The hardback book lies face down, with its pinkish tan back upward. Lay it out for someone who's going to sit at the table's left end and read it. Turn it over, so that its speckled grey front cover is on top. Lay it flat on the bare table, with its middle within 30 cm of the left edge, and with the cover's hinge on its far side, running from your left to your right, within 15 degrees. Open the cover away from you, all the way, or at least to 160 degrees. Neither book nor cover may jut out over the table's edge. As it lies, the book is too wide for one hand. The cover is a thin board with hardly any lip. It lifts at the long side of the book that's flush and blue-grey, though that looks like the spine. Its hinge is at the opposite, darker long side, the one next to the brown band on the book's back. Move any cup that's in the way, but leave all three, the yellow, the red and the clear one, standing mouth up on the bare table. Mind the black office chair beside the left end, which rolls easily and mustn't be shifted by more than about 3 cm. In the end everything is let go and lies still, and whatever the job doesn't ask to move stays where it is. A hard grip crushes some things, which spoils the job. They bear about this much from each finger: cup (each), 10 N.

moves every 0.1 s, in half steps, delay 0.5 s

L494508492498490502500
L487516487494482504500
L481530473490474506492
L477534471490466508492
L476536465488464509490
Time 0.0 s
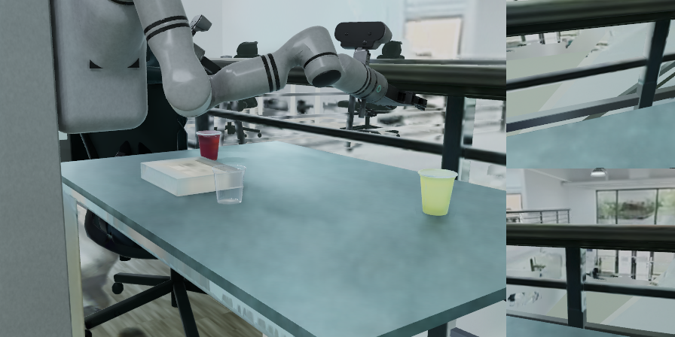C512 R578526540562528573577499436064e476516474 L492527673578557525530501405065e401509618

L477534467488464509494e504514466
L479532467490466508492e503510476
L471534473492466510494
L473534471488464509492
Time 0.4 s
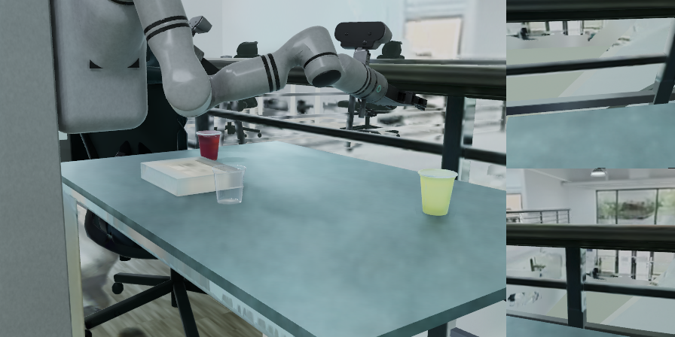C512 R578526540562528573577499436064e476516474 L489530670572561535545498411060e402512612

L471532473490464510494e467454604
L461528488497464514492e492446596
L467524489497466514494
L475524483492466510493
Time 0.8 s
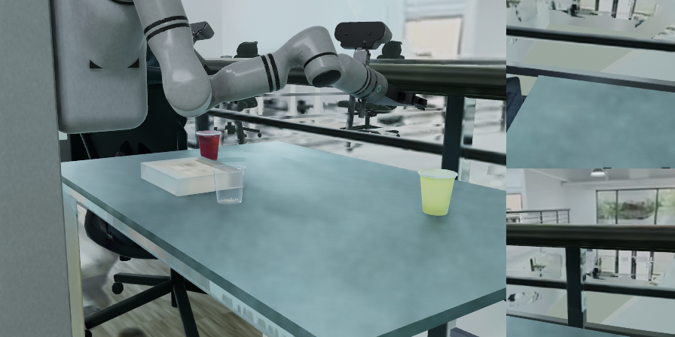C512 R578526540562528573577499436064e476516474 L484536664557568547568494427049e404515606

L479526477492466508495
L479530473492466508500
L483530473490470508500
L491518482494482506500
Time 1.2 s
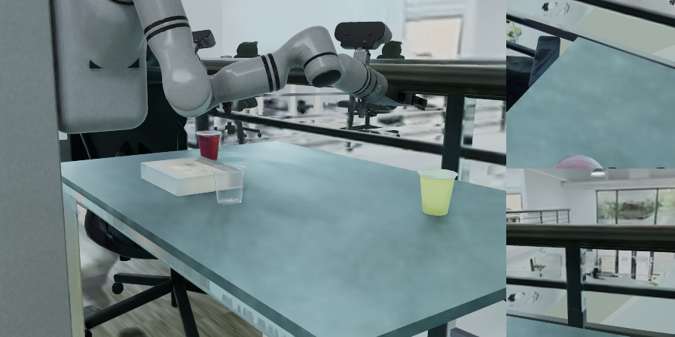C512 R578526540562528573577499436064e476516474 L478544657538575554586493449040e402508618

L493516484494484504500e524484507
L491518486494482504500e525480511
L492514492496484504500
L494510492498488504500
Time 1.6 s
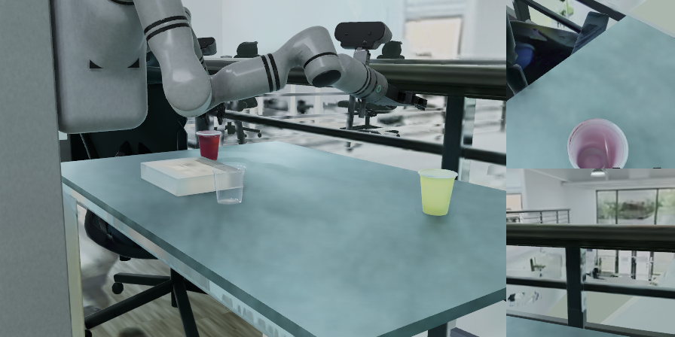C512 R578526540562528573577499436064e476516474 L473550653519580556596496474034e411504620

L494510490496490502500
L496510490498492500500e509482516
L494512492498494502500e507478522
L496508498498496502500
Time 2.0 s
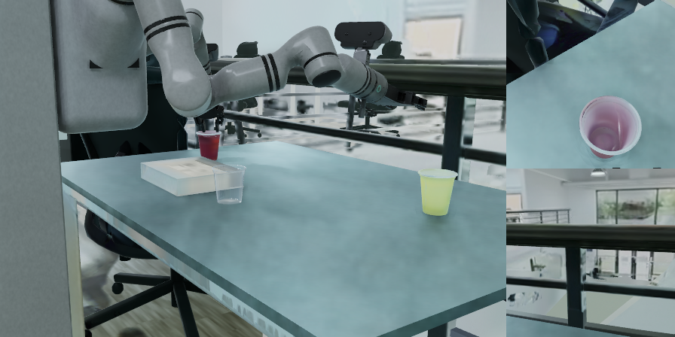C512 R578526540562528573577499436064e476516474 L471554650509583555599498487034e417502620

L498506498
L500504496
Le502488510
Le502488510
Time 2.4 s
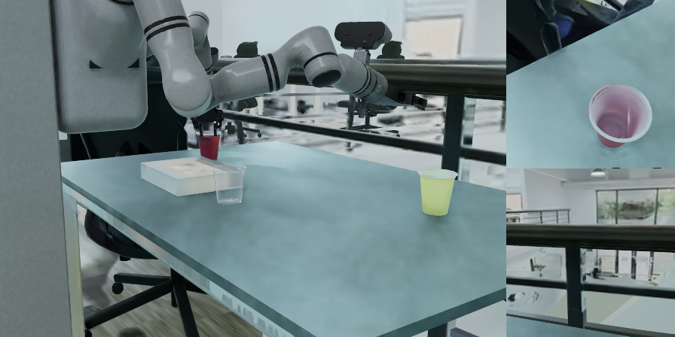C512 R578526540562528573577499436064e476516474 L470557648504585553600499495034e419501620

L502498504
hold
hold
hold
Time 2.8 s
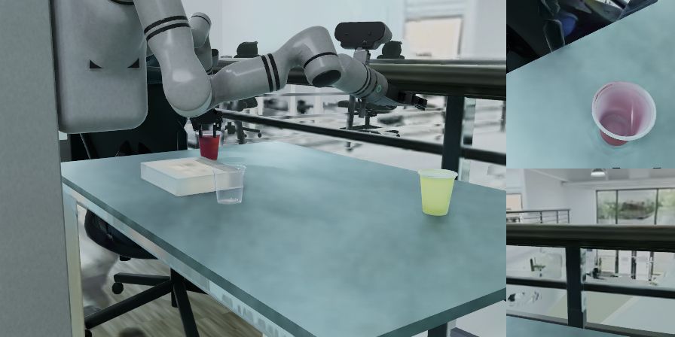C512 R578526540562528573577499436064e476516474 L469558647502585553600500497034e420499621

hold
hold
hold
hold
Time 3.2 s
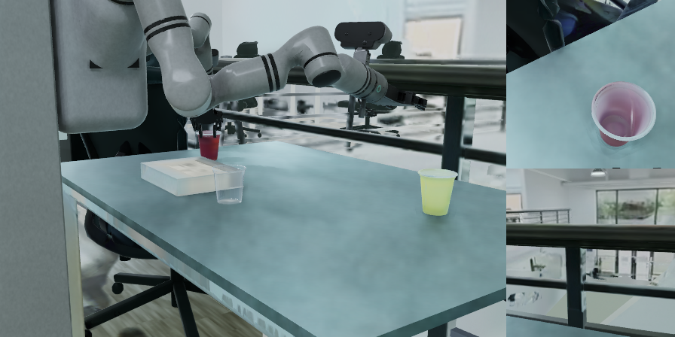C512 R578526540562528573577499436064e476516474 L469558648502585553600499496034e420498622

R488502505498498502500 L496514506500502500500
R478506507496498504500 L493528512500504500500
R455514516490496510490 L491540520
R439518521487494515490 L495542524e489488519
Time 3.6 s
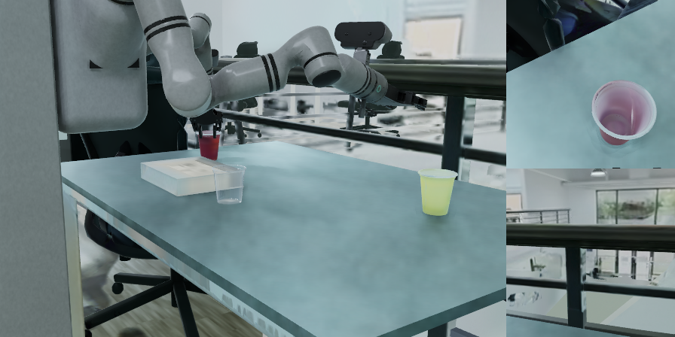C512 R578526540562528573577499436064e476516474 L469558648502585553600499496034e419498622

R435518521487492513494e485500477 L497540524e493484520
R435520517487494513491e487498473 L499532526
R437520513484494511492 L501530522
R437518517486494511495 L499530518
R435520519487494515491 L499522518e500490510
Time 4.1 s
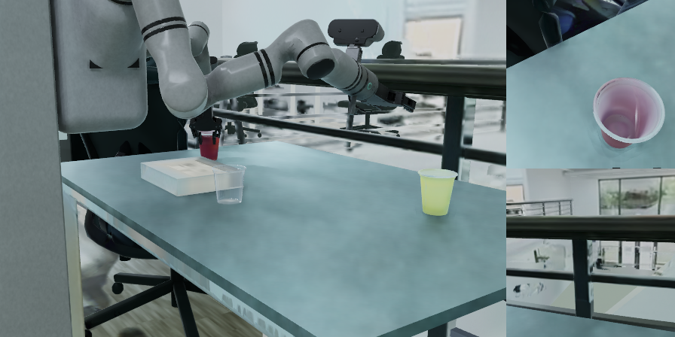C512 R571528543559534573578501437058e474516473 L469564650503585553600499495034e417499623

R433520519487494515492e505494484 L501516520e503484514
R433516519487492513495e509492480 L503508526
R436518511484492511491 L503504524
R437518513487494513491 L501500524
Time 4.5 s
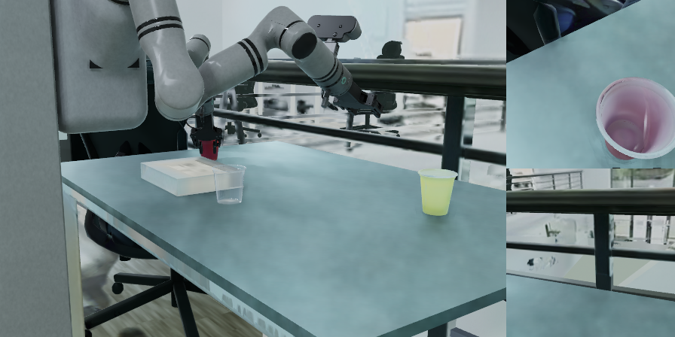C512 R557531547551546572581503441048e472516470 L469571655503585553600499495034e416498625

R433516517489494513494 L501498524
R433516517487492513491e518494497 L501498526
R431516515487492515492e526490497 L503500526
R436516511486492511495 L503498528
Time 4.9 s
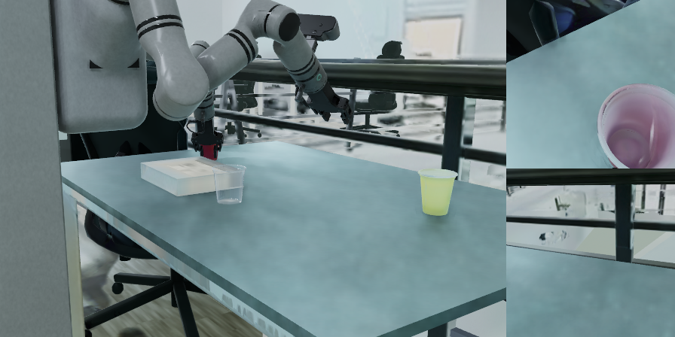C512 R543535552542558570583507444039e472516469 L469574660503585553600499495034e416496627

R436516511486492511491 L503500528
R433516513489492513492 L501498530
R433516513489492513495e525494513 L501498528
R431516513489494515492e529492513 L503498532
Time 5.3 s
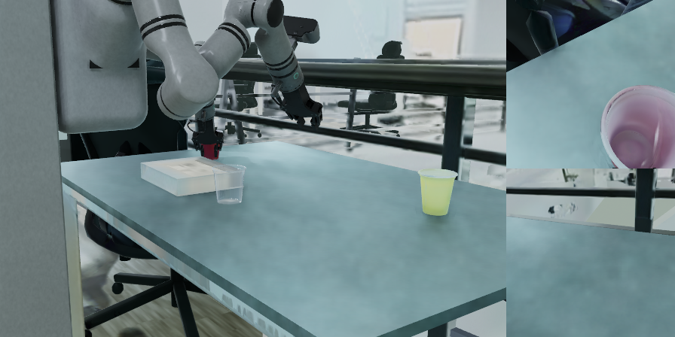C512 R529539555532568566584511447027e475515470 L469574665503585553600500495034e415495628

R434516509487492513492 L504500534
R432516509487492513495 L504498534
R430516509489492513495 L504498534
R430516509489492513500e519494523 L506498536
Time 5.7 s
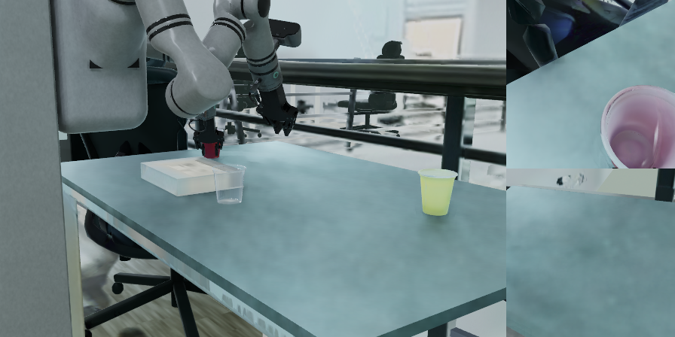C512 R515543557522577560585515450017e478515474 L469574671503585553600500495034e416493629

R432516509489492513500e525490521 L504498536
R434516505489490513496 L506498538
R430518503487492515500 L504500542
R426518505487492515500e517492527 L506498540
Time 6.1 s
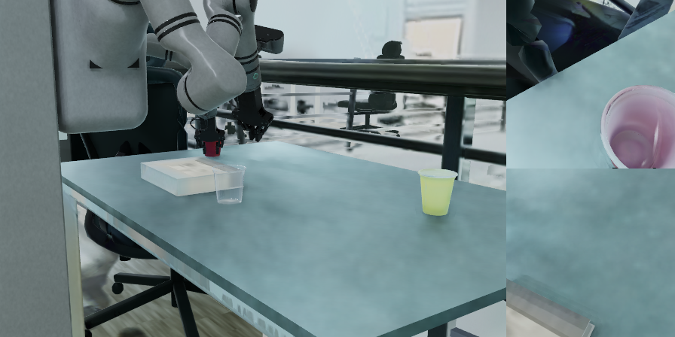C512 R500547559511584553586519452008e482514478 L470574677503585553600500495034e416491630

R428518505489492515500e521488521 L505496530
R434518501489492513500 L507494520
R432518501489492513500 L504488498
R426518501489492515500e509492526 L501482480
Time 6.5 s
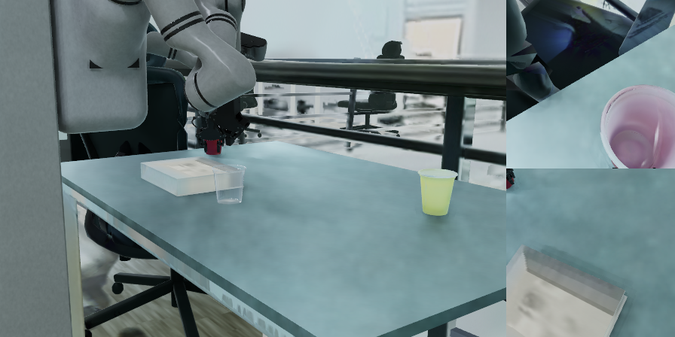C512 R486550560500589546586524454000e485513484 L470574686503585553600500495034e418489630

R428518501489494515500e515488523 L495466470
R438516501489492513500 L489456472
R444514500490492510500 L491456478
R454510500492494508500e513490517 L489468482
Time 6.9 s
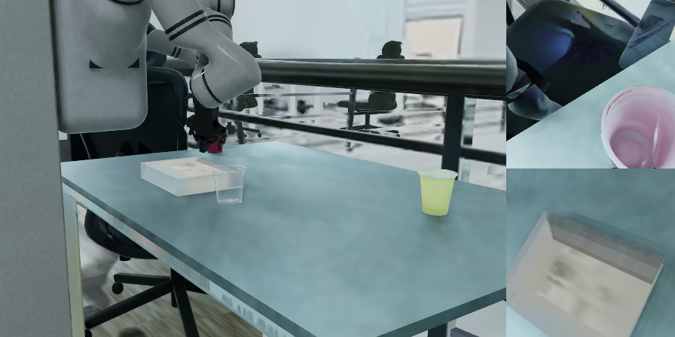C512 R472554560489592538585529456000e487512489 L471573691503585553600499495034e421488630

R466508500496498506500e524484509 L493474482
R482506501 L493478484
R486504499 L495480488
R486502503500498500500e518486507 L496484490
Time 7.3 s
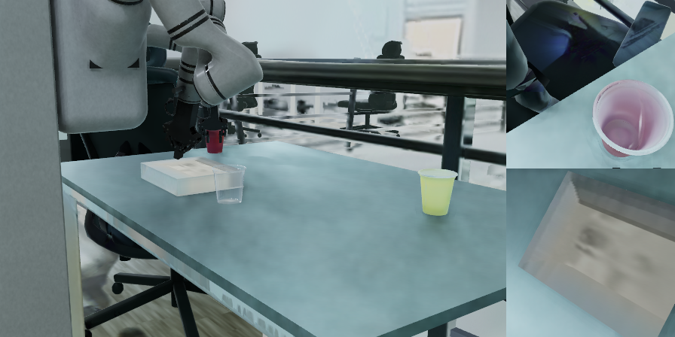C512 R458558560478593529584533457000e487511494 L471566685504585553600499494034e417486633

R486502503e526480509 L496486492
R494504500 L496488492
R492504498498500500500 L498488492
R490504500 L498488492
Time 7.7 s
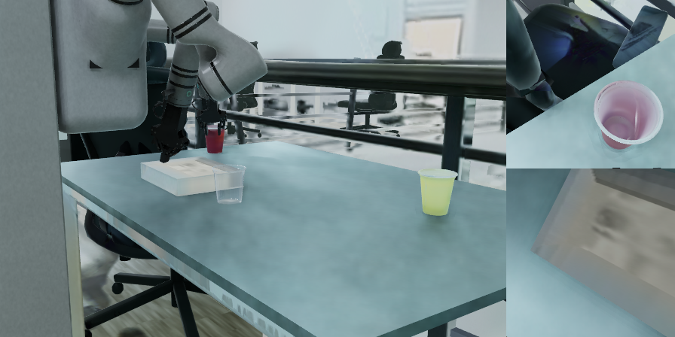C512 R452560560474593526583535457000e489509496 L471560681504585553600499494034e416485635

R492502500e520484507 L498490494
R496500500e522482505 L498494498
hold
hold
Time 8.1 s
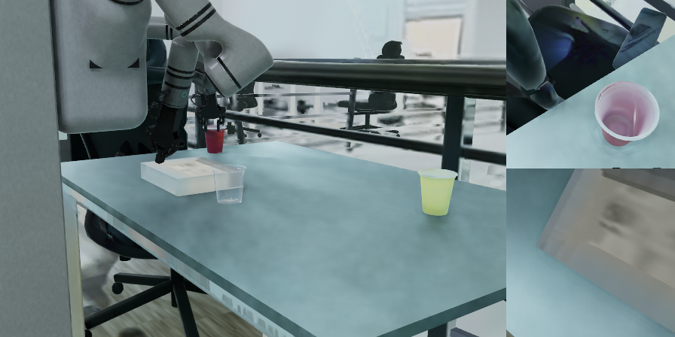C512 R449561560474593526583535457000e492507497 L470557679504585553600499494034e415484635

hold
hold
L499502488496510502500
L503504476492518504500
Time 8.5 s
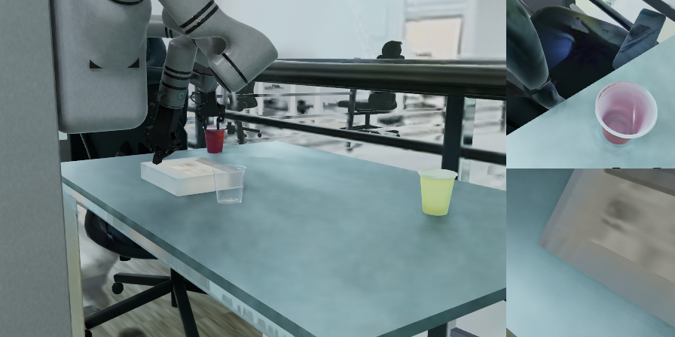C512 R448561560474593526583535457000e494506498 L470556679504585553600499494034e415483636

L502504464488526505493
L504504456486532505493
L504506456486534505491
L504506456486534505494
L504506456484534505493
L504506456484534507495
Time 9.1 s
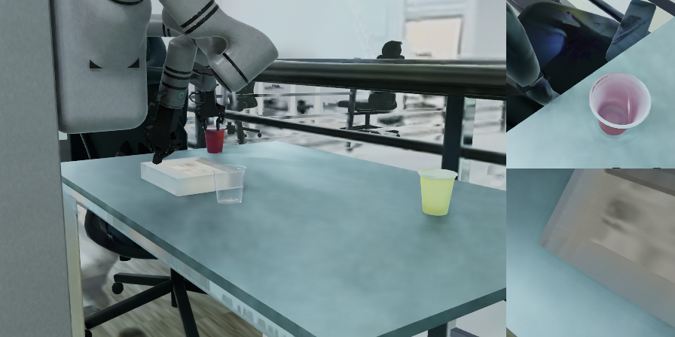C512 R448561560474593526583535457000e494506498 L471556675507587549599501485033e413483637

L506506454486534505492
L508504452486534505494
L506504454484534505493
L508504454484534505500
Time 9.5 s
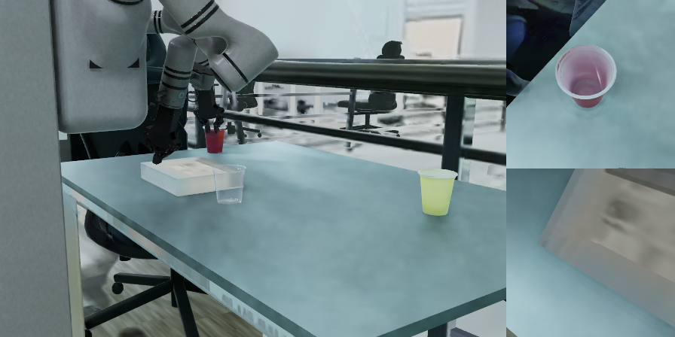C512 R448561560474593525583535457000e494506498 L472558664515593535590502457021e408482639

L508504454484532505495
L508504452484534505500
L508504454486534505500e512506493
L508504452486532505500e518508491
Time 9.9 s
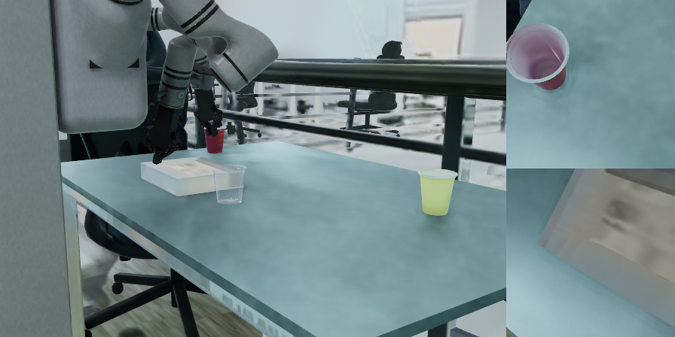C512 R448561560474593525583535457000e494506498 L472559655517596522578501437013e406481640

L506506446484534505495
L508504448484536505495
L508504450484534507500
L508504454486530505500
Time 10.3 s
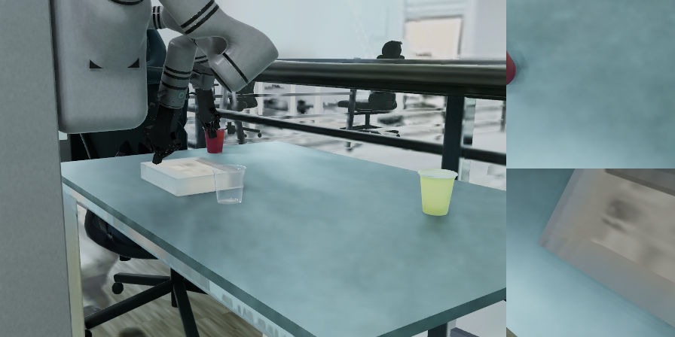C512 R448561560474593525583535457000e494506498 L473560645517598507559496420005e407480640

L504504466490520502500
L501504474492516504500
L501504474492516504500
L505502474494516502500
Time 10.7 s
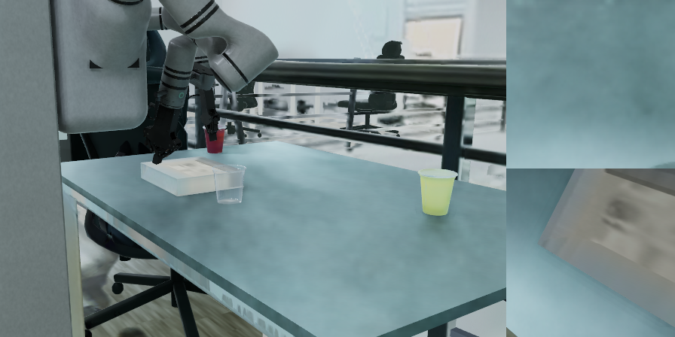C512 R448561560474593525583535457000e494506498 L474561636513599493537488408000e411480638

L503502480494514502500
L501502482494512502500
L501502488498506502500
L501502486
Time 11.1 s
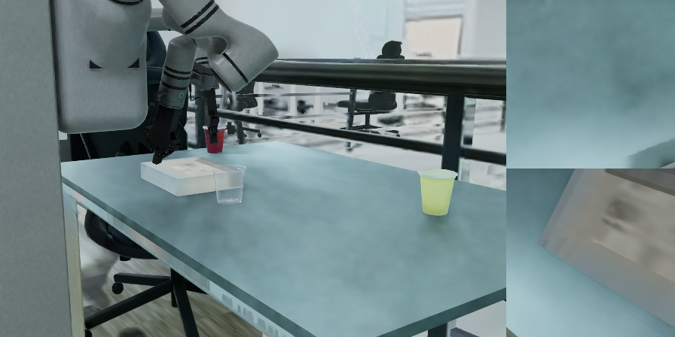C512 R448561560474593525583535457000e494506498 L475561629508598483522482404000e416480637

L501504486498504500500
L499504486
L500502492
L500502496
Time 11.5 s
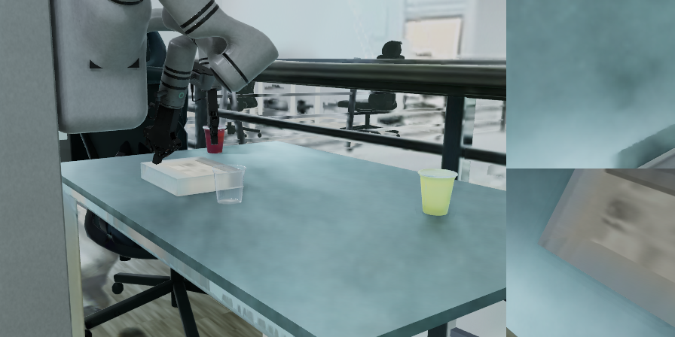C512 R448561560474593525583535457000e494506498 L475561626506598480515479403000e419480635

hold
hold
hold
hold
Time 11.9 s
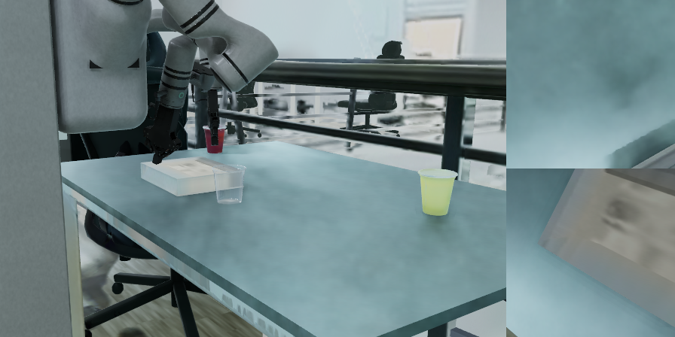C512 R448561560474593525583535457000e494505498 L476562623505598479514478403000e419480635

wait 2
R502514502502488496500 L498514498
R506530504502476490500 L496526498
R512540507503470486500 L496538498
R512540509505468484500e517480517 L498540498
R516540509503468484500e519476521 L494540494
R521538513503466484500 L492538494
R522522509501476488500 L486524497
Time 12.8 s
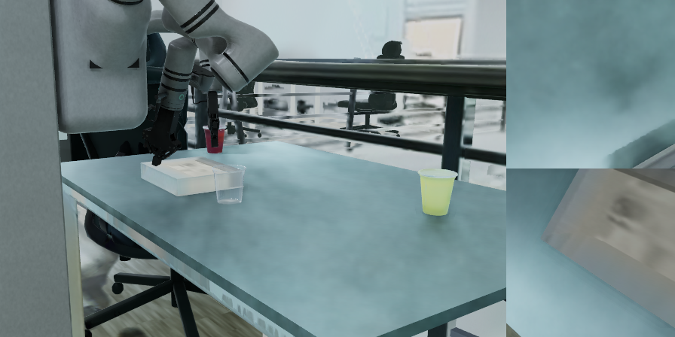C512 R448563560474593524587534463000e495505499 L475563623505598479513478403000e419481634

R526508507502484492500 L482510499
R532504505499478488500 L480502507500502498500
R538502502499470484500e521464523 L479500515498504498500
R546502504499466484500e523462523 L477500515498504498500
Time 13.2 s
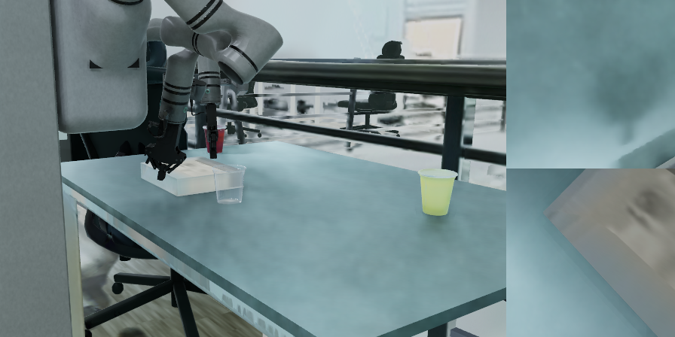C512 R450571562479595521596524487000e497502502 L474571622505598479513478403000e418485633

R550502504499466484500 L474500511498504498500
R552502508499468484500 L470500509496506498500
R553502512499468484500 L466498509496504496500
R563502519501470484500 L458498508496506496500
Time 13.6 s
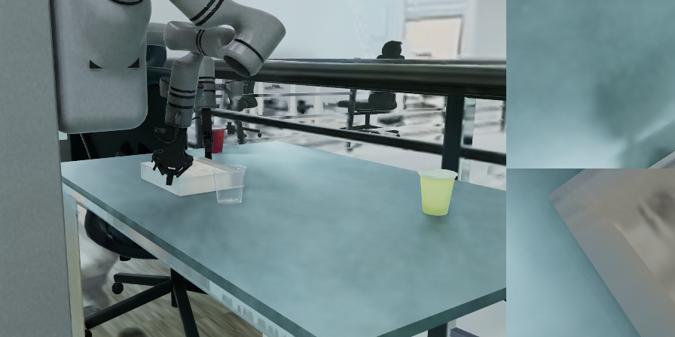C512 R455573563483597518598517505000e500498505 L471574622505597478511478403000e415487634

R569502525503470486500 L452500506496508496500
R572500535505478488500 L448500498498510494500
R568498541510486492500 L448500492498510492500
R562496543512490493500 L450500492498510494500
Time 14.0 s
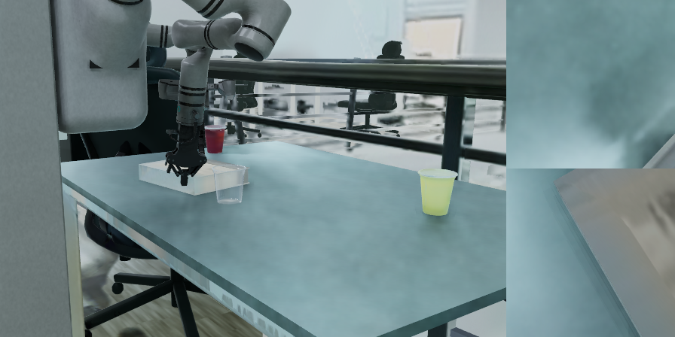C512 R463574563489598513595507531000e503491509 L466574625507597476506476403000e409487636

R558496549514492495500 L451498486498512492500
R555496556514492497500 L453498478500514490500
R551496558516494497500 L453500476500512492500e439512487
R541496562518496499500 L459500468500514490500e441514483
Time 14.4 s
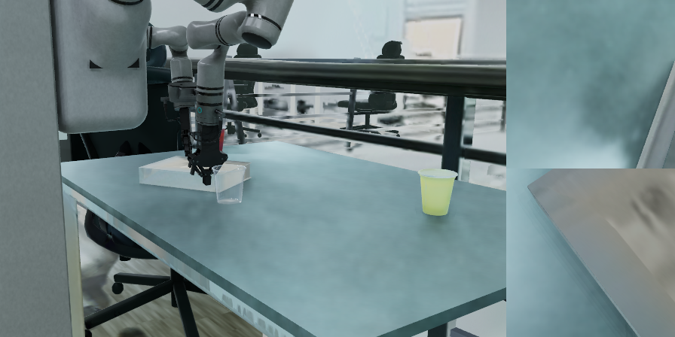C512 R476574568495599514586498550000e506487511 L457573625509596474498474403000e398488638

R535496567520496501500 L460500456500518490500
R529496567518496503500 L462500454498518490500
R517498569518494503500 L470500447497518488500
R509496576520494501500e479518519 L477500439497518488500
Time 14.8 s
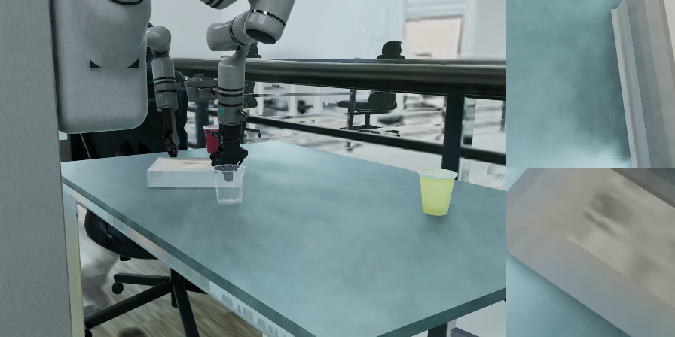C512 R488574577496597522582490556000e507485510 L448573622513595472486474404000e386489637

R501496574518496503500 L483498437497518488500
R491498572516496503500 L495498436497518486500
R481498573516496503500 L503498432495520486500
R473496573516496505500 L507498432495520486500
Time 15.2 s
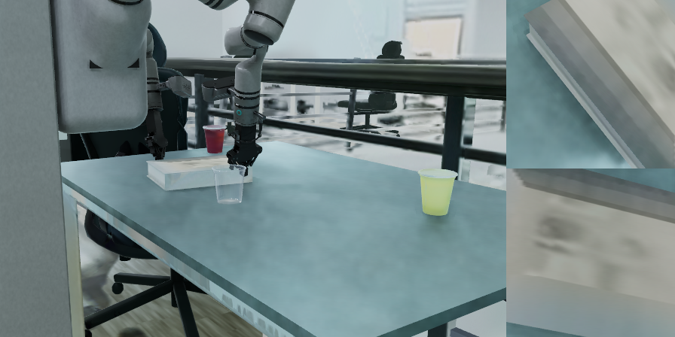C512 R496574590495594534579483558000e506486511 L440573613516594470472476407000e375491634

R463496568514498507500 L519498435499520486500
R453496566512498507500 L529498437503520486500
R447500560510496510500 L535494438501518484500
R500500500500500500500 L500500500500500500500
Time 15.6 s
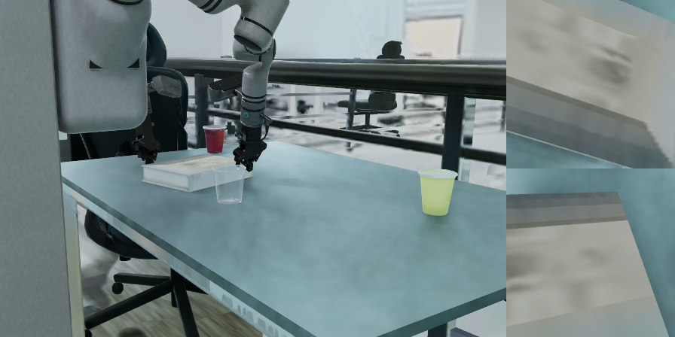C512 R498573605494589545577476559000e502488516 L437573600519592467457478413000e369492630

R500500500500500500500 L500500500500500500500
R536508498 L504500498
R500502510 L505496486
R490500502
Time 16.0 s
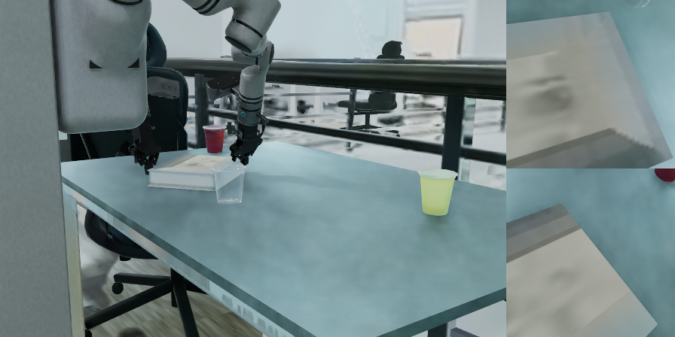C512 R496572616492585552577472557000e498489520 L440573587522591464442482420000e370496627

hold
hold
R500490500 L502494500
R502480500 L500488500
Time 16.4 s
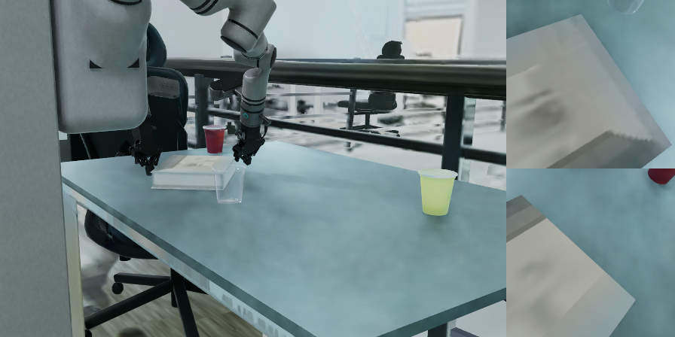C512 R496572617492584553577471557000e496489523 L440573586522590463441483421000e370497627

R504458494 L494470504
R502440490 L490456508
R489448472496510508500 L493452520504510496500
R478464459493520516500 L497452532508520490500
R468486449493520518500 L506466546509522488500
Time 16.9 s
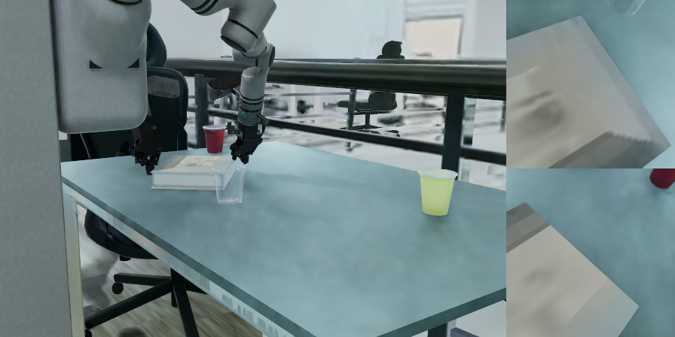C512 R495571618491584553577472557000e497488522 L440572586523590463441483421000e370497627

R464498446493522518500 L510480552509524488500
R459506444491522518500 L518490555509524488500
R460504448493522518500 L521494557507522488500
R460504446493522520500 L523496557507522486500
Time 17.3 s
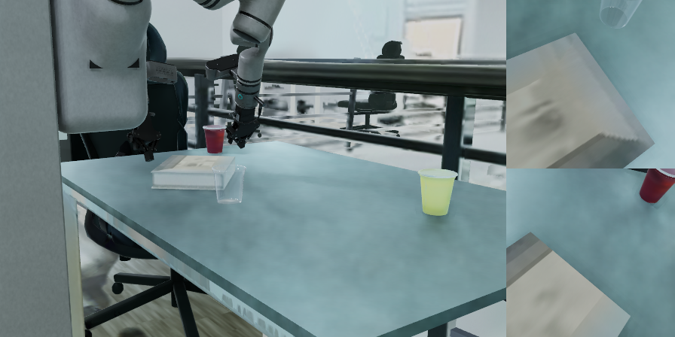C512 R492560614489584553582477553000e502485518 L439564588524590463437486424000e369492630

R460504446493522520500 L520496555509522486500
R460506446493522520500 L522498553509522488500
R458506448493522520500 L522498555507522488500
R458508446493522520500 L522498555507524486500
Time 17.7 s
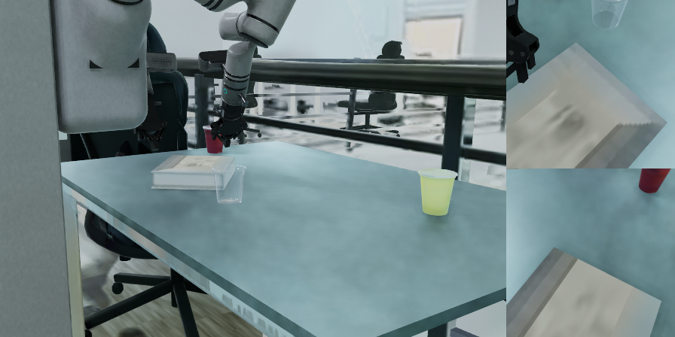C512 R483558604485585551592493538000e505487511 L442560598526590464422497437000e369486634

R456510448493522520500 L520500555507524488500
R458512448493524520500 L520502553507524488500
R456510448493522520500 L522502551507522486500
R454510448493522520500 L522502549507522486500
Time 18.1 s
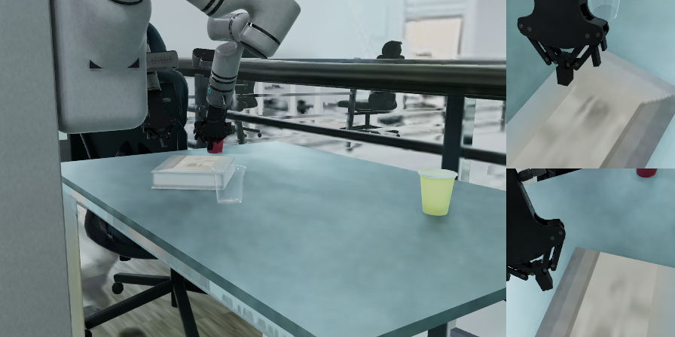C512 R473558594480584550597510522000e505492503 L447560609529589465413509452000e370484636

R456510450493522520500e464540452 L522502547507522488500
R473508469497512512500e473528467 L515500527504514494500
R477508475496512510500 L513500523502512494500
R475506473497514512500 L513502527504514492500
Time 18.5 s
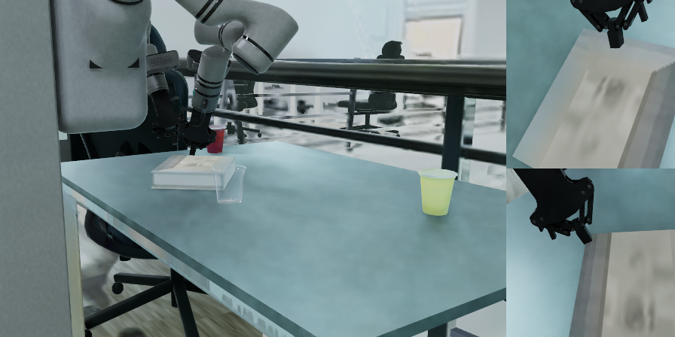C512 R462560582475583550596528502000e502499493 L451560622532588465407523472000e375483638

R473506471497512512500 L513502527504512492500
R483504479496510508500 L511500518502510494500
R485504483498506506500 L509498514502506496500
R487504487498504504500 L509498512
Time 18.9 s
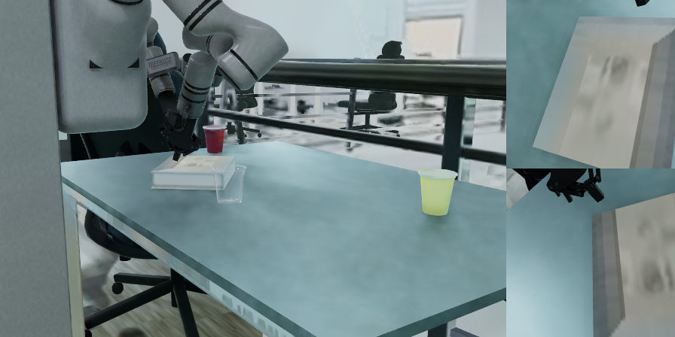C512 R456561575472582550592537491000e497504486 L454561629533588465406529484000e378483639

R489504486 L506500510
R491502488498504502500 L506500508500504498500
R489502488 L506498508
R489504488500502502500 L506498510500504498500
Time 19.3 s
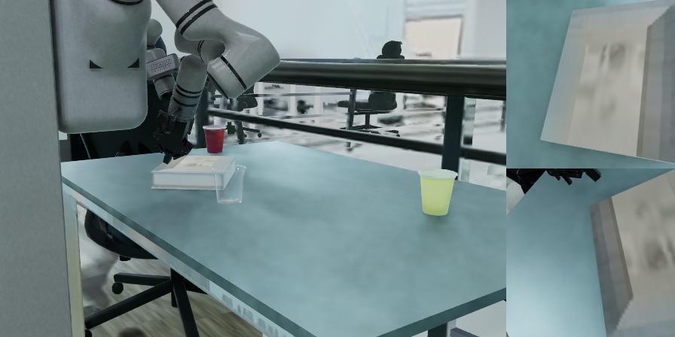C512 R451562571470581550588544483000e494507481 L456562634534587464406534492000e382484639

R491504488 L506498508
R498502494 L504498504
hold
hold
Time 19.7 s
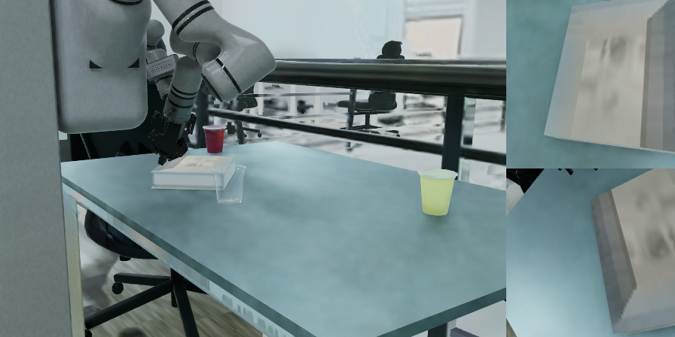C512 R449562568469581550587545481000e492508479 L457562637535587464406535495000e384484640

hold
R502516502498502500500 L500512492
R506530506 L497526488
R507548516500504500500 L495548482
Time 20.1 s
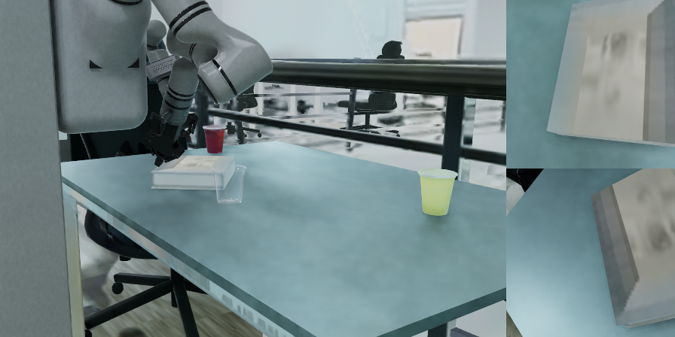C512 R448563567469580551586546480000e491509477 L458562638535587464407536496000e386484640

R505562522 L495562476
R503550518 L495552480
R503528520 L497532480
R501518526502502500500 L497522476500502500500
R499510528 L495514472
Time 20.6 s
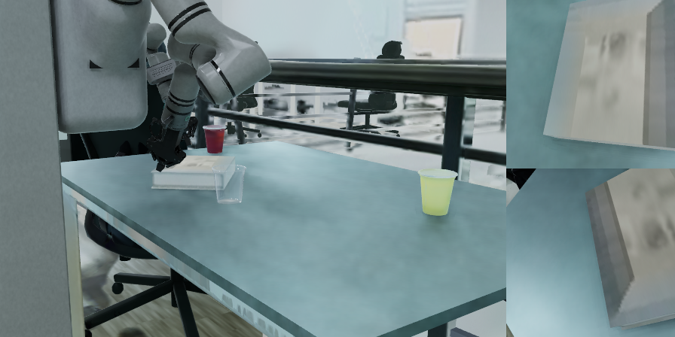C512 R449567568470581551586546479000e490509477 L458565636535586463407536496000e385486639

R499504526 L495506476
R501498524504500500500 L495502476
R505492528506500500500 L493502472
R503480524508498500500e521488511 L485494469494498502500
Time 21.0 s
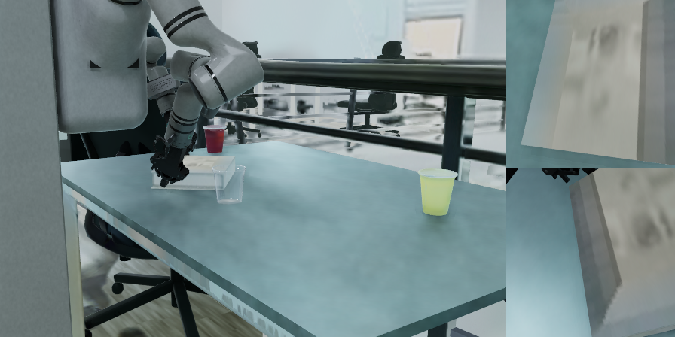C512 R450576572470581551586546478000e487511478 L458574632535586463407536497000e385490636

R503470518508496500500e526484509 L476484465492496502500
R503460512508492500500 L468476461490494502500
R501450514508490500500 L468470461492492500500
R498448508510482500500 L454468454492486506500
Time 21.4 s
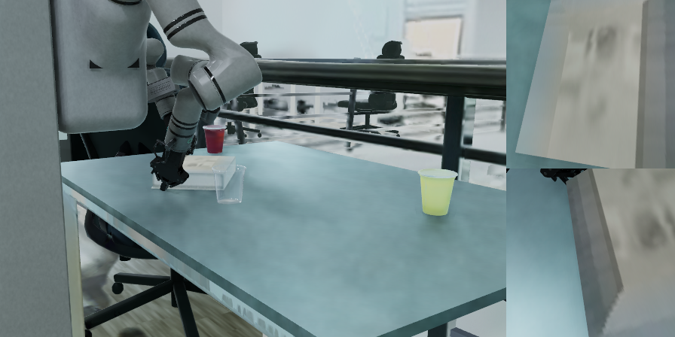C512 R449578573470582549586545477000e487512481 L458575631536587466407537497000e382491635

R496448502510476500500 L440468449493478512500
R500458508508484500500 L450478454494486508500
R501460512510484496500 L454482454493486516500e472490491
R498458508512480489500 L450478448489480527500
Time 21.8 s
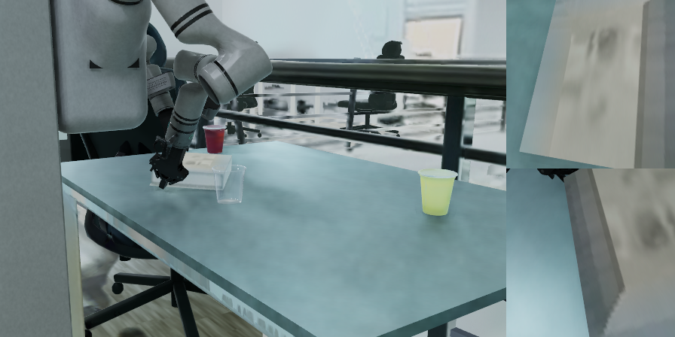C512 R449576571468582546587545481000e492509483 L455572629538587468407537491000e376490634

R498454506511476487500 L443474442487480529500
R496454510511474487500 L443474444487478529500
R501454514513474487500 L447472444485478527500
R501452516513472487500 L451470444485478525500
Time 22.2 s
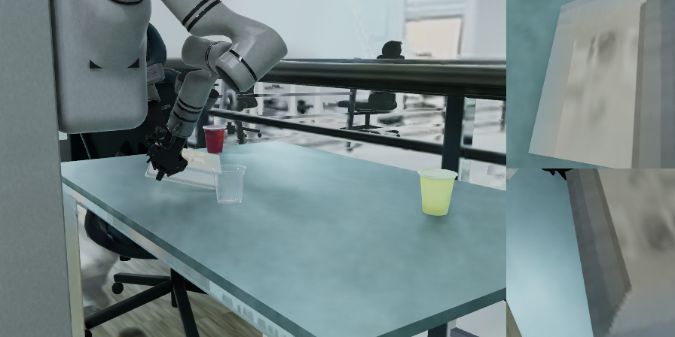C512 R448570566462583540590544494000e498504484 L445567624536589473408531477000e366486633

R503452518513472487500 L457466442483476523500
R503452522515470487500 L461464444481474521500
R507448530517474485500 L478460453483478513500
R514446537519478485500e513472525 L490456462486480507500
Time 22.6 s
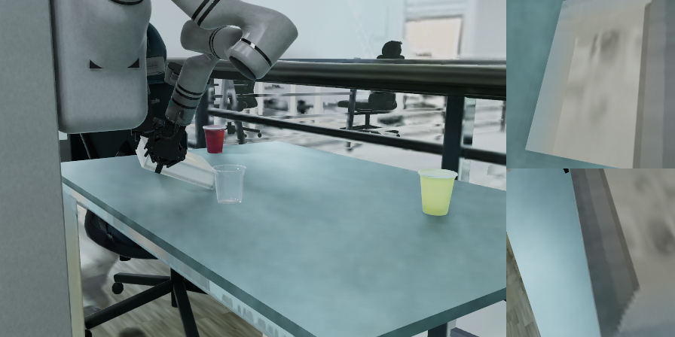C512 R448565562463586534593535512000e503499488 L434562619522594475410510458000e364482634

R526446547519486487500e513476517 L523456485494488496500
R538448554520496489500 L550456502499498486500
R538452552518498489500 L558460507501500482500
R540462552517498487500 L562468509501500480500e512506505
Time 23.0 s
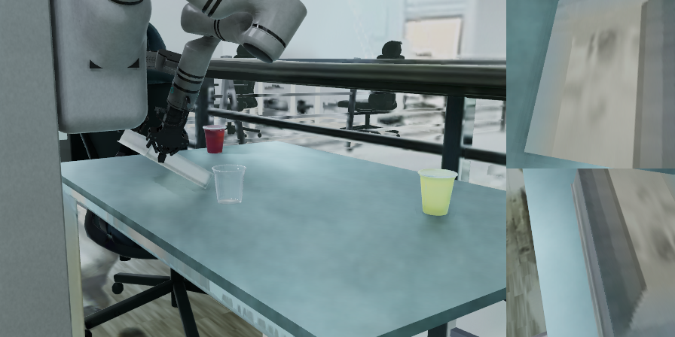C512 R450559561466589530591524533000e508492493 L424557613511595472420491441000e363477635

R546468554517498487500 L573474515503502478500e516512505
R548472554517500487500 L571478513503502480500
R551478556517502487500 L573482515503502480500
R551482558517500487500 L577488519505502478500
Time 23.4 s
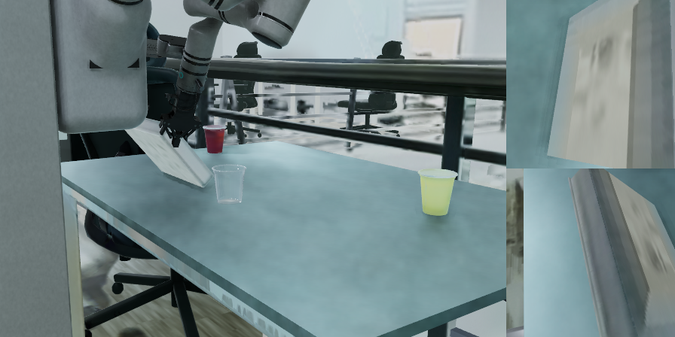C512 R459551566474590535590510542000e511486496 L427550615514596474424493435000e363474637

R549484556516500489500 L575490517505502478500
R546490552516498489500 L573496515505502478500
R549496556515498487500 L575500519505502478500
R542498552515500487500e492516502 L571502515503502480500
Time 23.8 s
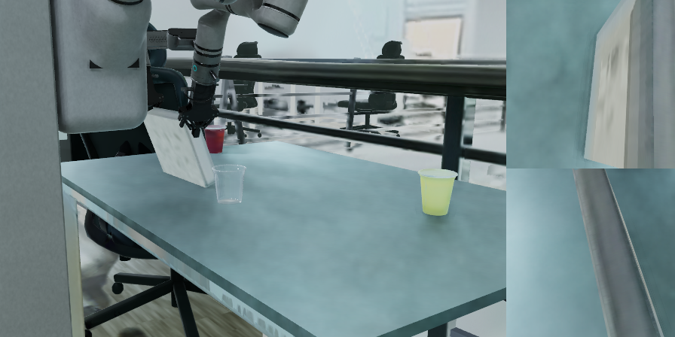C512 R471547574485589542590495543000e512482497 L439546623525595480424506435000e366475638

R538502548513498487500e490520502 L567506513503502482500
R540506548514498489500 L569508513505502480500
R538506546514498491500 L567508511505502480500
R536514546514498491500 L567514511503502482500
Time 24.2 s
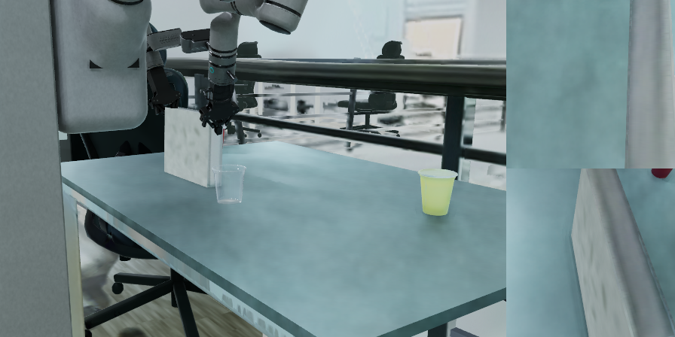C512 R482547582493588548589484542000e513481497 L450546630536593487426519436000e369477638

R538522548514498491500 L569522515505502482500
R532522545514498491500 L565522513503504484500e525544483
R522530537512498493500 L552532506501504486500e521544479
R513542533510496496500 L546542502501500486500
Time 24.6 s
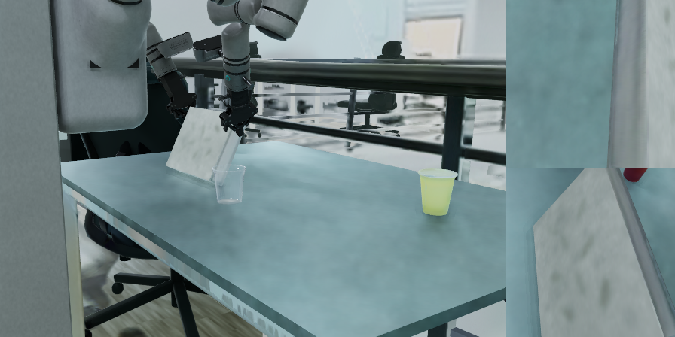C512 R494549589503584554587471541000e512484497 L462549637546589493428532438000e372483637

R501548526508496500500 L534550492500500490500
R491546520506498502500 L523550487498502494500
R485536519506498502500 L517540485496502494500
R483526521506496502500 L515530487496500494500
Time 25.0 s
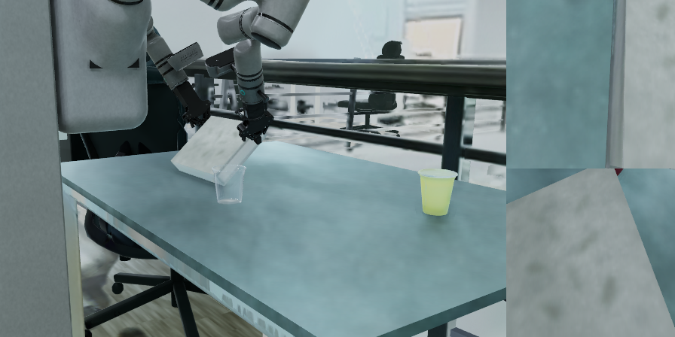C512 R505556596510580559584461539000e510488497 L472555644554584497431542441000e376490635

R481514519506496504500 L515518485
R481508517504496504500e486518503 L513514485
R481508515504496504500e486518503 L511512485
R481508515506500506500 L509510486
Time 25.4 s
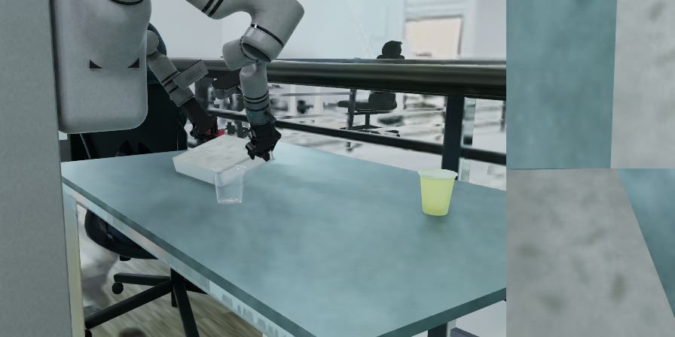C512 R509566598513579560582458538000e506493497 L476565646557582499433546442000e379496631

R481506515506498504500 L509510486
R483506513 L509510486
R483500513 L511504485
R484500511 L509502488
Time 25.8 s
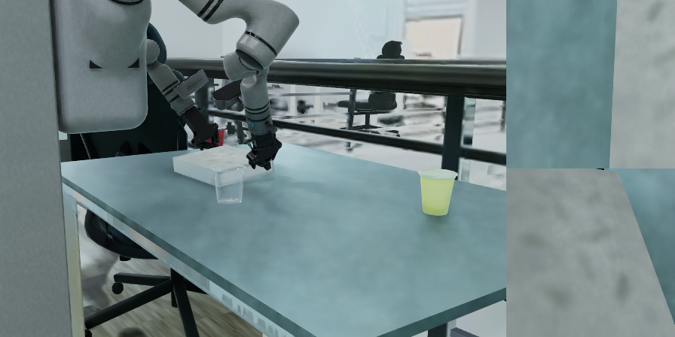C512 R510572598513579560582457539000e504496497 L477570646558582500434547442000e380498629

R486504509 L508506490
R484502509 L506504490
R484498509 L505500488
R484496509 L505500488
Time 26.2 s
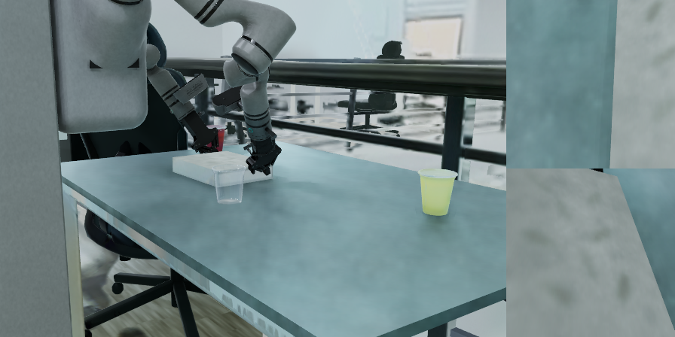C512 R509574598513579561582457538000e503498497 L477573646558582499434547442000e380499628

R484496509 L505500488
R484496509 L505500488
R484496509 L505500488
R484496509 L505500488
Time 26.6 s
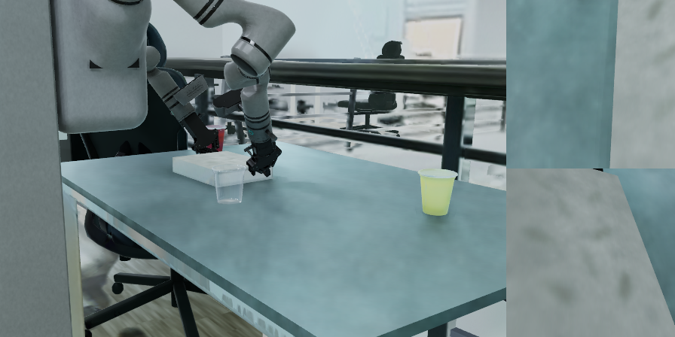C512 R509575598512578561582457538000e502498497 L477574646559581499434547441000e380500628

R484496509 L505500488
R484496509 L505500488
R484496509 L505498488
R484496509 L505498488
R484496509 L505500488
R484496509 L505500488
R475498521 L498498502500502498500
R465498534502500504500 L491498514502504498500
R448494556506500508500 L478500539502504496500
R439492571508500510500 L472498555504504494500
R437490573508500508500 L471498557502502494500
R439488575508498506500 L468498555502500496500
R443492575508496506500 L466500554502498498500
R445492571508494504500 L468500549
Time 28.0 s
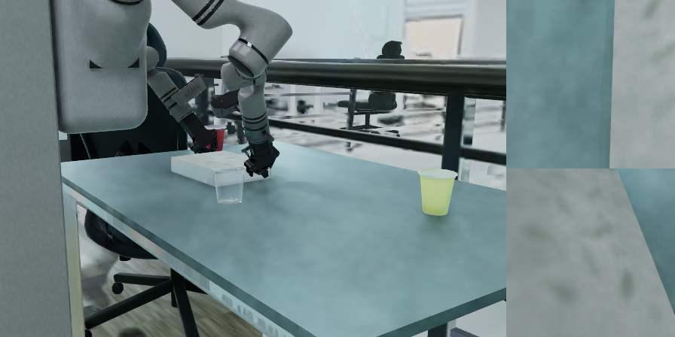C512 R507576601513579560583458537000e501499500 L475574649559581499433549444000e379499628

R458490548508496504500 L481500527
R466488540508496504500e495482530 L487496521500500498500
R472488541506496502500e498478534 L489496519
R470486543506494502500 L487496521
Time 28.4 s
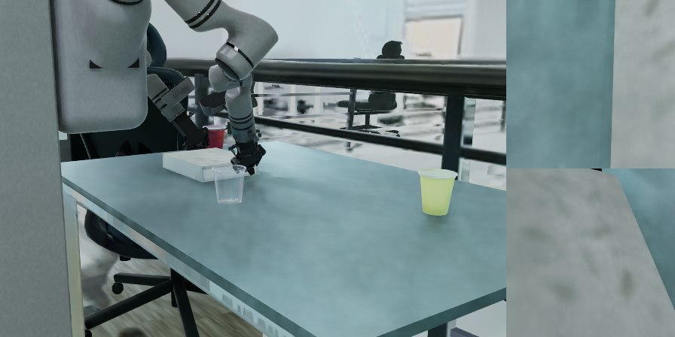C512 R499577612511578562585460534000e495500510 L469574662562579501434553447000e378497629

R472488535506496502500 L493496514500500498500
R479490519506498504500 L494496510
R484490511 L494496508
R492490506e512484505 L494496508
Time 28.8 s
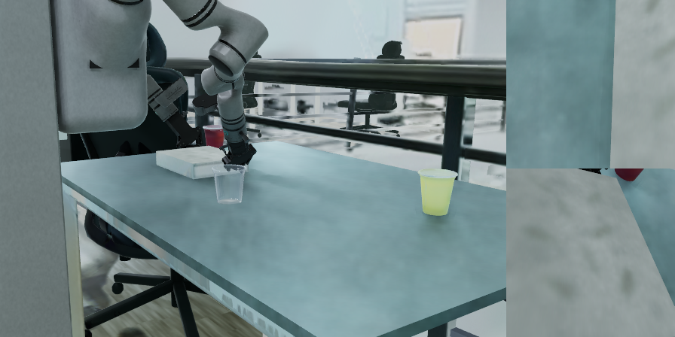C512 R493577620509576564585461534000e492499517 L464575670562578503434554448000e378496630

R496492504e514480507 L494496510
R500492504 L496496508
R506494498500500498500 L495498512
R508496492 L491498516
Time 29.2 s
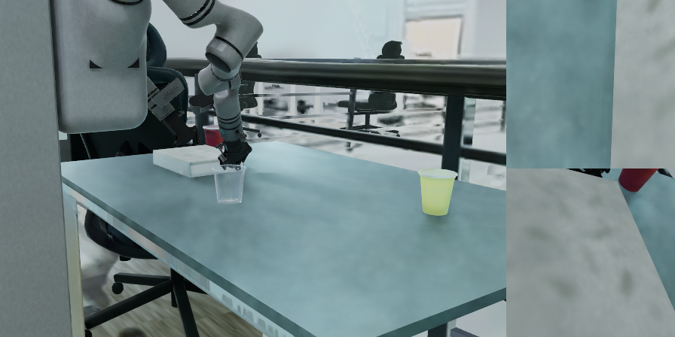C512 R491577624508575565585461535000e490497521 L461575674563578503435555447000e379496631

R510498492 L491498516
R514502491e510488502 L494498510
R512502495e508488504 L496498506
R510496502 L496498504
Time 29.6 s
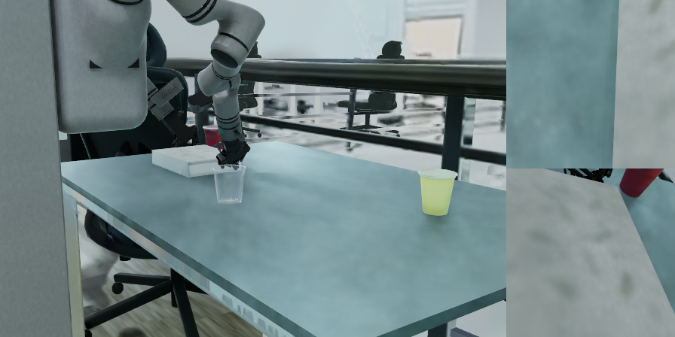C512 R489576624507574566585461535000e492495521 L461575675563578502435554447000e380495632

R508498500 L496498504
R508500500 L498498504
R506502498 L496500502
R504502498
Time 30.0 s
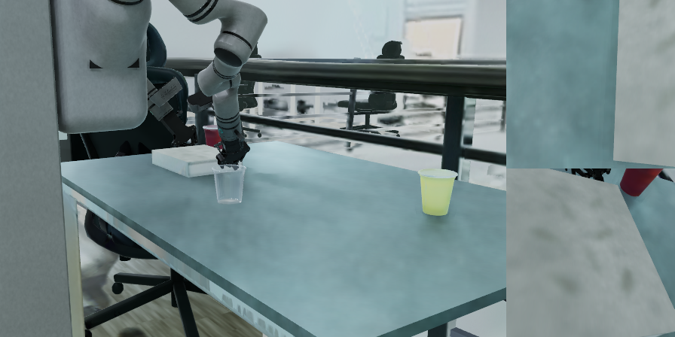C512 R490576623507575566585461535000e493495520 L460575676563578502435554447000e381495632

hold
hold
hold
hold
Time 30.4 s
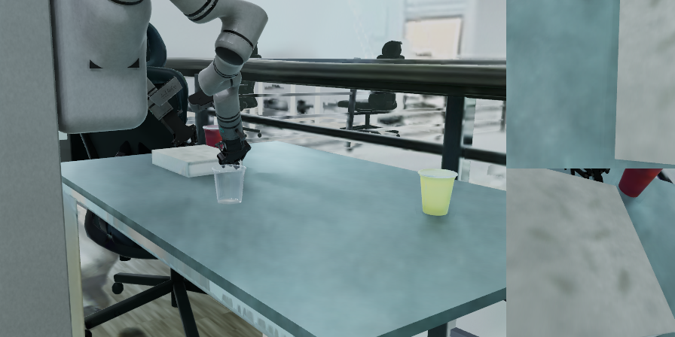C512 R490576623507574566585461535000e494494520 L460574677563578502435555448000e381495632

R502496500 L496490502
R502494498 L492478502
R500490498 L486464505496490504500
R500490500 L480454505492480508500
R504484500e514482503 L476456499495474512500
R504478498e518478503 L474462493493470514500
R504470498 L473472477493470514500
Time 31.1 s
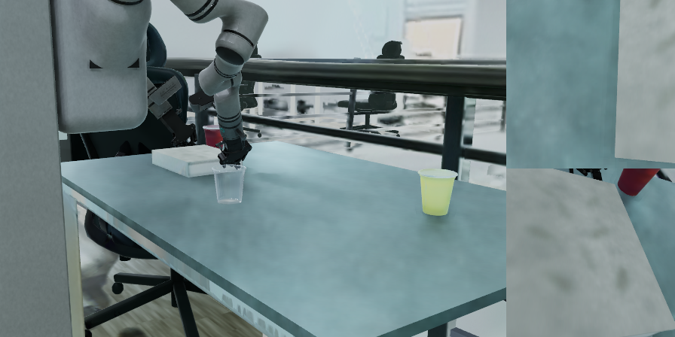C512 R491575623508575566585460535000e494494520 L459573677563578502435554447000e379494633

R504468496 L475480467493470514500
R506462496 L478492459491472514514
R506456496 L480498459491470514506
R508454492 L482502455491470516509
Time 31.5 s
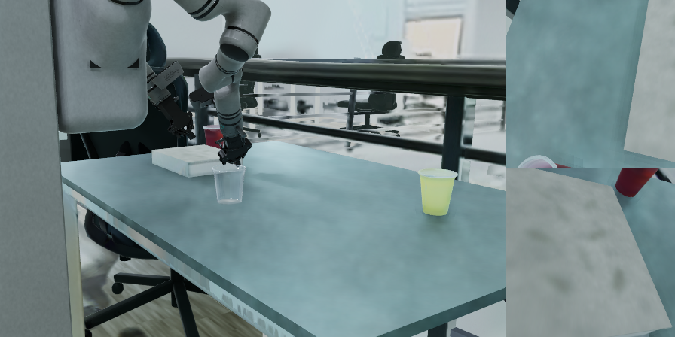C512 R491573622507575566585461535000e496492520 L456564676557581507443546433000e372489634

R508454490 L482502453491470516500
R509456486500502500514 L486498455491470514516
R509460484500500500508 L488498452489472513512
R507466482500500500513 L490500450489472513518
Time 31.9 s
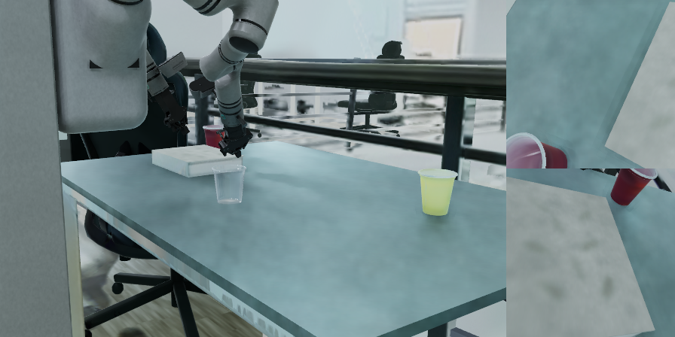C512 R491566621507575566585461535000e500488518 L452560669547587513458535416005e367484634

R507472482500500500508 L490500448489470515512e538520502
R507478482500500500516 L492500448489470515518e542522502
R509480480500502500511 L494498448489470513512
R507480480500502500516 L492498448489470513518
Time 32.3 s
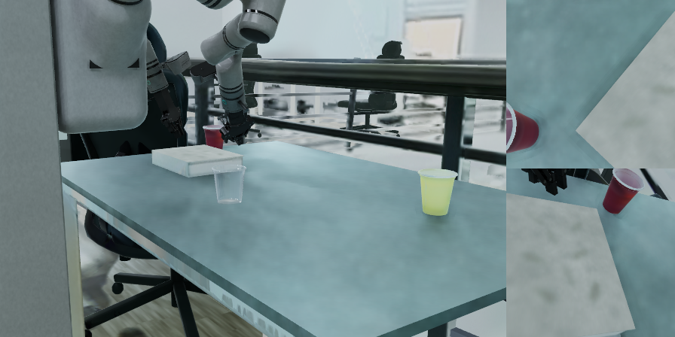C512 R492558618507575566585461535005e504484516 L448560659533593516477524406018e369484635

R507480480500500500511 L490500448487470513513
R507482480500500500516 L490502446487472513516
R507482478500500500511 L488502446487470513510
R505482478500500502516 L488504446487470513506
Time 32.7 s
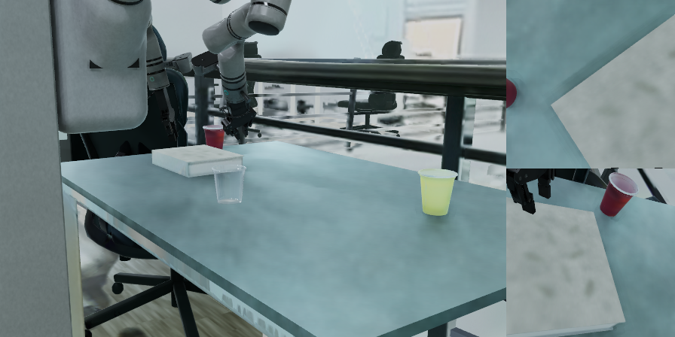C512 R493552614507575566585461535021e508481512 L445560649520597514500514401040e377487636

R507484480500502502512 L488506452489474513500
R505490488500502500507 L494506466492484508500
R502492492500500500509 L495506472494486506500
R502492494502500500508 L493506474492486506500
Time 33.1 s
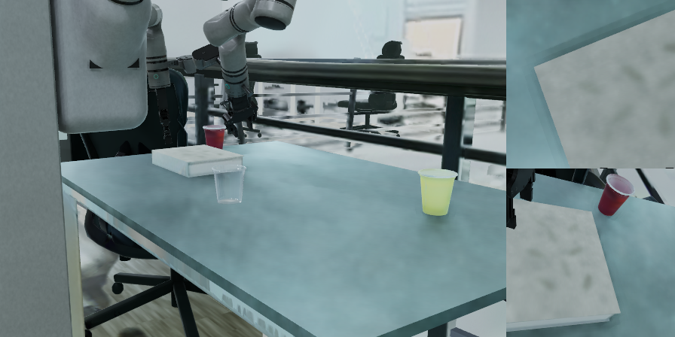C512 R494549610508575566585460535040e510479509 L442560639508599509523506403060e384489637

R502492494500500500505 L493506476492488506500
R502494494 L495504480494488504500
R502494496e500504492 L497504480496492504500
R500496498e500508494 L499502488
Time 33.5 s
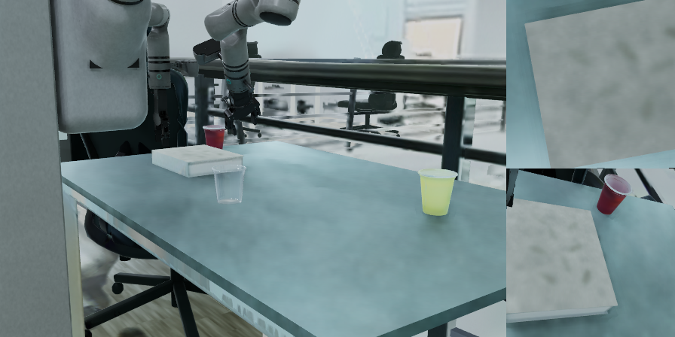C512 R495546606508575566585461535055e512477505 L440561632500600503540503409064e390492636

R498498498 L499504488496496502500e504490506
R496496498 L495504486496492504500e502490508
R498496498 L495502488496490504500
L500502490
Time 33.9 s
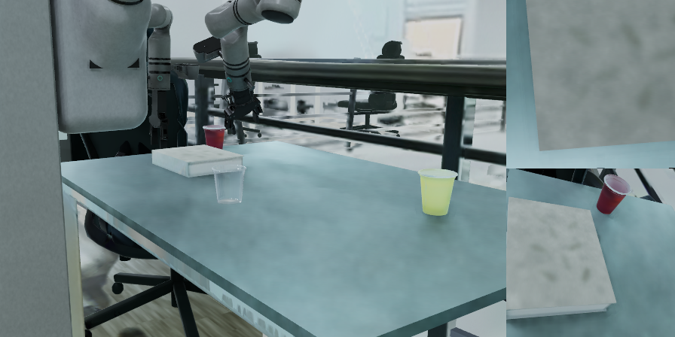C512 R496545605508575566585461535061e513476504 L438562628496600499549501413064e391493635

L500502494
L502500496
hold
hold
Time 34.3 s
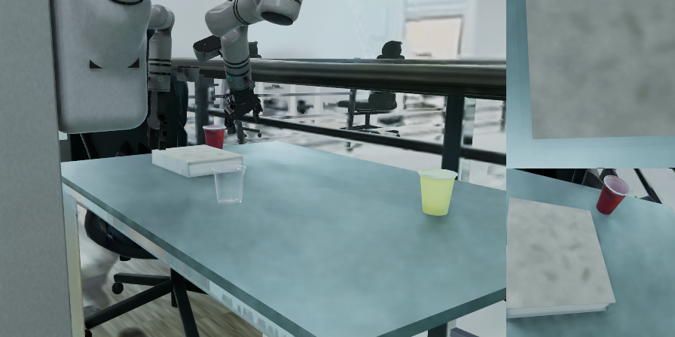C512 R496545604508575566585461535061e513477503 L437562626493600496554500416064e392492635

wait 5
L504516500
L508530502
L516550505
L518564509
L512546503
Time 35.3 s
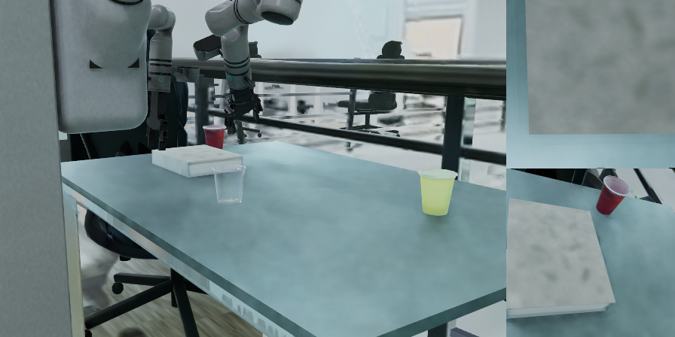C512 R496544604507575566585461535061e513477503 L437562625493600495555500416064e393493635

L516518507
L525506515
L527492515
L521482511
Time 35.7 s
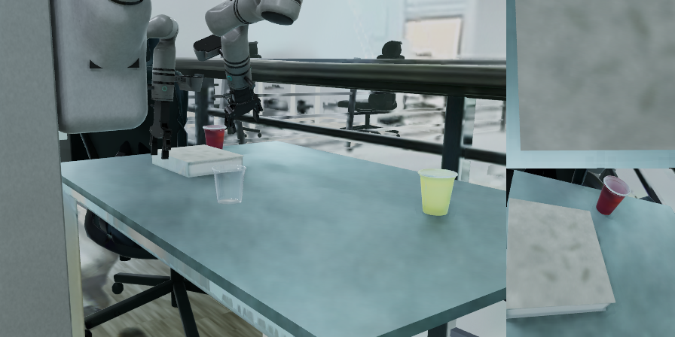C512 R496544604507575566585461535061e513477503 L439570626492600495555500416064e394495634

L519472511
L517468513504500496500
L521456515511500483500
L523446517517500475500
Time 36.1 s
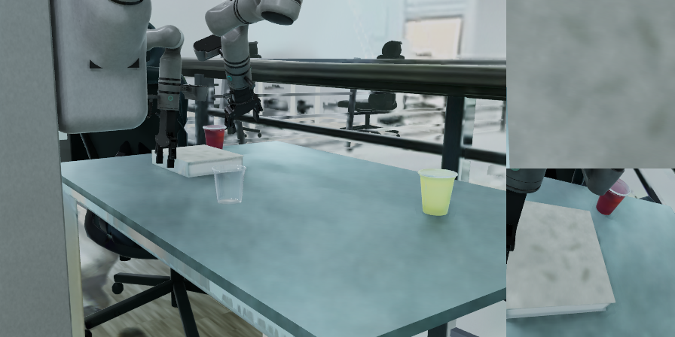C512 R496544604507575566585461535061e513477503 L442574628492600495555500417064e397496633

L523438523521500471500
L527432529523500469500
L538428534523500467500
L542428536523500467500
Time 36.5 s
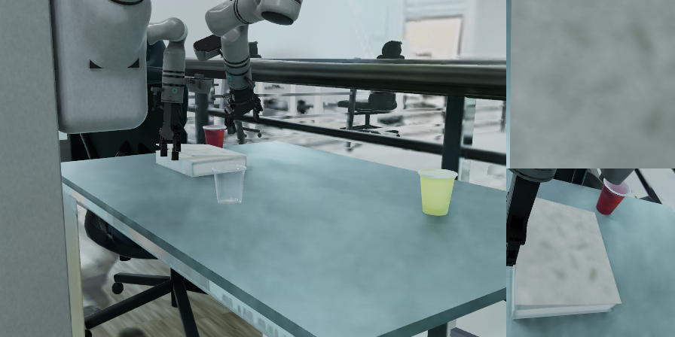C512 R496544604507575566585461535061e513477503 L446568629495600496555500416064e398493634

L554428542521498469500
L562430547521498469500e500498502
L566442547517500475500e510500502
L560460537511502483500
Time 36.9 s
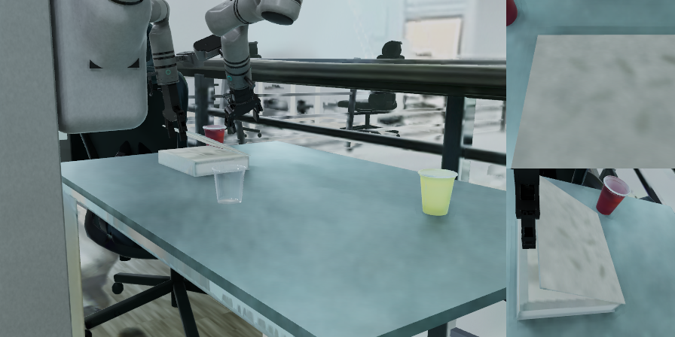C512 R496544604507575566585461535061e513477503 L451555632516598510554500416064e391492636

L558466535509500486500
L560472537507500488500
L562480539506500490500
L562482537506502492500
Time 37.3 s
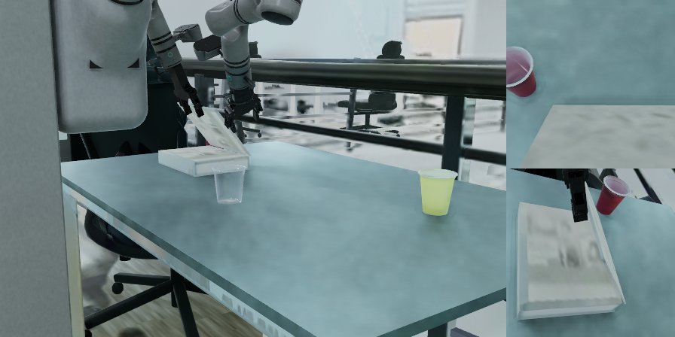C512 R496544604507575566585461535061e513477503 L463541641536590524555500417064e389490637

L562492537504502494500
L564500537
L562504535502500496500
L562510533
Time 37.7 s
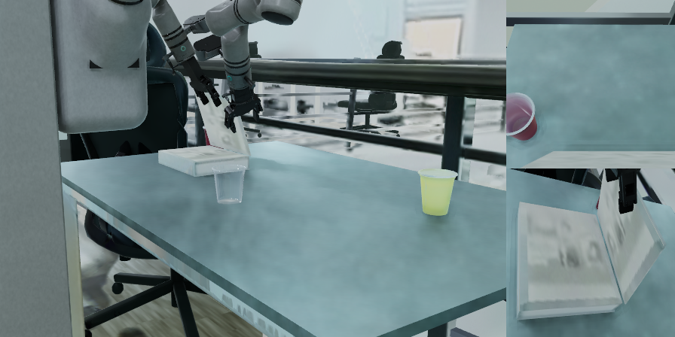C512 R496544604507575566585461535061e513477503 L474535649544585529555500417064e393489638

L560522533
L553534530
L549542526e535516480
L545546524e535516478
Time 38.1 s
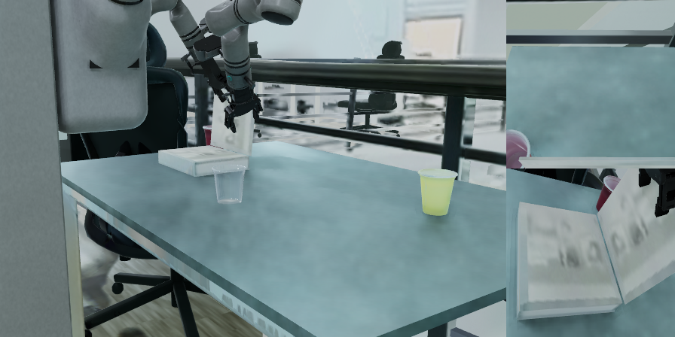C512 R496544604507575566585461535061e513477503 L486535657547583531555500417064e400487638

L545548520
L545550520
L541552520
L531556513
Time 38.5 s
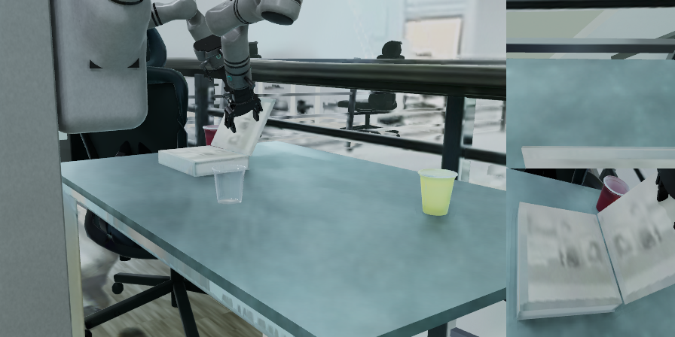C512 R496544604507575566585461535061e513477503 L497540665547582531555500417064e408487636

L518562503
L506560498
L500550496
L496526494
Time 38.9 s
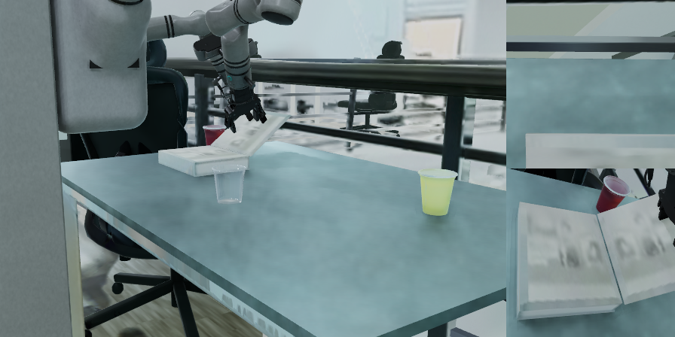C512 R496544604507575566585461535061e513477503 L506553671547582531555500417064e416490631

L492508494
L486476493
L476454491
L464430490
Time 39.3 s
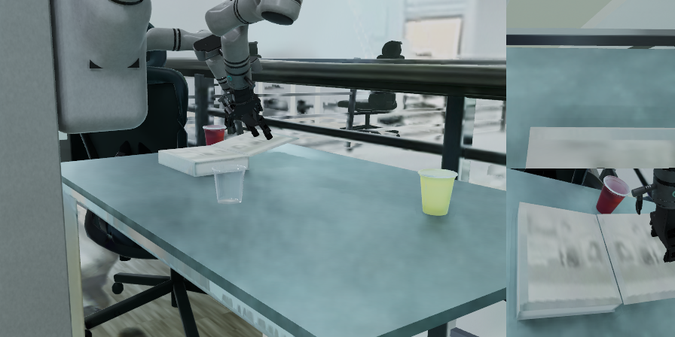C512 R496544604507575566585461535061e513477503 L508563671548582531555499417064e419492628

L451416484
L460434490
L470458495e478500507
L484480499e488506501
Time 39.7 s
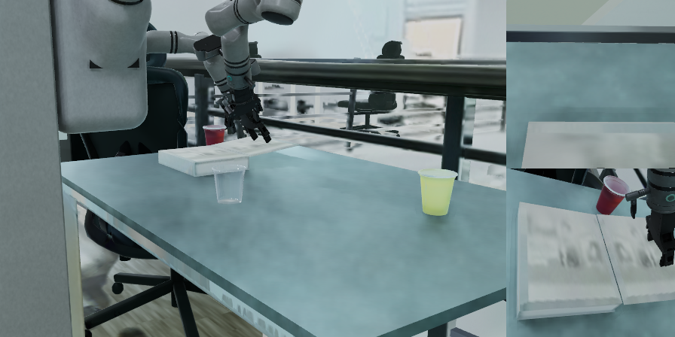C512 R496544604507575566585461535061e513477503 L507562668548582530555499416064e416493628

L494494502
L496502500
hold
hold
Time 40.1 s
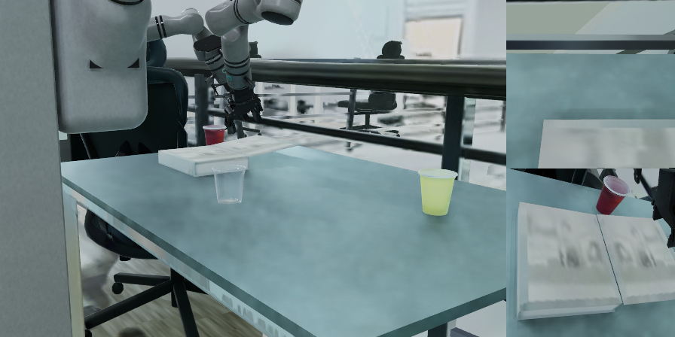C512 R496544604507575566585461535061e513477503 L499547664548582531555499416064e410492633

hold
hold
hold
hold
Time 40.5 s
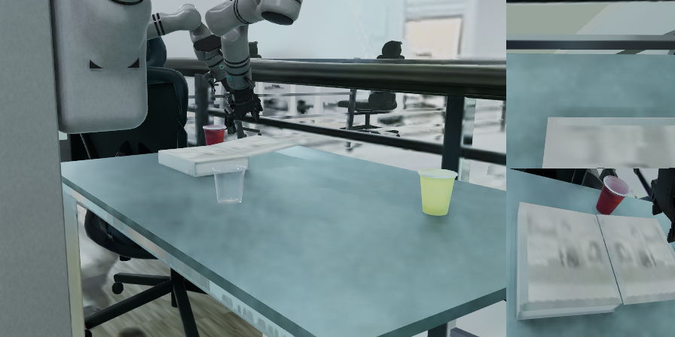C512 R496544604507575566585461535061e513477503 L499546664548582531555499416064e409492633

hold
hold
hold
hold
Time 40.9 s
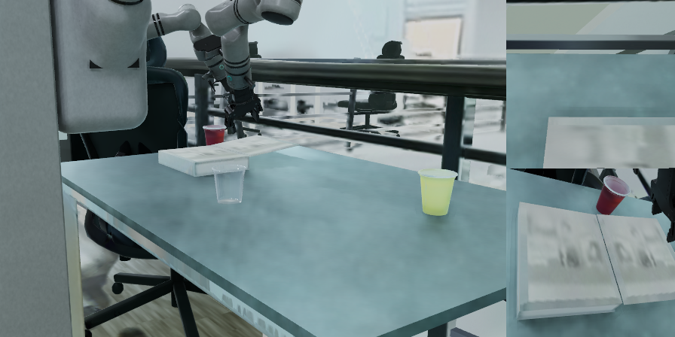C512 R496544604507575566585461535061e513477503 L498546664548582531555499416064e409492633

hold
hold
hold
hold
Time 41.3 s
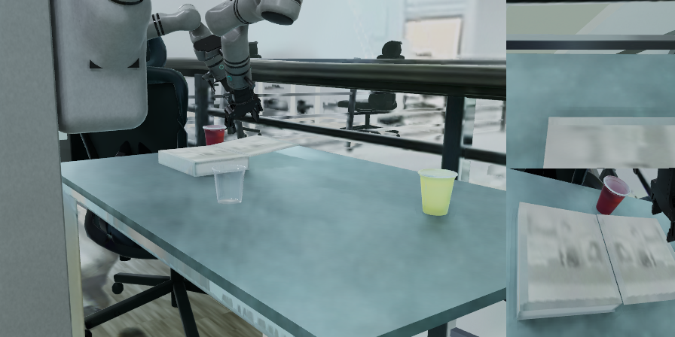C512 R496544604507575566585461535061e513477503 L498546664548582531555500416064e409492633

hold
hold
hold
hold
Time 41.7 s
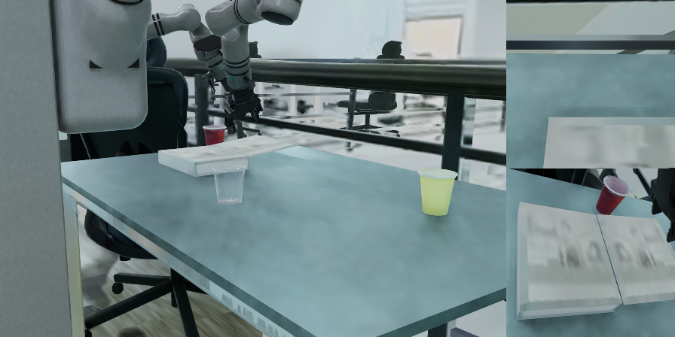C512 R496544604507575566585461535061e513477503 L498546664548582531555500416064e409492633

done
